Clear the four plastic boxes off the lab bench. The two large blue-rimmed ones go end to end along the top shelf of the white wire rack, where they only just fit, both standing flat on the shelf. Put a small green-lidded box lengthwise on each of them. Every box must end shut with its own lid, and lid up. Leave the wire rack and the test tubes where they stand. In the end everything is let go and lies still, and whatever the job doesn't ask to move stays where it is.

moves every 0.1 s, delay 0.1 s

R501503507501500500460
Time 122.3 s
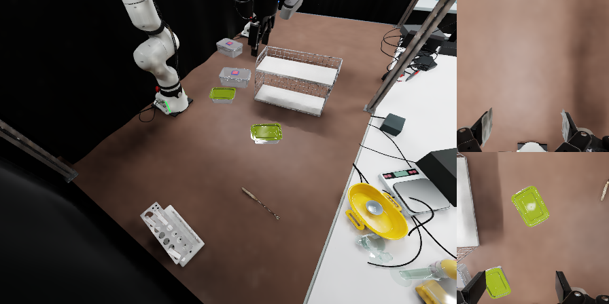C555 R524590417494600504450500413081e423530471 L656584616497599510443506418081e569531687

R503506514502500499460
R505511527503499498460
R505513534504499497466
R505519546506499497475
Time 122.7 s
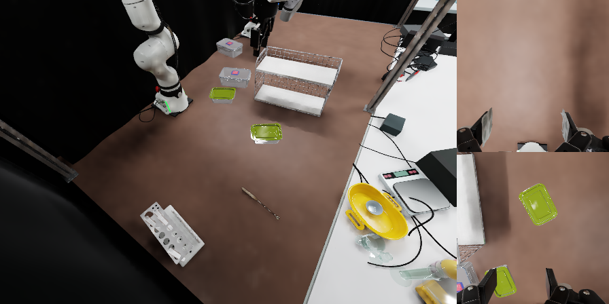C555 R525593425495600508451504413055e422529472 L656584616497599510443506418081e569531687

R507523552507499496485
R507525557508498496494
R505525558508498495500
R503524558508499495500
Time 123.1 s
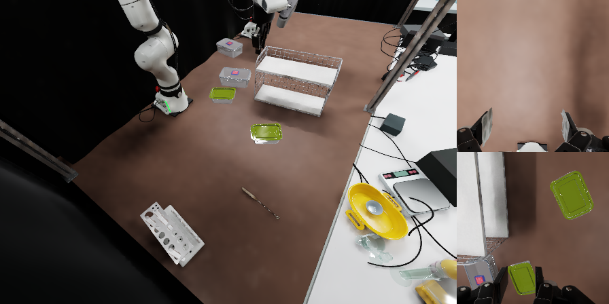C555 R528602447499598518454516412034e417529476 L656584616497599510443506418081e569531687

R502526559508499495500
R500526560508499496500
R500526558508499496500
R498525558508498495500
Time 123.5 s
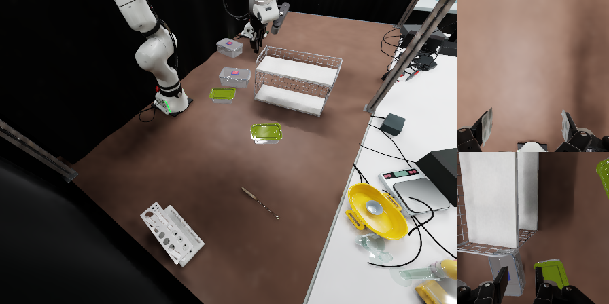C555 R528613472504595530457529414034e411528480 L656584616497599510443506418081e569531687

R497525558508498495500
R494525558508499495500
R494526558508499495500
R492526557509498495500
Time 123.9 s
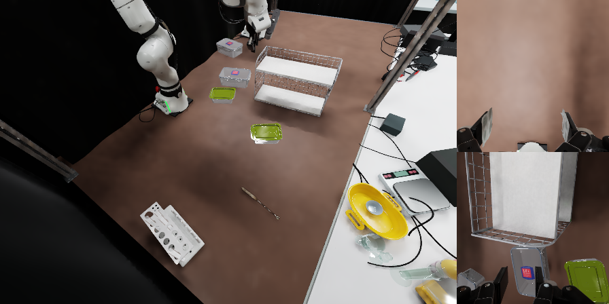C555 R527623496508591541462541417034e407528482 L656584616497599510443506418081e569531687

R491526557509498495500
R490525556509499495500
R489525557508499495500
R487526557508498495500
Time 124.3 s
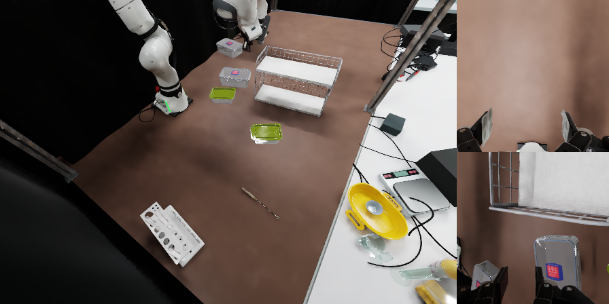C555 R522634520512584553467553422034e406529483 L656584616497599510443506418081e569531687

R486526556508498495500
R484526556509499496500
R483526555509499496500
R482525554508498495500
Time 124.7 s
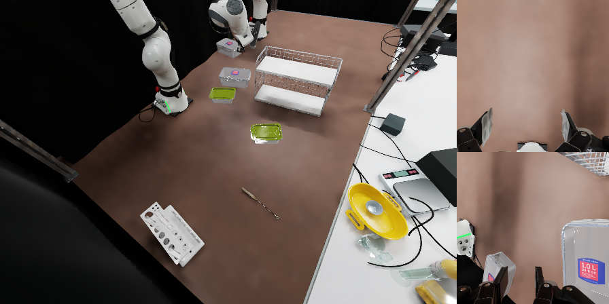C555 R515644544515576563472564429034e410529484 L656584616497599510443506418081e569531687

R482525553508499495500
R480524553508499495500
R480524552508499495500
R479524550508499495500
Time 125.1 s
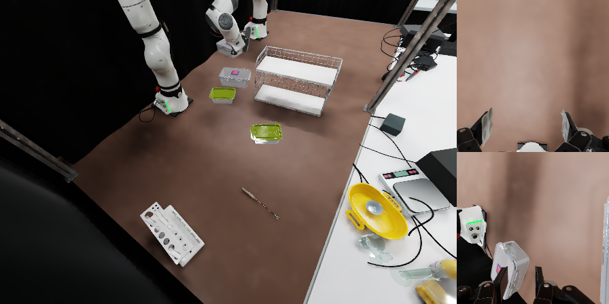C555 R506654566517567572478574436034e420530488 L656584616497599510443506418081e569531687

R478524550508499495500
R476524549508499496500
R476524549508499496500
R479520541506499496500
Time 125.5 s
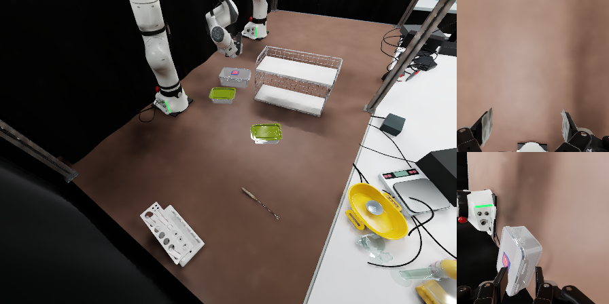C555 R495664587519557580484582445034e433533495 L656584616497599510443506418081e569531687

R482517533505500496500
R488509523504500497500
R491507517503500498500
R497503507
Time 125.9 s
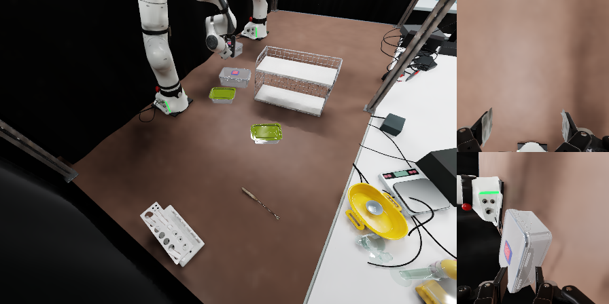C555 R488670599520551584488586451034e442538500 L656584616497599510443506418081e569531687

R500501503
hold
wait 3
R510508505
R519517510
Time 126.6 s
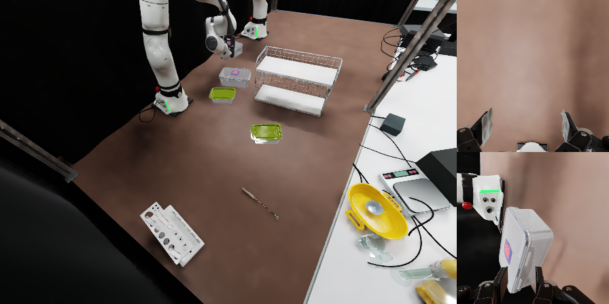C555 R488671601520550584488587451034e444540501 L656584616497599510443506418081e569531687

R522522515
R516518515
R510509514
R507507511
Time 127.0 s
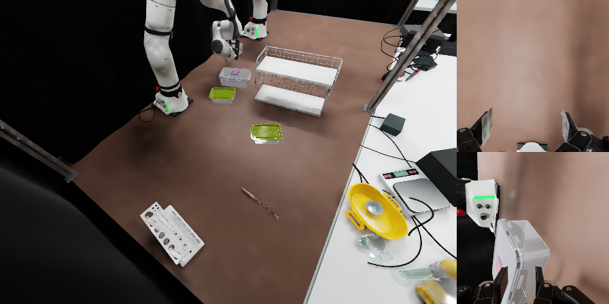C555 R495678606521550584488587452034e453546505 L656584616497599510443506418081e569531687

R508508508499499501500
R505506505
R503502506
R500500507
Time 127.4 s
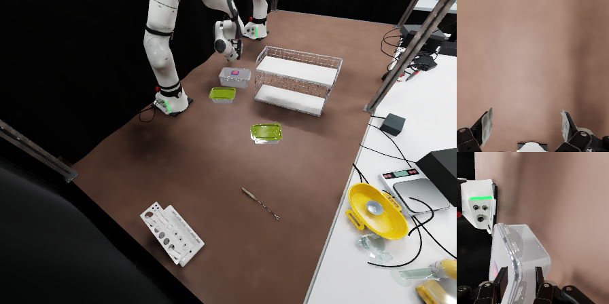C555 R498680609520551584488586451034e456549507 L656584616497599510443506418081e569531687

R501501508
R502502508
R501502505
R501502504
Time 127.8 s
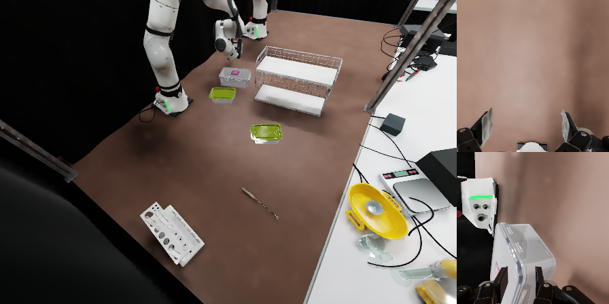C555 R498680612519551584488586451034e456550508 L656584616497599510443506418081e569531687

R501501504
R501501503500500500465
R500501502500500500465
R501501500500500500468
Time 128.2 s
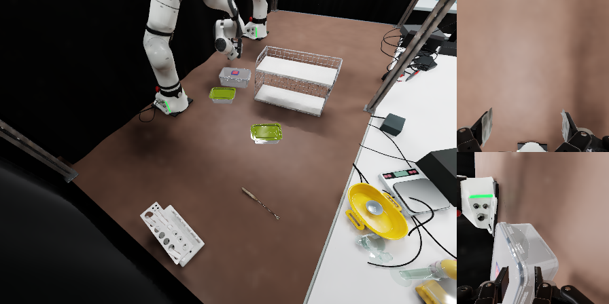C555 R498680613519551584488586451027e457550509 L656584616497599510443506418081e569531687

R501501500500500500477
R500502500500500500482
R500502500500500500483
R500502500500500500483
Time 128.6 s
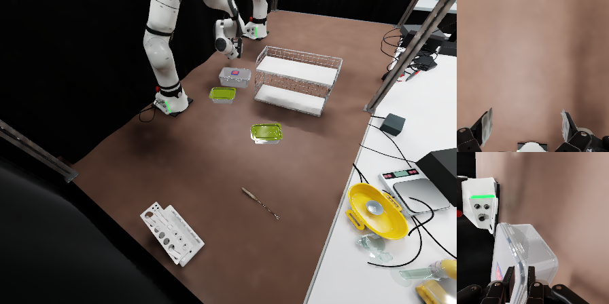C555 R498680613520550584488586451017e457550509 L656584616497599510443506418081e569531687

R500503499
R500503499
R500502499
R499502499
R499502499
R499502499
R499502499
R499502499
R499496499502500499490
R499489499504500499490
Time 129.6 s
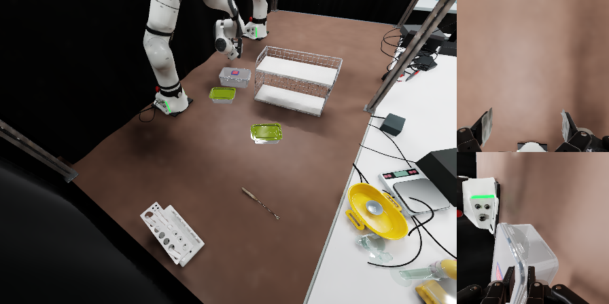C555 R498680613520550584488586451017e457550509 L656584616497599510443506418081e569531687

R500474500509500498490
R501461500513500497490
R499452499516500496484
R497450499518499496486
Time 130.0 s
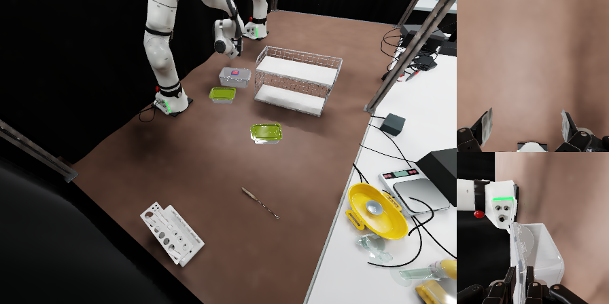C555 R499670614522538590491593463013e454547505 L656584616497599510443506418081e569531687

R498451497516499497487
R499456494514499498488
R499460481511499498488
R498460472510498498490
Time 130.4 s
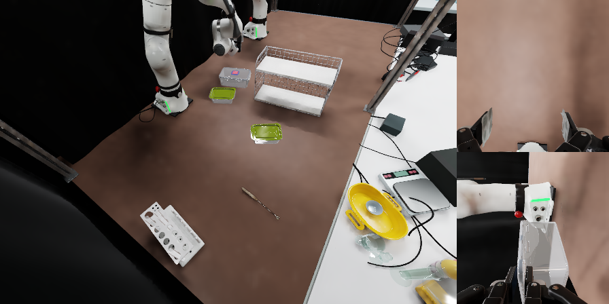C555 R499653611523517596496598483012e447540499 L656584616497599510443506418081e569531687

R499460455508497499490
R500459449507496499490
R499464442505496499490
R499467440505496500490
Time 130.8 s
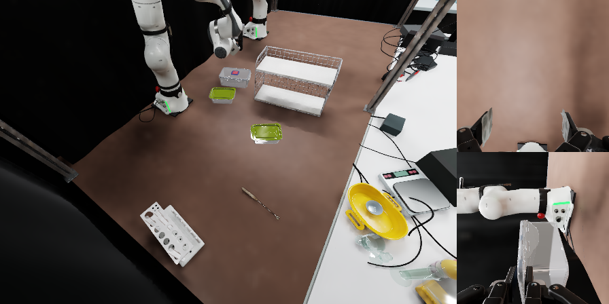C555 R500638593520507598499600493012e435533491 L656584616497599510443506418081e569531687

R498469440504496501490
R499470439503495500490
R499473439501495500490
R499474438501495501490
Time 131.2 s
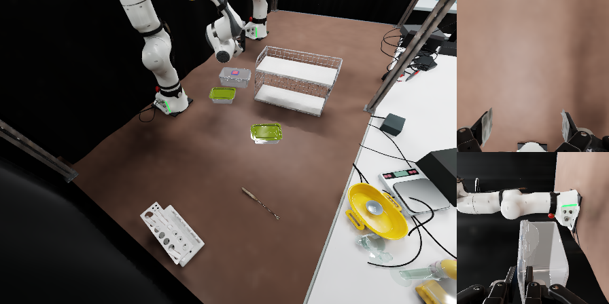C555 R501627568516503599499600497012e421529484 L656584616497599510443506418081e569531687

R499475438501496501490
R498476438501496501490
R500477438501495501490
R502478438501495501490
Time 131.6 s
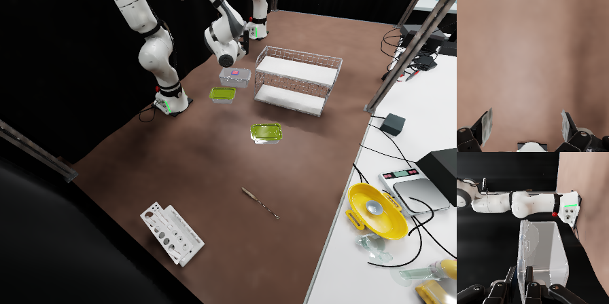C555 R502618542512503599499600497012e414528479 L656584616497599510443506418081e569531687

R505480437501495501490
R505483438500495501490
R508484438500495501490
R511485438501495501490
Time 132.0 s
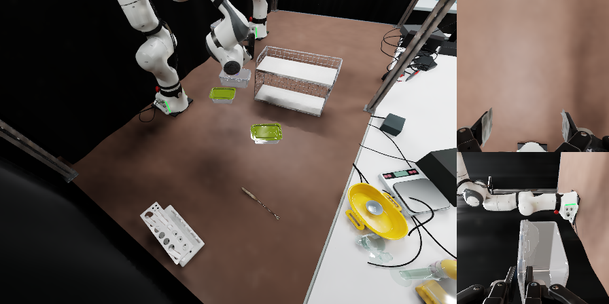C555 R505611516507503600498600497012e419529474 L656584616497599510443506418081e569531687

R514487438501495501490
R516490439501494501490
R520492440500494501490
R522494440500495501490
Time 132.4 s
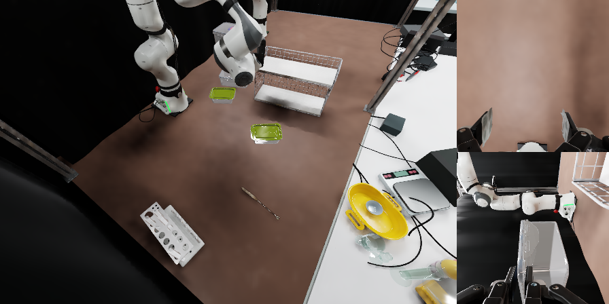C555 R511608493502502600498600498012e430532466 L656584616497599510443506418081e569531687

R525498441500495501490
R527499442501495501490
R532502445501495501490
R535505446501495501490
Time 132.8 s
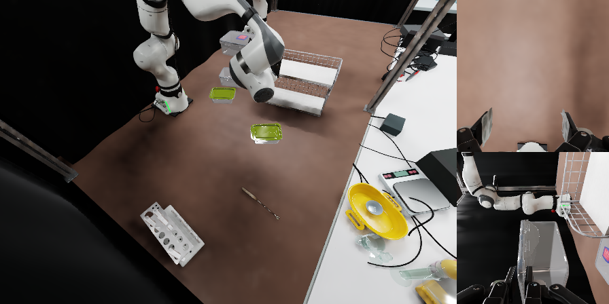C555 R524609465497502600498600497012e449544452 L656584616497599510443506418081e569531687

R537507451501495501490
R539509454500495501490
R538510461500496501490
R536509465501497501490
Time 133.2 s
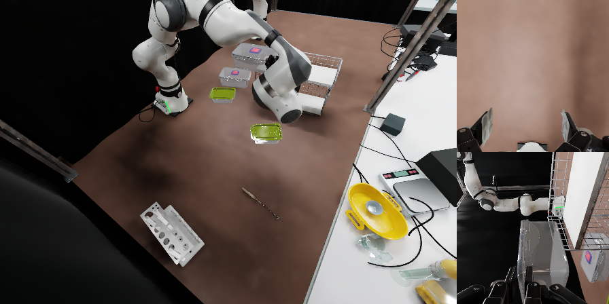C555 R540615446492503600497600497012e464564438 L656584616497599510443506418081e569531687

R530507472501497501490
R525507477
R518503485
R513500489
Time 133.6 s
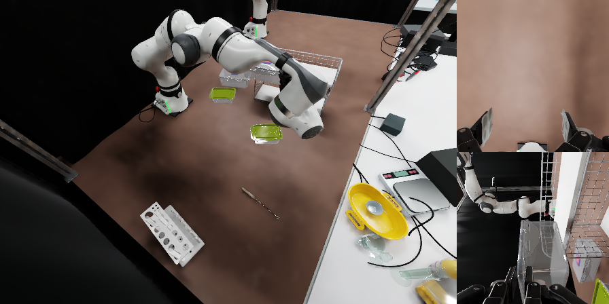C555 R552622435489502599497600498012e471586428 L656584616497599510443506418081e569531687

R505496494
R501493497e500511497
R499492500
R499493501
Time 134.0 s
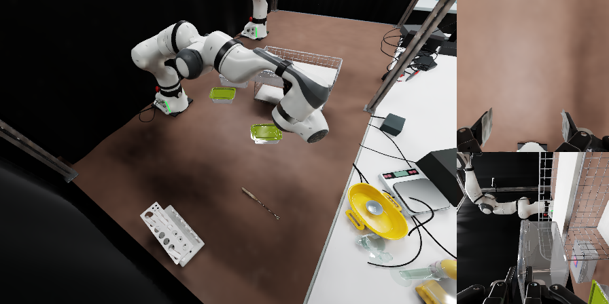C555 R554622433489502599497600498012e472596426 L656584616497599510443506418081e569531687

R499495500
R499495499e499502498
R499495500
R499497500
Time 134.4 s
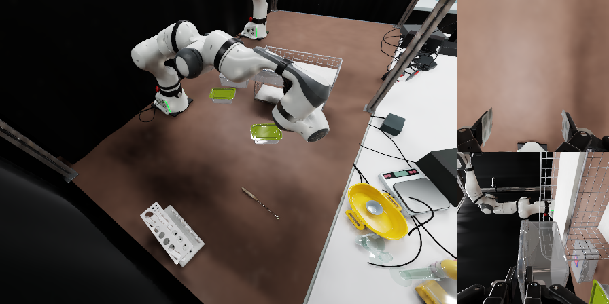C555 R554621433489502599497600498012e472595426 L656584616497599510443506418081e569531687

Re500504499
Re500505499
Re500506499
R507501512500499500490e504499505
R513502524499499499490e507494511
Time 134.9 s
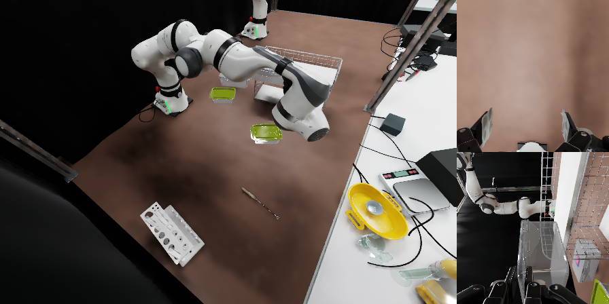C555 R554621434488502599497600498012e472594427 L656584616497599510443506418081e569531687

R519503534
R518503533
R513502524
R513503524
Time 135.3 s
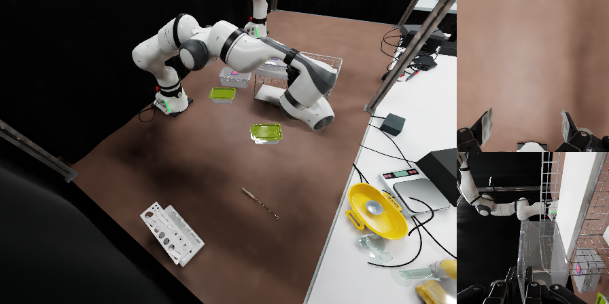C555 R561622446487503599497600497012e475590432 L656584616497599510443506418081e569531687

R515501528
R514500528
R514502528
R513502524
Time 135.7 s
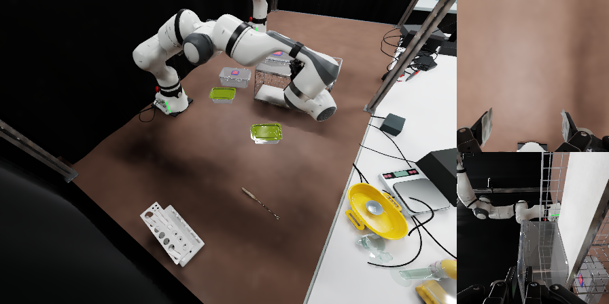C555 R567623458487503599497600496012e477587437 L656584616497599510443506418081e569531687

R513503524
R508501515
R505502510
R504504508
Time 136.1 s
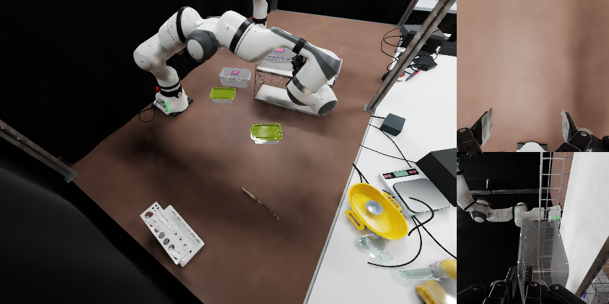C555 R570625466487503599497600497012e479586441 L656584616497599510443506418081e569531687

R505506512
R505505511
R503504504
R500505500
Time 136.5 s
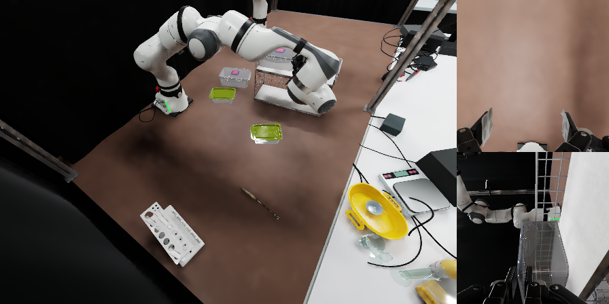C555 R572627470487503599497600497012e480586443 L656584616497599510443506418081e569531687

R499507500
R500507500
R500506500
R500505500
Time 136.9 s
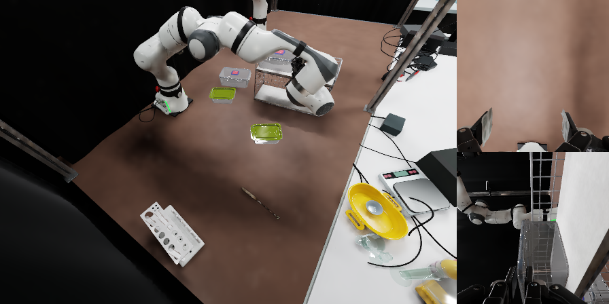C555 R572629470488502599497600497012e480586443 L656584616497599510443506418081e569531687

R500504500500499499514
R500504500500499499513
R500503500500499499513
R500502500499500500505
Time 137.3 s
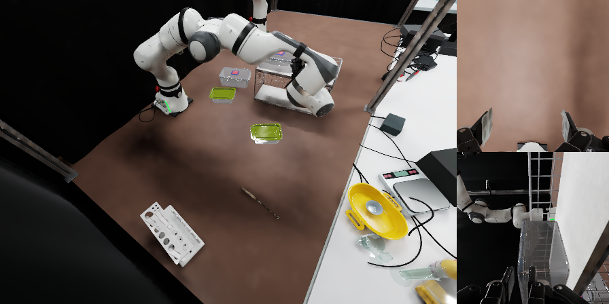C555 R572630470487502599498600498022e480588443 L656584616497599510443506418081e569531687

hold
hold
hold
hold
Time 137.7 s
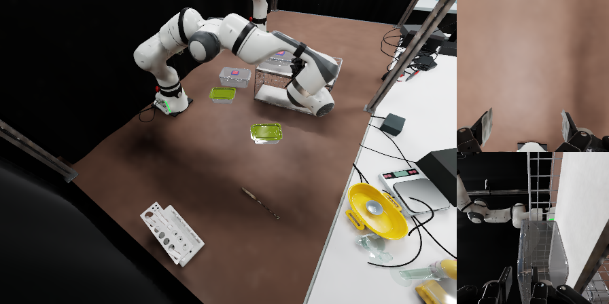C555 R572630470487502599497600497024e480588443 L656584616497599510443506418081e569531687

hold
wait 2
R501500492
R502500484
R502499477
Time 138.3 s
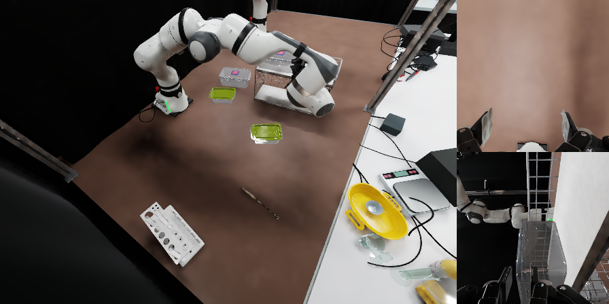C555 R572631469487503599498600496024e480589442 L656584616497599510443506418081e569531687

R502498477
R494501484500501500500
R484505488499503500500
R469510493498505500500
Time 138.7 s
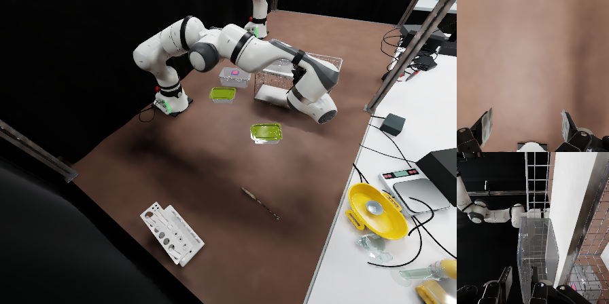C555 R571631460488504599498600496024e479592438 L656584616497599510443506418081e569531687

R461513496497506500500
R453518501497507500500
R450520503497508500500
R443522505496509500500
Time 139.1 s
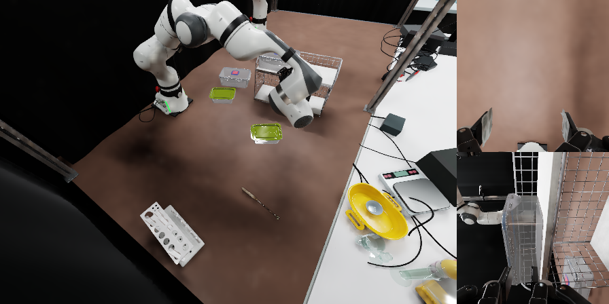C555 R554637458497508600497600492024e472572442 L656584616497599510443506418081e569531687

R440522505495509500500
R438523507495509501500
R439523507496509501500
R439524508495509500500
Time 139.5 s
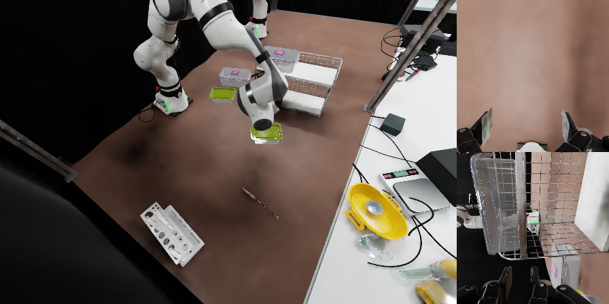C555 R529647460509514599495599486024e461554447 L656584616497599510443506418081e569531687

R439524508495509500500
R439523508495509500500
R439523507496509500500e469481501
R439523507495509500500e470484500
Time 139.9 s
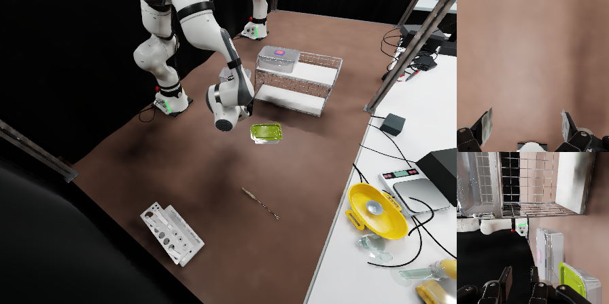C555 R504657462522521595492598480024e450544450 L656584616497599510443506418081e569531687

R439522506495509500500
R441521508495509501500
R442523507496509501500
R450519506496508500500
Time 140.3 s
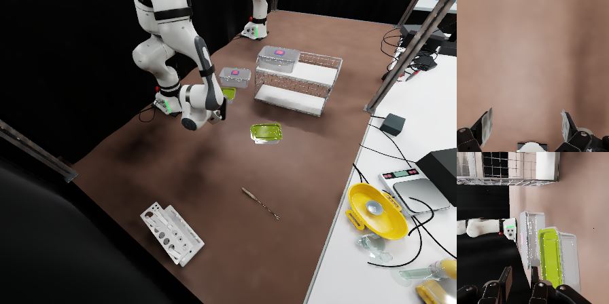C555 R478666465534527590488596475024e439539449 L656584616497599510443506418081e569531687

R458516504497506500500
R473510502498503500500
R481508501498502500500
R491504499
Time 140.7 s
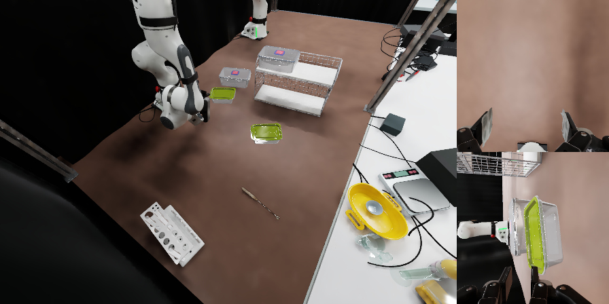C555 R462672467541531586487595472024e434538447 L656584616497599510443506418081e569531687

R497502500
hold
R502500498
R501500498
R501500498
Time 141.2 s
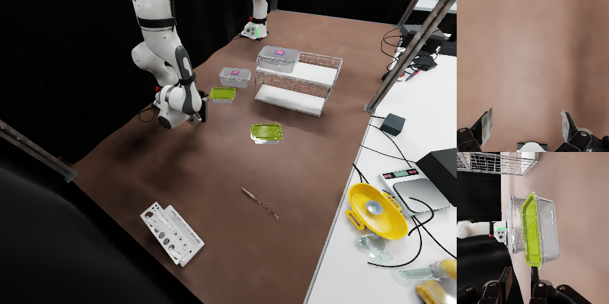C555 R461673468542532585487595471024e434538447 L656584616497599510443506418081e569531687

hold
hold
R503511506501501500500
R505521512
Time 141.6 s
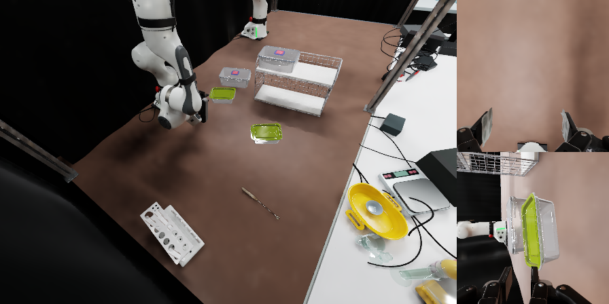C555 R461673467542532585486595472024e435539447 L656584616497599510443506418081e569531687

R507526518
R509519516499501500500
R509511512
R505509510
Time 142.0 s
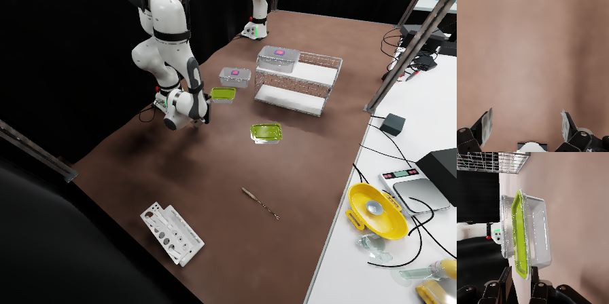C555 R464681474543531585486595472024e444544443 L656584616497599510443506418081e569531687

R503509509
R503506505
R503503504
R503501504
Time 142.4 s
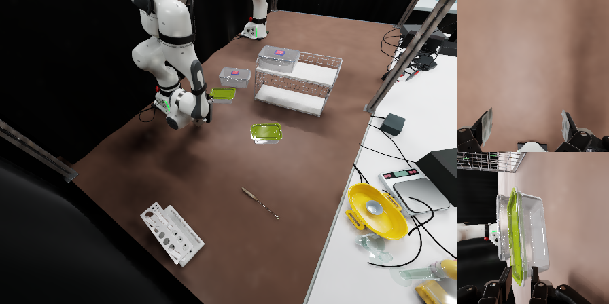C555 R465684477543531585486595472024e446546443 L656584616497599510443506418081e569531687

R504501507
R504501507
R503501504
R501500503
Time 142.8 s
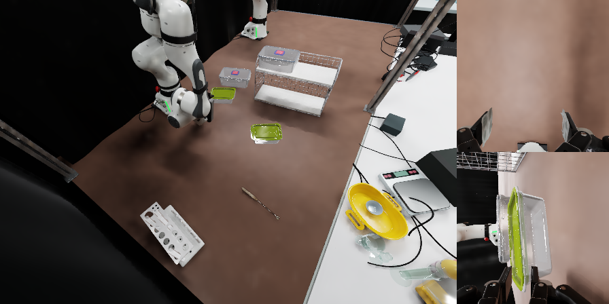C555 R466684479543531585486595472024e447546443 L656584616497599510443506418081e569531687

R501500503
R501500503500500500476
R501501502500500500476
R501501501500500500477
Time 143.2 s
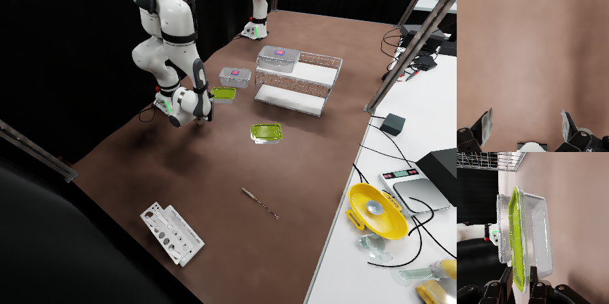C555 R467684480543531585486595473017e447545444 L656584616497599510443506418081e569531687

R501501500500501500488
R500501500499501500494
R500501500499500500494
R500501499499500501494
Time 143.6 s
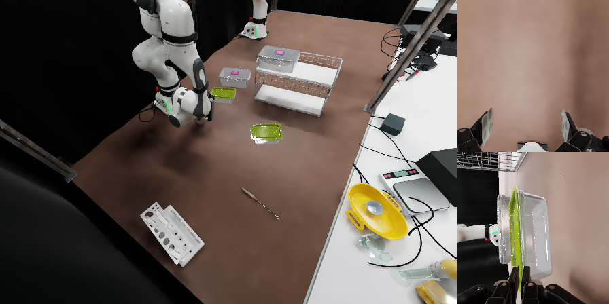C555 R467683480543531585486595473006e447545444 L656584616497599510443506418081e569531687

hold
hold
hold
hold
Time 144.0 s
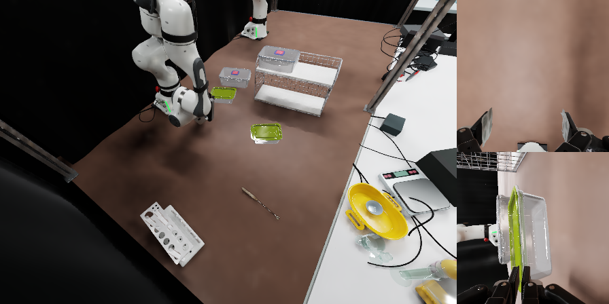C555 R467684480543531585486595472006e447545444 L656584616497599510443506418081e569531687

R499494500502500499494
R500488500504500498494
R500475500508500496494
R500466500510500494494
R500457499511500494495
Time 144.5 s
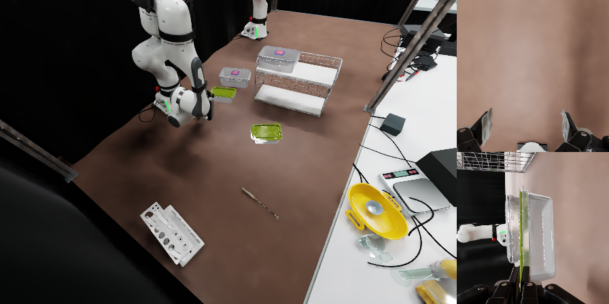C555 R467678480544524586488597479004e444544444 L656584616497599510443506418081e569531687

R500452500511500494500
R504449497509500495500
R507449495508500496496
R513446490506500497496
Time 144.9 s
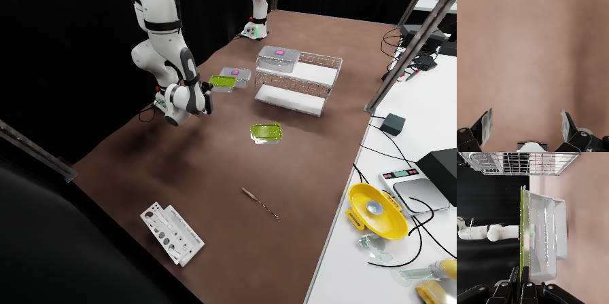C555 R469660479546510588495600492003e434538448 L656584616497599510443506418081e569531687

R518443487505500497496
R522442483503501498496
R524443482
R528445482501502499496
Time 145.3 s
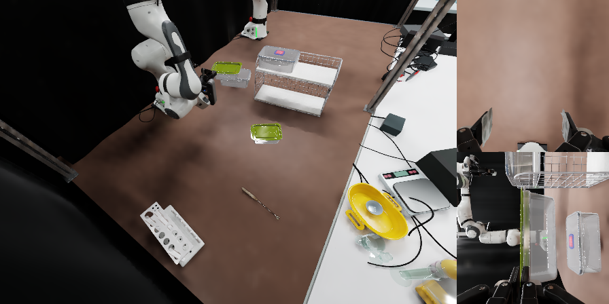C555 R477637473547504588498600497003e418531460 L656584616497599510443506418081e569531687

R530447483
R533454487501502500496
R536459489501503500496
R541466494501504500496
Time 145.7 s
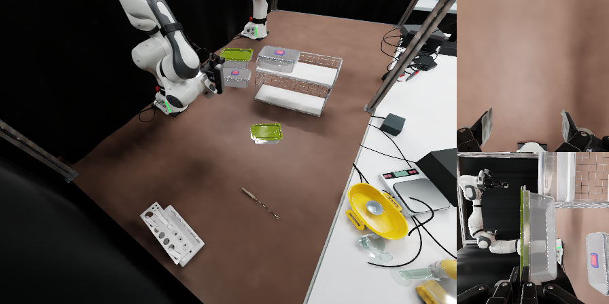C555 R488619466550504587498600497003e406529470 L656584616497599510443506418081e569531687

R544471497500505500496
R550479502500505500496
R553484506500506500496
R552493510500507500496
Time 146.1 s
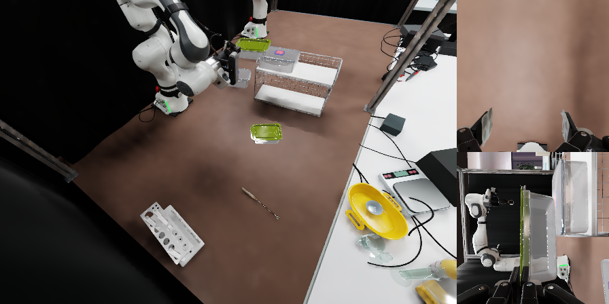C555 R509607465558504582498600497003e405529473 L656584616497599510443506418081e569531687

R549499511500507500496
R540503511500506499496
R534503510500504499496
R523503507500503499496
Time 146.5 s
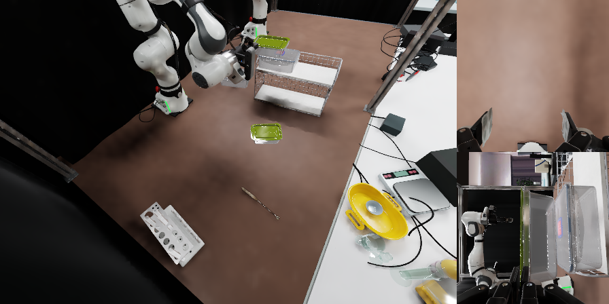C555 R528607469565505576497600497004e409528473 L656584616497599510443506418081e569531687

R516502506
R507500503
R503498501
R500497500
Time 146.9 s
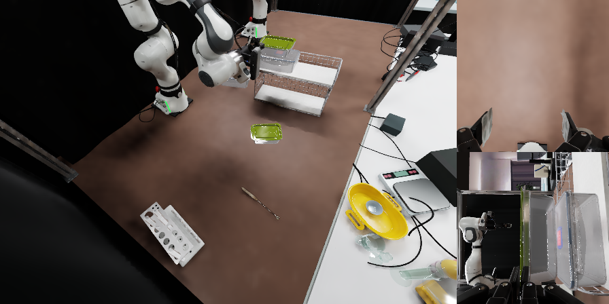C555 R534608471567505574497600497004e413528472 L656584616497599510443506418081e569531687

R500498501
R499498501
R499498501
R499498501
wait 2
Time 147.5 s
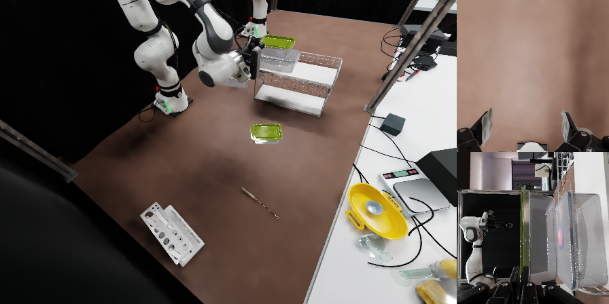C555 R534608471567504574498600497004e413528472 L656584616497599510443506418081e569531687

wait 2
R505501510
R510503519501499501496
R514506526
R514508523
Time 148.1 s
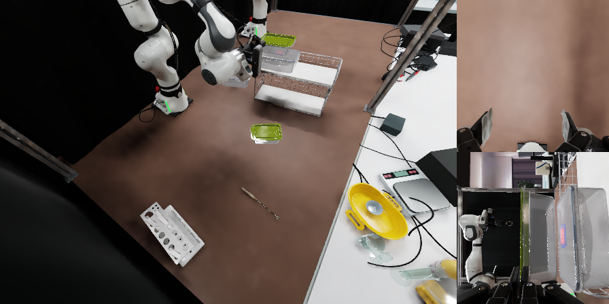C555 R536608476566504575497600497004e414528473 L656584616497599510443506418081e569531687

R512508518
R507505510
R505506506
R504506506
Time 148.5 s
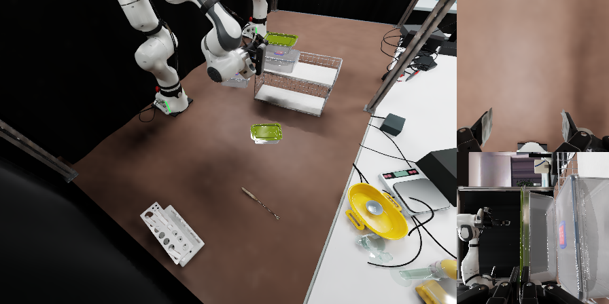C555 R539611483566504575497600498003e416529473 L656584616497599510443506418081e569531687

R505509509
R505507508
R504506504
R503507502
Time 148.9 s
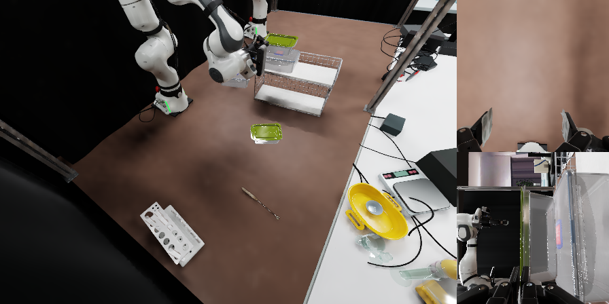C555 R541613485566504575497600498003e418529473 L656584616497599510443506418081e569531687

R503508502
R502505502
R502503501
R501503500
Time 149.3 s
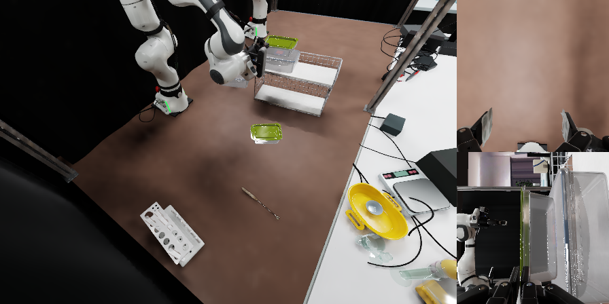C555 R541615486566504575497600498003e420529472 L656584616497599510443506418081e569531687

R501503500501500501521
R501502500501500501521
R501501500500500500521
R501502500500500500511
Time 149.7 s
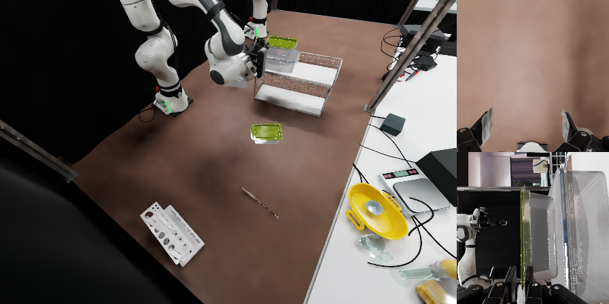C555 R541616486566504575497600498018e421529472 L656584616497599510443506418081e569531687

R501502500
hold
hold
hold
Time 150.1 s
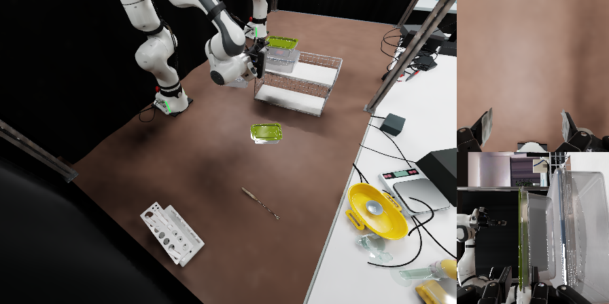C555 R542616486566504575496600498025e421529472 L656584616497599510443506418081e569531687

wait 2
R494500494
R489500487
R483500483
R481499483
R476506492499498501500
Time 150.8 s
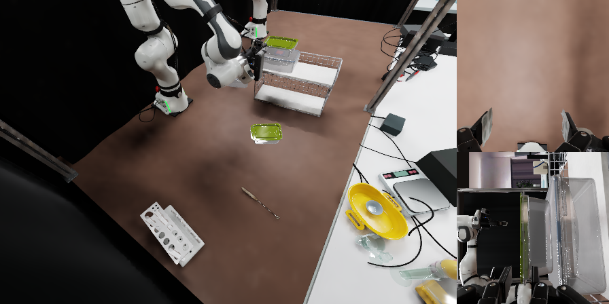C555 R538616481566503575497600499025e420529471 L656584616497599510443506418081e569531687

R472512498498496501500
R463524509498494501500
R458530514498493501500
R452538521497491501500
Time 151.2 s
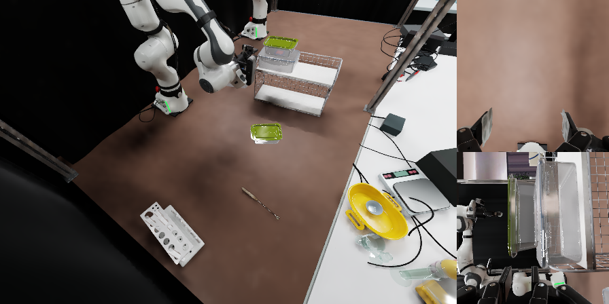C555 R528621481563506578495600496025e417529471 L656584616497599510443506418081e569531687

R451540524496490501500
R451542527497490501500
R452541527497491501500
R453541527497491501500
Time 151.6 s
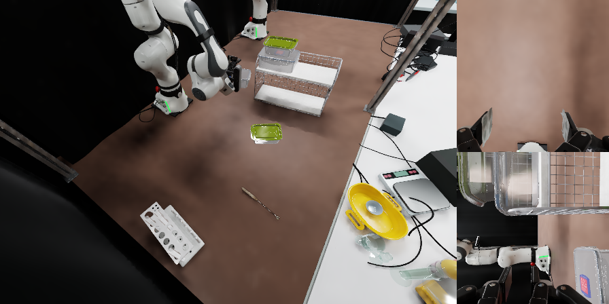C555 R505640493550511586494599491025e422530468 L656584616497599510443506418081e569531687

R454541528496490501500
R455542529497490501500
R457542529497490501500
R463536525497492501500
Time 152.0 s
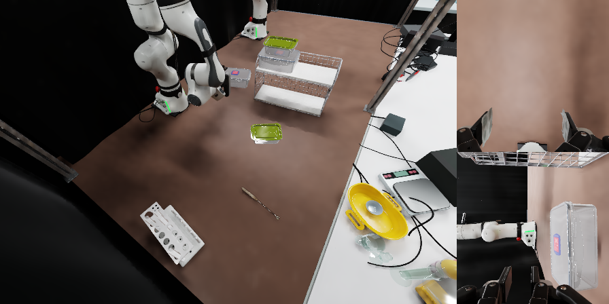C555 R486657505538516591494599485025e432533464 L656584616497599510443506418081e569531687

R468530522497493501500
R479520515498496500500
R486515511499497500500
R494507505
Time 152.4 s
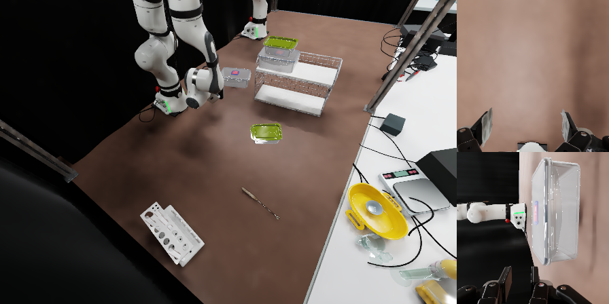C555 R474668513530519594494598482025e443537461 L656584616497599510443506418081e569531687

R499502502
hold
hold
hold
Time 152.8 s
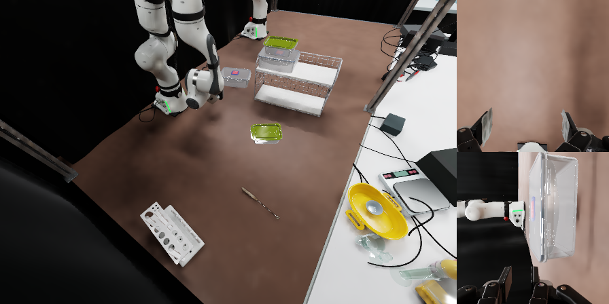C555 R473670513529519594494598482025e446539461 L656584616497599510443506418081e569531687

hold
R501511506
R503522512
R504525518500499500500
R506519518
R506511514
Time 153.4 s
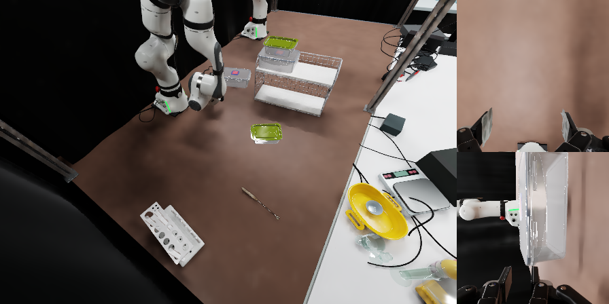C555 R474677519528519594494598482025e455544460 L656584616497599510443506418081e569531687

R503509511
R502509508
R502505505
R502502505
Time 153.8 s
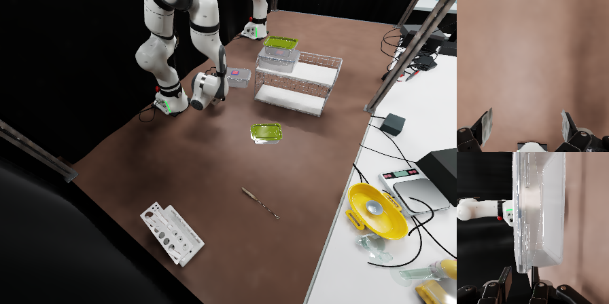C555 R475680523528519594494598482025e460547461 L656584616497599510443506418081e569531687

R502501506
R502501507
R502501508
R501501504
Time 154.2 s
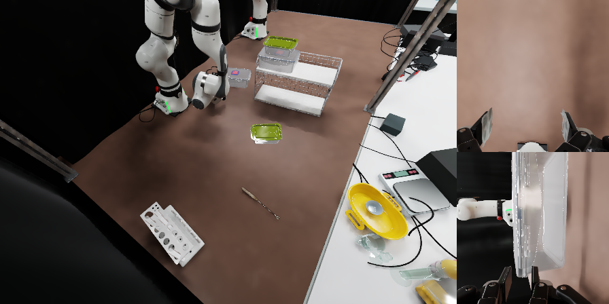C555 R476680525528519594494598482025e461548462 L656584616497599510443506418081e569531687

R501501503
R501501503
R501501503500499500475
R500501502500499500475
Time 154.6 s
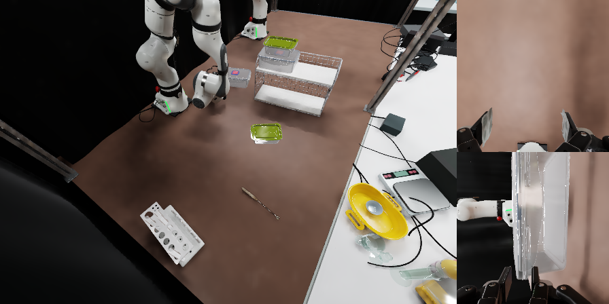C555 R477680527528520594494598481024e461548463 L656584616497599510443506418081e569531687

R501501501500500500477
R500501500500500500486
R500501500500500500487
R500501500500500500487
R500495500502500499490
R500488500504500499490
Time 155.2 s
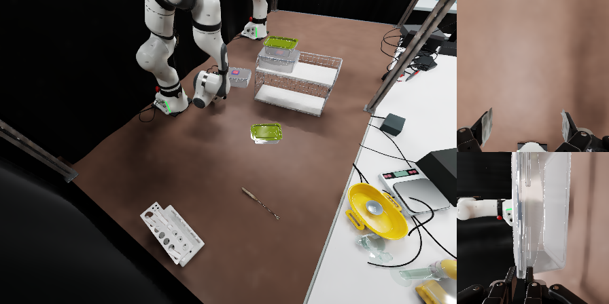C555 R477680527527519594494598482013e461547463 L656584616497599510443506418081e569531687

R500475500507500498490
R500466499508500497490
R498462496507500497490
R497463494505500498490
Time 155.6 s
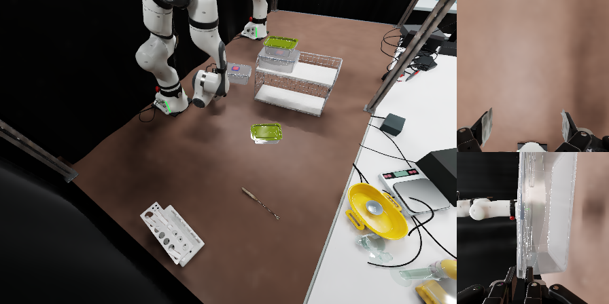C555 R477671527528511595497599490012e456544463 L656584616497599510443506418081e569531687

R494466483504500498490
R492467475504500498490
R489470460504501499490
R486472452503501499490
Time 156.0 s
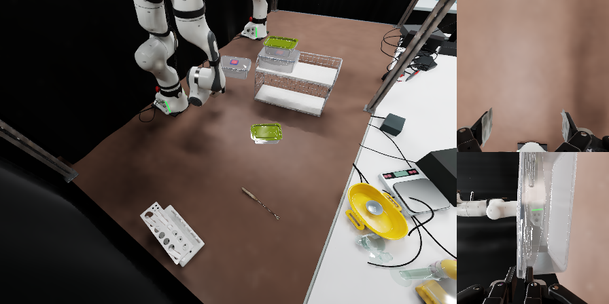C555 R475659519529506596499600495012e443537462 L656584616497599510443506418081e569531687

R483475444
R483478441502500499490
R484482442
R485484445502500499490
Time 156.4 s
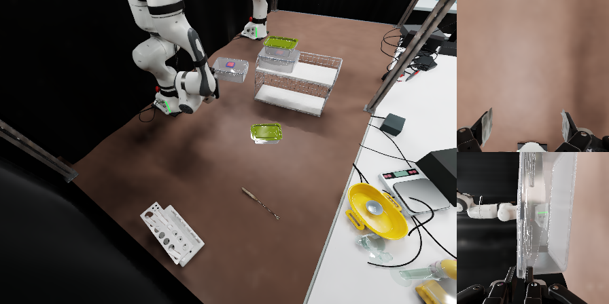C555 R469650496530504595499600496012e430533457 L656584616497599510443506418081e569531687

R491485448501501500490
R497485449
R506484450501501499490
R512483451501501499490
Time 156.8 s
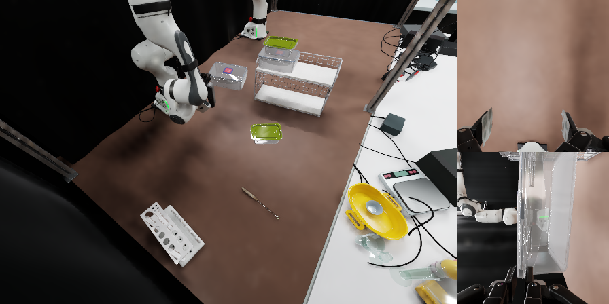C555 R467645474533504594499600496012e428534452 L656584616497599510443506418081e569531687

R523482452500502499490
R532480452500503499490
R544480457501503499490
R549482462501503499490
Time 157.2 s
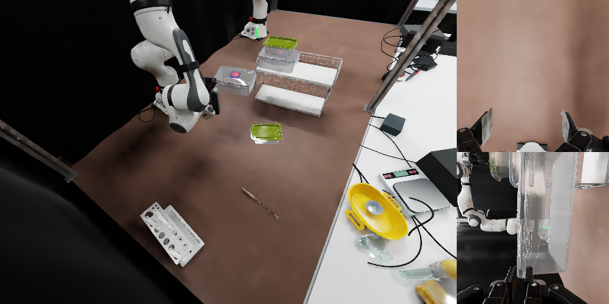C555 R478639454536505593500600495012e431537448 L656584616497599510443506418081e569531687

R554483470500502499490
R555482474500503499490
R557482478500503499490
R559485480501503499490
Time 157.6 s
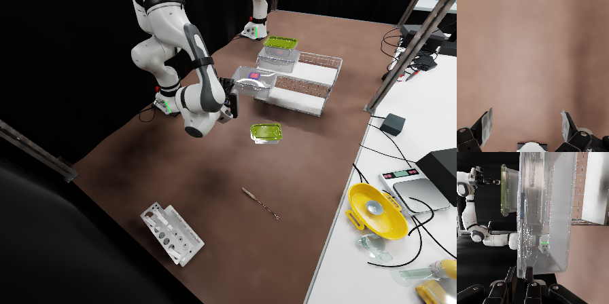C555 R501633441541506591501600494012e438540446 L656584616497599510443506418081e569531687

R561485484500503499490
R562486485500503499490
R560486488500503499490
R561486489500503499490
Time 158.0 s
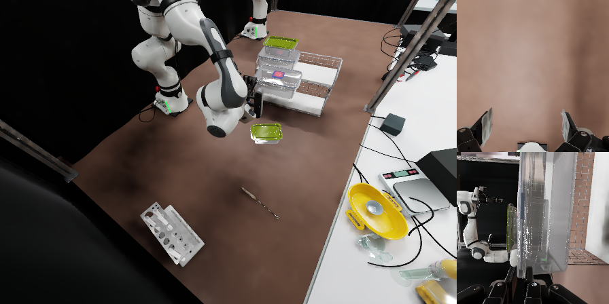C555 R526628435545506589501600493012e445544444 L656584616497599510443506418081e569531687

R556488492
R550488494500502499490
R540490494
R534492495500502499490
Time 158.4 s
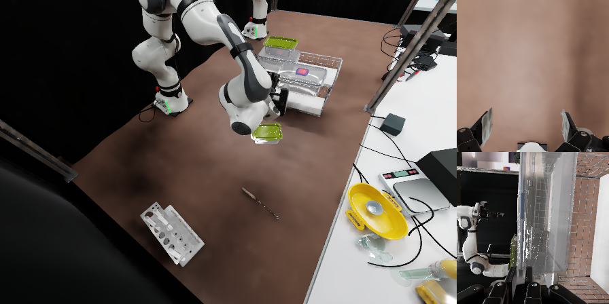C555 R549624432548506587502600492012e453549443 L656584616497599510443506418081e569531687

R523493497e504505496
R517494498500501500490
R506495498
R501496499
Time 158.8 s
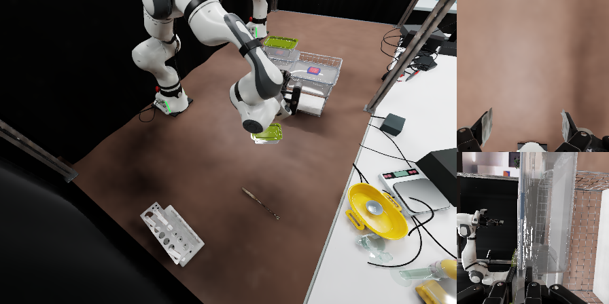C555 R558623431550507587502600491012e455552442 L656584616497599510443506418081e569531687

R499496500
R499496500
R499496500
R499496500
R499497500
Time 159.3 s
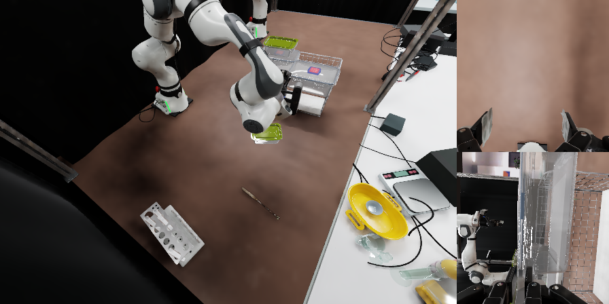C555 R558622431550506587502600492012e455552441 L656584616497599510443506418081e569531687

hold
hold
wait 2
R508500513
R516500525
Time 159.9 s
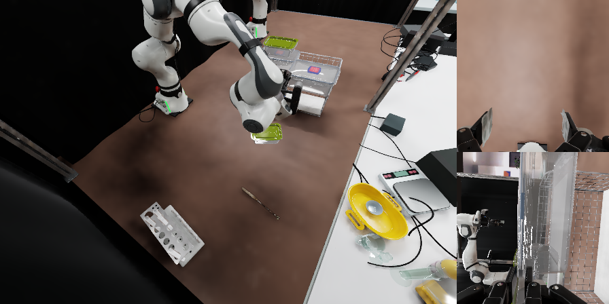C555 R558622431549506587502600492012e455552442 L656584616497599510443506418081e569531687

R516501525499499501490
R514502524
R513501523
R518502532
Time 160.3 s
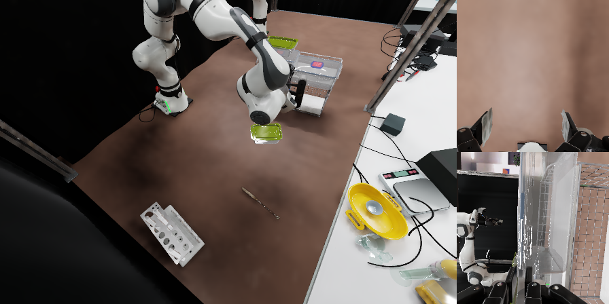C555 R564622442548507587502600492012e456551446 L656584616497599510443506418081e569531687

R514503525
R512502520
R512503522
R517504532
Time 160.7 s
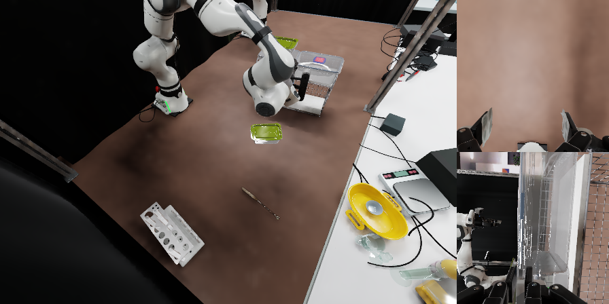C555 R570622452548506587501600492012e457550449 L656584616497599510443506418081e569531687

R514504526
R510504515
R507505510
R509507514
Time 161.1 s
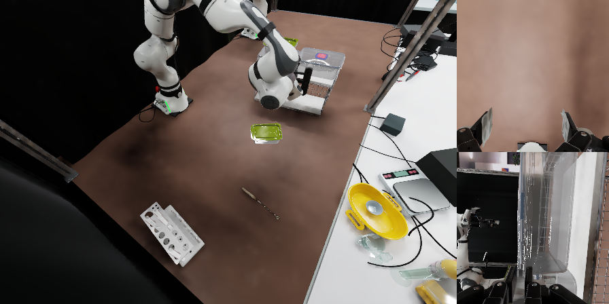C555 R575624462549507587501600492012e459550452 L656584616497599510443506418081e569531687

R509507513
R505503506
R503505501
R503507499
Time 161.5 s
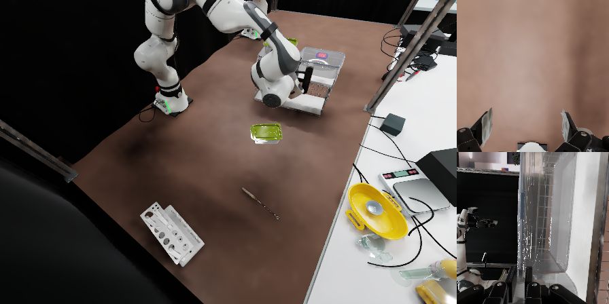C555 R577626466548507587501600492012e460550453 L656584616497599510443506418081e569531687

R504509499
R504508499
R504506500
R503506500
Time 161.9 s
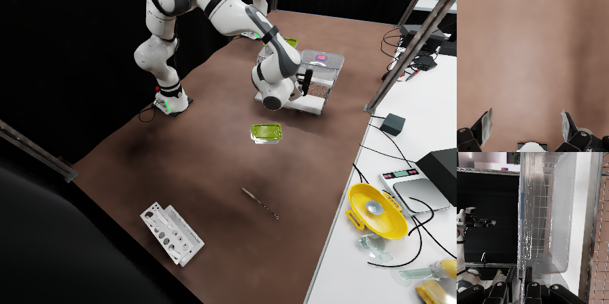C555 R577628466548507587501600492012e462552453 L656584616497599510443506418081e569531687

R503505499
R502504499499500500514
R502502499499500500513
R502502499499500500513
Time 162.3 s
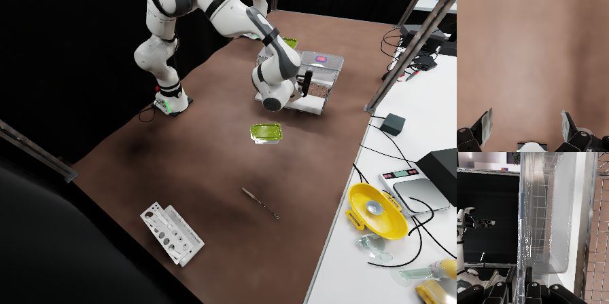C555 R578630466548507587501600492016e462552452 L656584616497599510443506418081e569531687

R501502500500500500505
R500503500
R500503500
hold
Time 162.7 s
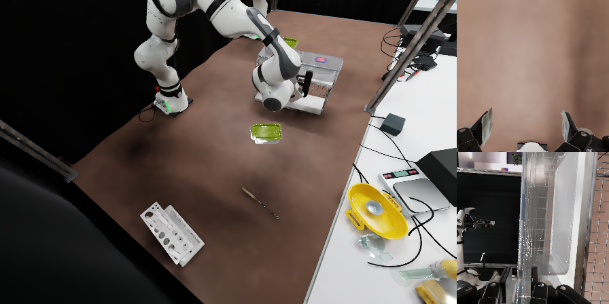C555 R578630466548507587501600492024e463553452 L656584616497599510443506418081e569531687

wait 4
R497500494
R493499487
R487499478
R483500474
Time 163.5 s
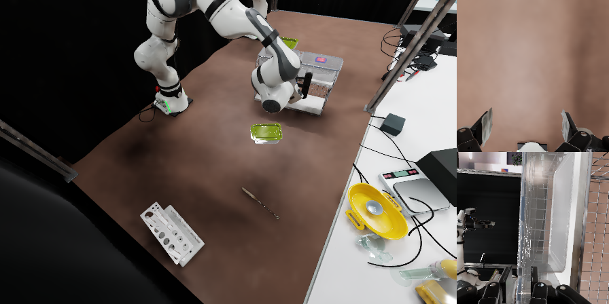C555 R577630462549507587501600491024e462553451 L656584616497599510443506418081e569531687

R478507470499501501500
R474512468498502502500
R467519463498504503500
R462521459498505503500
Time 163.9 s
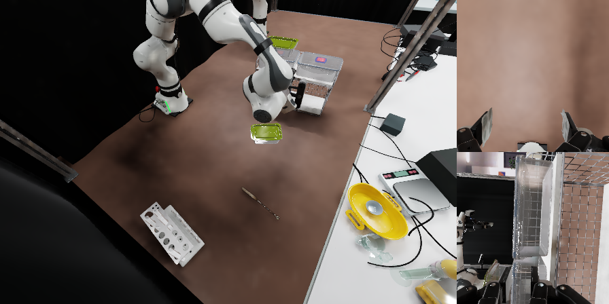C555 R568634449551509585499599490024e460553447 L656584616497599510443506418081e569531687

R460524457497505503500
R460525458497504503500
R462526459497504504500
R461528459497505503500
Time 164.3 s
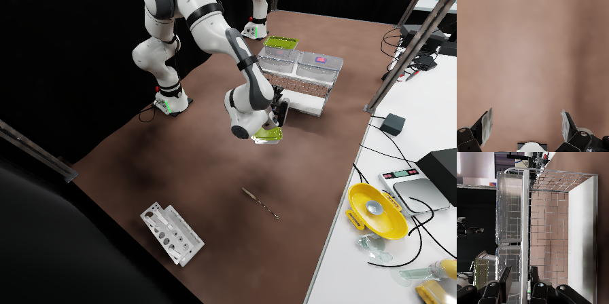C555 R552644430557516581493599486024e456553441 L656584616497599510443506418081e569531687

R460527459497505503500
R461527459498505504500
R462527459497505504500
R462528459497505503500
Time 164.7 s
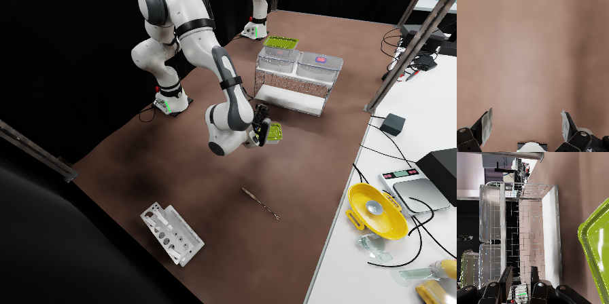C555 R536656412563522575486598482024e454556434 L656584616497599510443506418081e569531687

R462527460497505503500
R463527460498505503500
R469523467498504503500
R475519473498503503500e491511483
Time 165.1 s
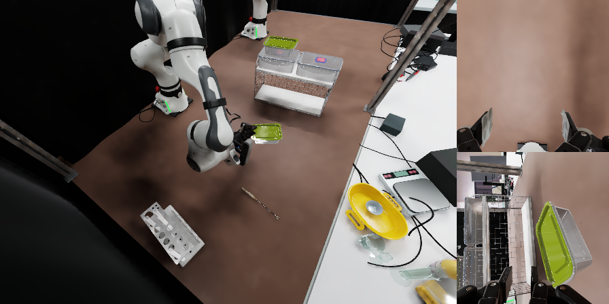C555 R520668395568528568480596480024e452562427 L656584616497599510443506418081e569531687

R483512482498501502500e492506489
R488508486499501501500
R494504495
R498503500
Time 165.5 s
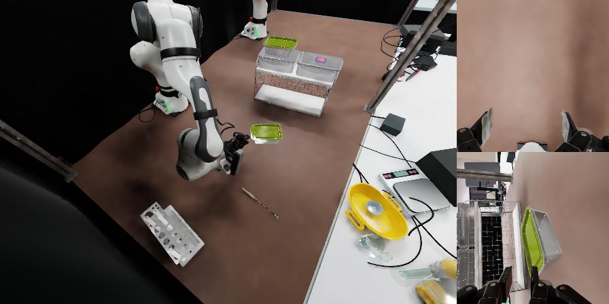C555 R514673387569531566477595479024e449565422 L656584616497599510443506418081e569531687

hold
hold
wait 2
R504510505
R508521510
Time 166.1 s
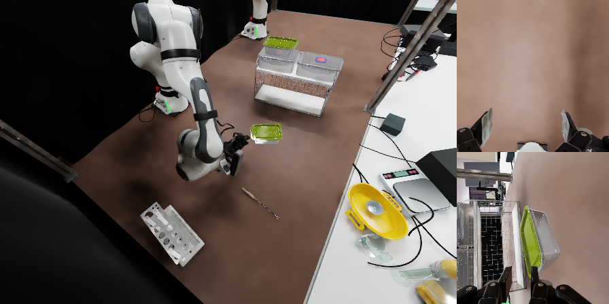C555 R514673388569531566477595479024e450566422 L656584616497599510443506418081e569531687

R513525514
R513518512
R510509509
R508508507499502500500
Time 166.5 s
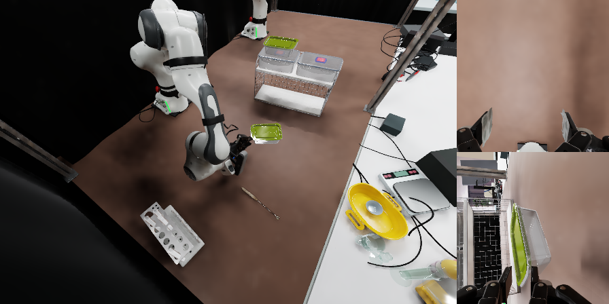C555 R518681393568531566477595479024e453569422 L656584616497599510443506418081e569531687

R507509507
R504505504
R504501503
R505500503
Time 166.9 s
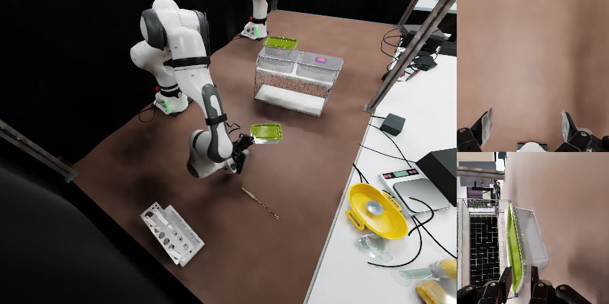C555 R520684395569532565477595478024e454569422 L656584616497599510443506418081e569531687

R506500505
R507500506
R504500503
R503500502
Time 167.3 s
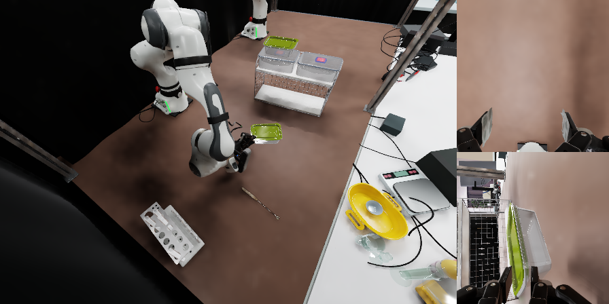C555 R522684397569532565477595478024e455569423 L656584616497599510443506418081e569531687

R502500502
R503500502501500500476
R502500501500500500476
R501500500500500500477
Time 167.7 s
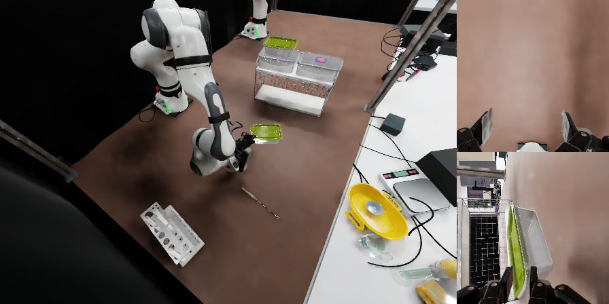C555 R523684398569531565477595478017e455568423 L656584616497599510443506418081e569531687

R501500500500500500488
R501500500500500500494
R501500500500500500494
R500494500502500498494
R500487500504500497494
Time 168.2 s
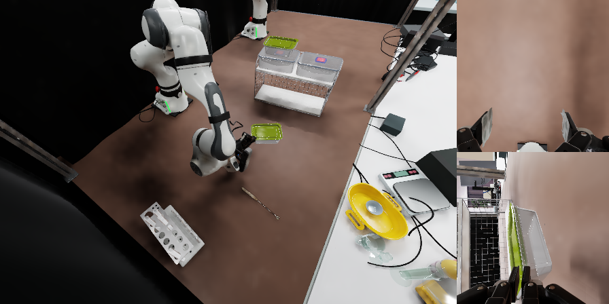C555 R523683398569531565478595478006e455568423 L656584616497599510443506418081e569531687

R500475499506501494494
R501467499507501492494
R501459501508500492495
R501456501508500492500
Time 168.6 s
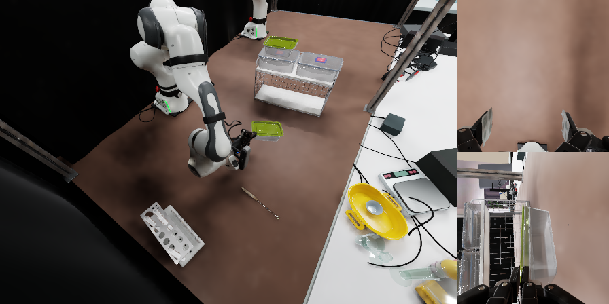C555 R523673398571519567486598487004e452567423 L656584616497599510443506418081e569531687

R507453506506502493500
R511453512505503494496
R521452523504505496496
R527450528503506497496
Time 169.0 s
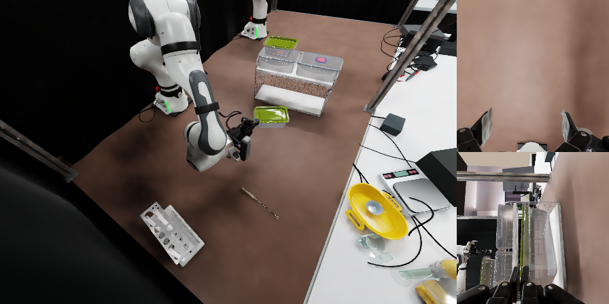C555 R526654401574506567496600496004e447559427 L656584616497599510443506418081e569531687

R531452532501508499496
R532453533501508500496
R533456534500509500496
R534458535500509500496
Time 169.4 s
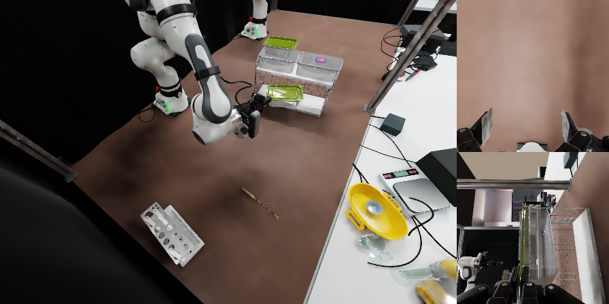C555 R539633413581503559498600498004e442544442 L656584616497599510443506418081e569531687

R535461536500509500496
R536461537500509500496
R538466538500510500496
R539469539500510501496
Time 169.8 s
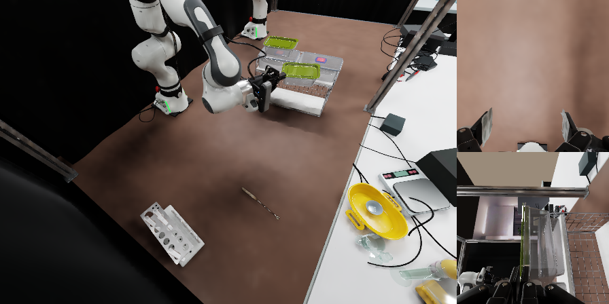C555 R554617429587503549498600498004e434534458 L656584616497599510443506418081e569531687

R538477537500509501496
R536483534500509500496
R530492527500508499496
R525497524500506500496
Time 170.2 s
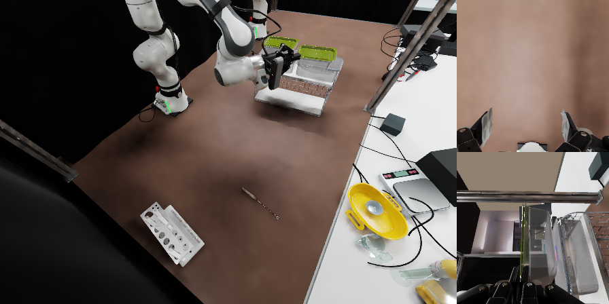C555 R569608444593504538497600498004e429531467 L656584616497599510443506418081e569531687

R518499515500504500496
R514501510499504500496
R507502504
R502500501
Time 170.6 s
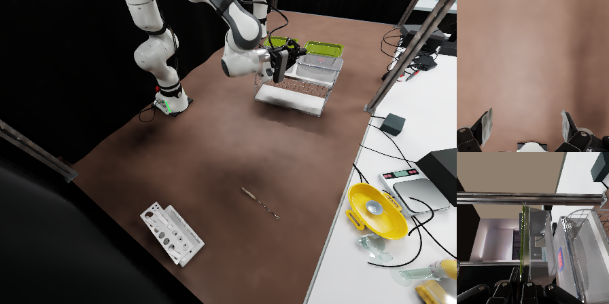C555 R576608451595504532496600498004e431531469 L656584616497599510443506418081e569531687

R500498499
hold
hold
hold
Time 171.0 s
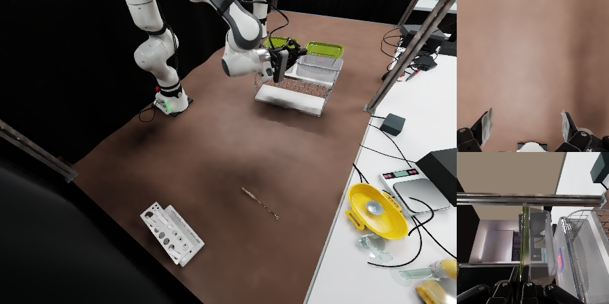C555 R577608451595504531496600498004e431531470 L656584616497599510443506418081e569531687

R504501510
R509503520501501500496
R514506527
R514508523
R512507517
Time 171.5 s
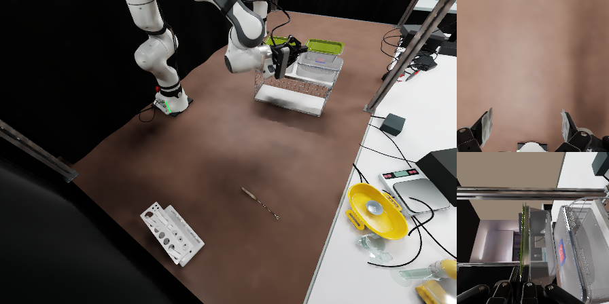C555 R580609459595504531496600499004e433532471 L656584616497599510443506418081e569531687

R506504508
R505505506
R505506506
R506508509
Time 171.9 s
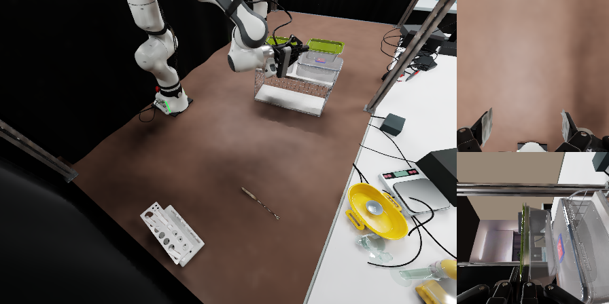C555 R582611464595504531496600499004e435532471 L656584616497599510443506418081e569531687

R505507507
R503506502
R502507502
R503507502
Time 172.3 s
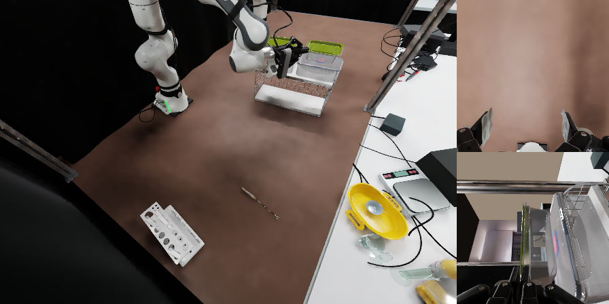C555 R584614466595504531496600499004e437533471 L656584616497599510443506418081e569531687

R502504501
R502503500
R501503500
R501503500500501500521
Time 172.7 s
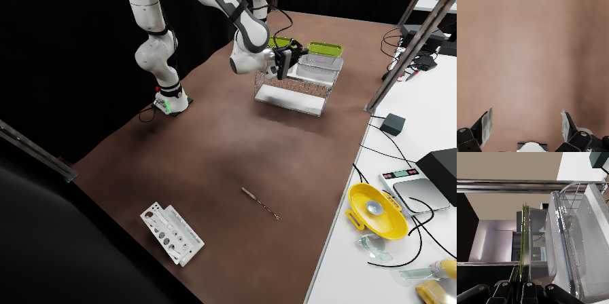C555 R584616467595504531496600499004e439534470 L656584616497599510443506418081e569531687

R501502500500501500521
R500501500500501500520
R500502500500500500511
hold
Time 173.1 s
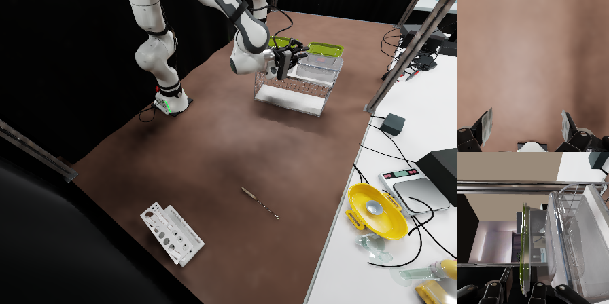C555 R584616467595504530496600499024e439534470 L656584616497599510443506418081e569531687

hold
hold
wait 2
R492500497
R484500495
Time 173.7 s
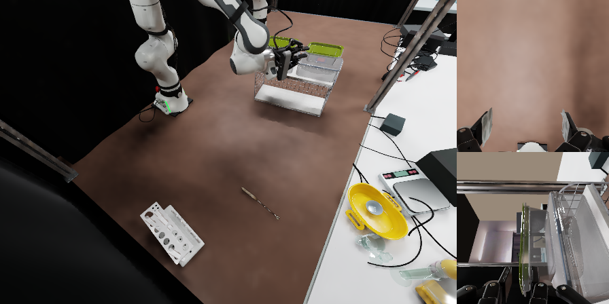C555 R584617466595504530496600499025e438534470 L656584616497599510443506418081e569531687

R467496490
R456492488
R451489487
R453488488
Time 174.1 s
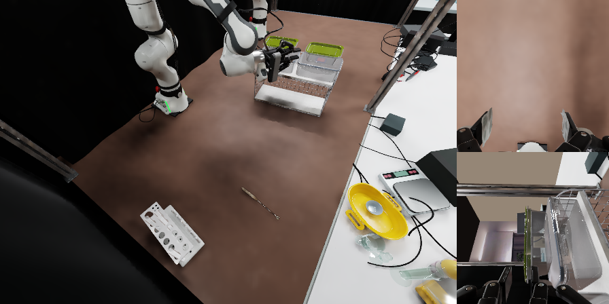C555 R571615462595504530497600499025e430531472 L656584616497599510443506418081e569531687

R466491492
R475493494
R489498499
R496499500
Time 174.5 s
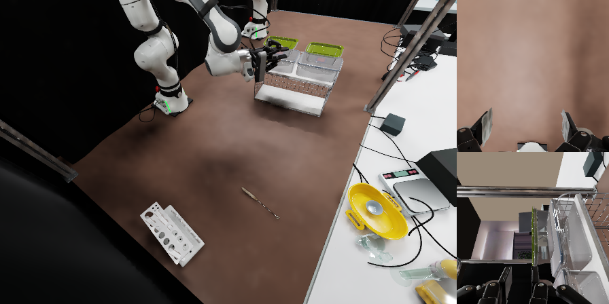C555 R559611458595504530497600499025e418529476 L656584616497599510443506418081e569531687

hold
hold
hold
hold
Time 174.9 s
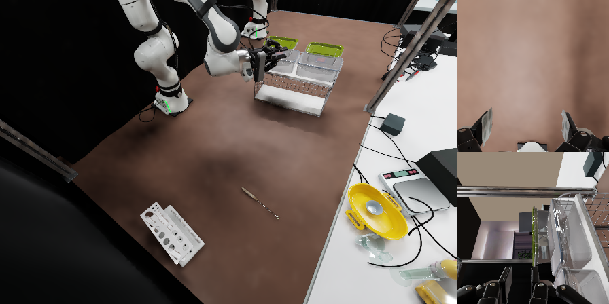C555 R558611458595503530497600499025e417529476 L656584616497599510443506418081e569531687

hold
hold
hold
hold
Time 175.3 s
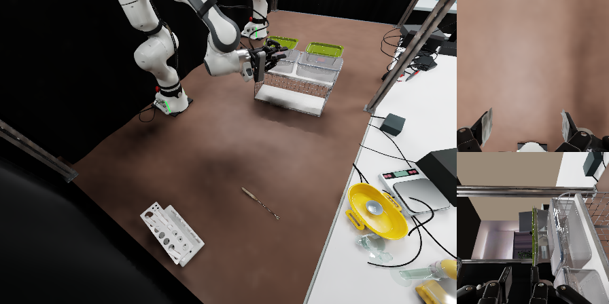C555 R558611458595503530497600499025e417529476 L656584616497599510443506418081e569531687

hold
hold
hold
hold
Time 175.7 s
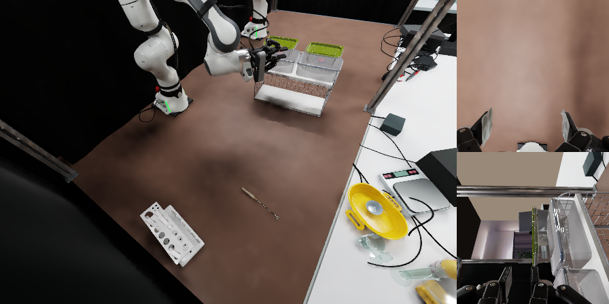C555 R558611458595504530497600499025e417529476 L656584616497599510443506418081e569531687

done
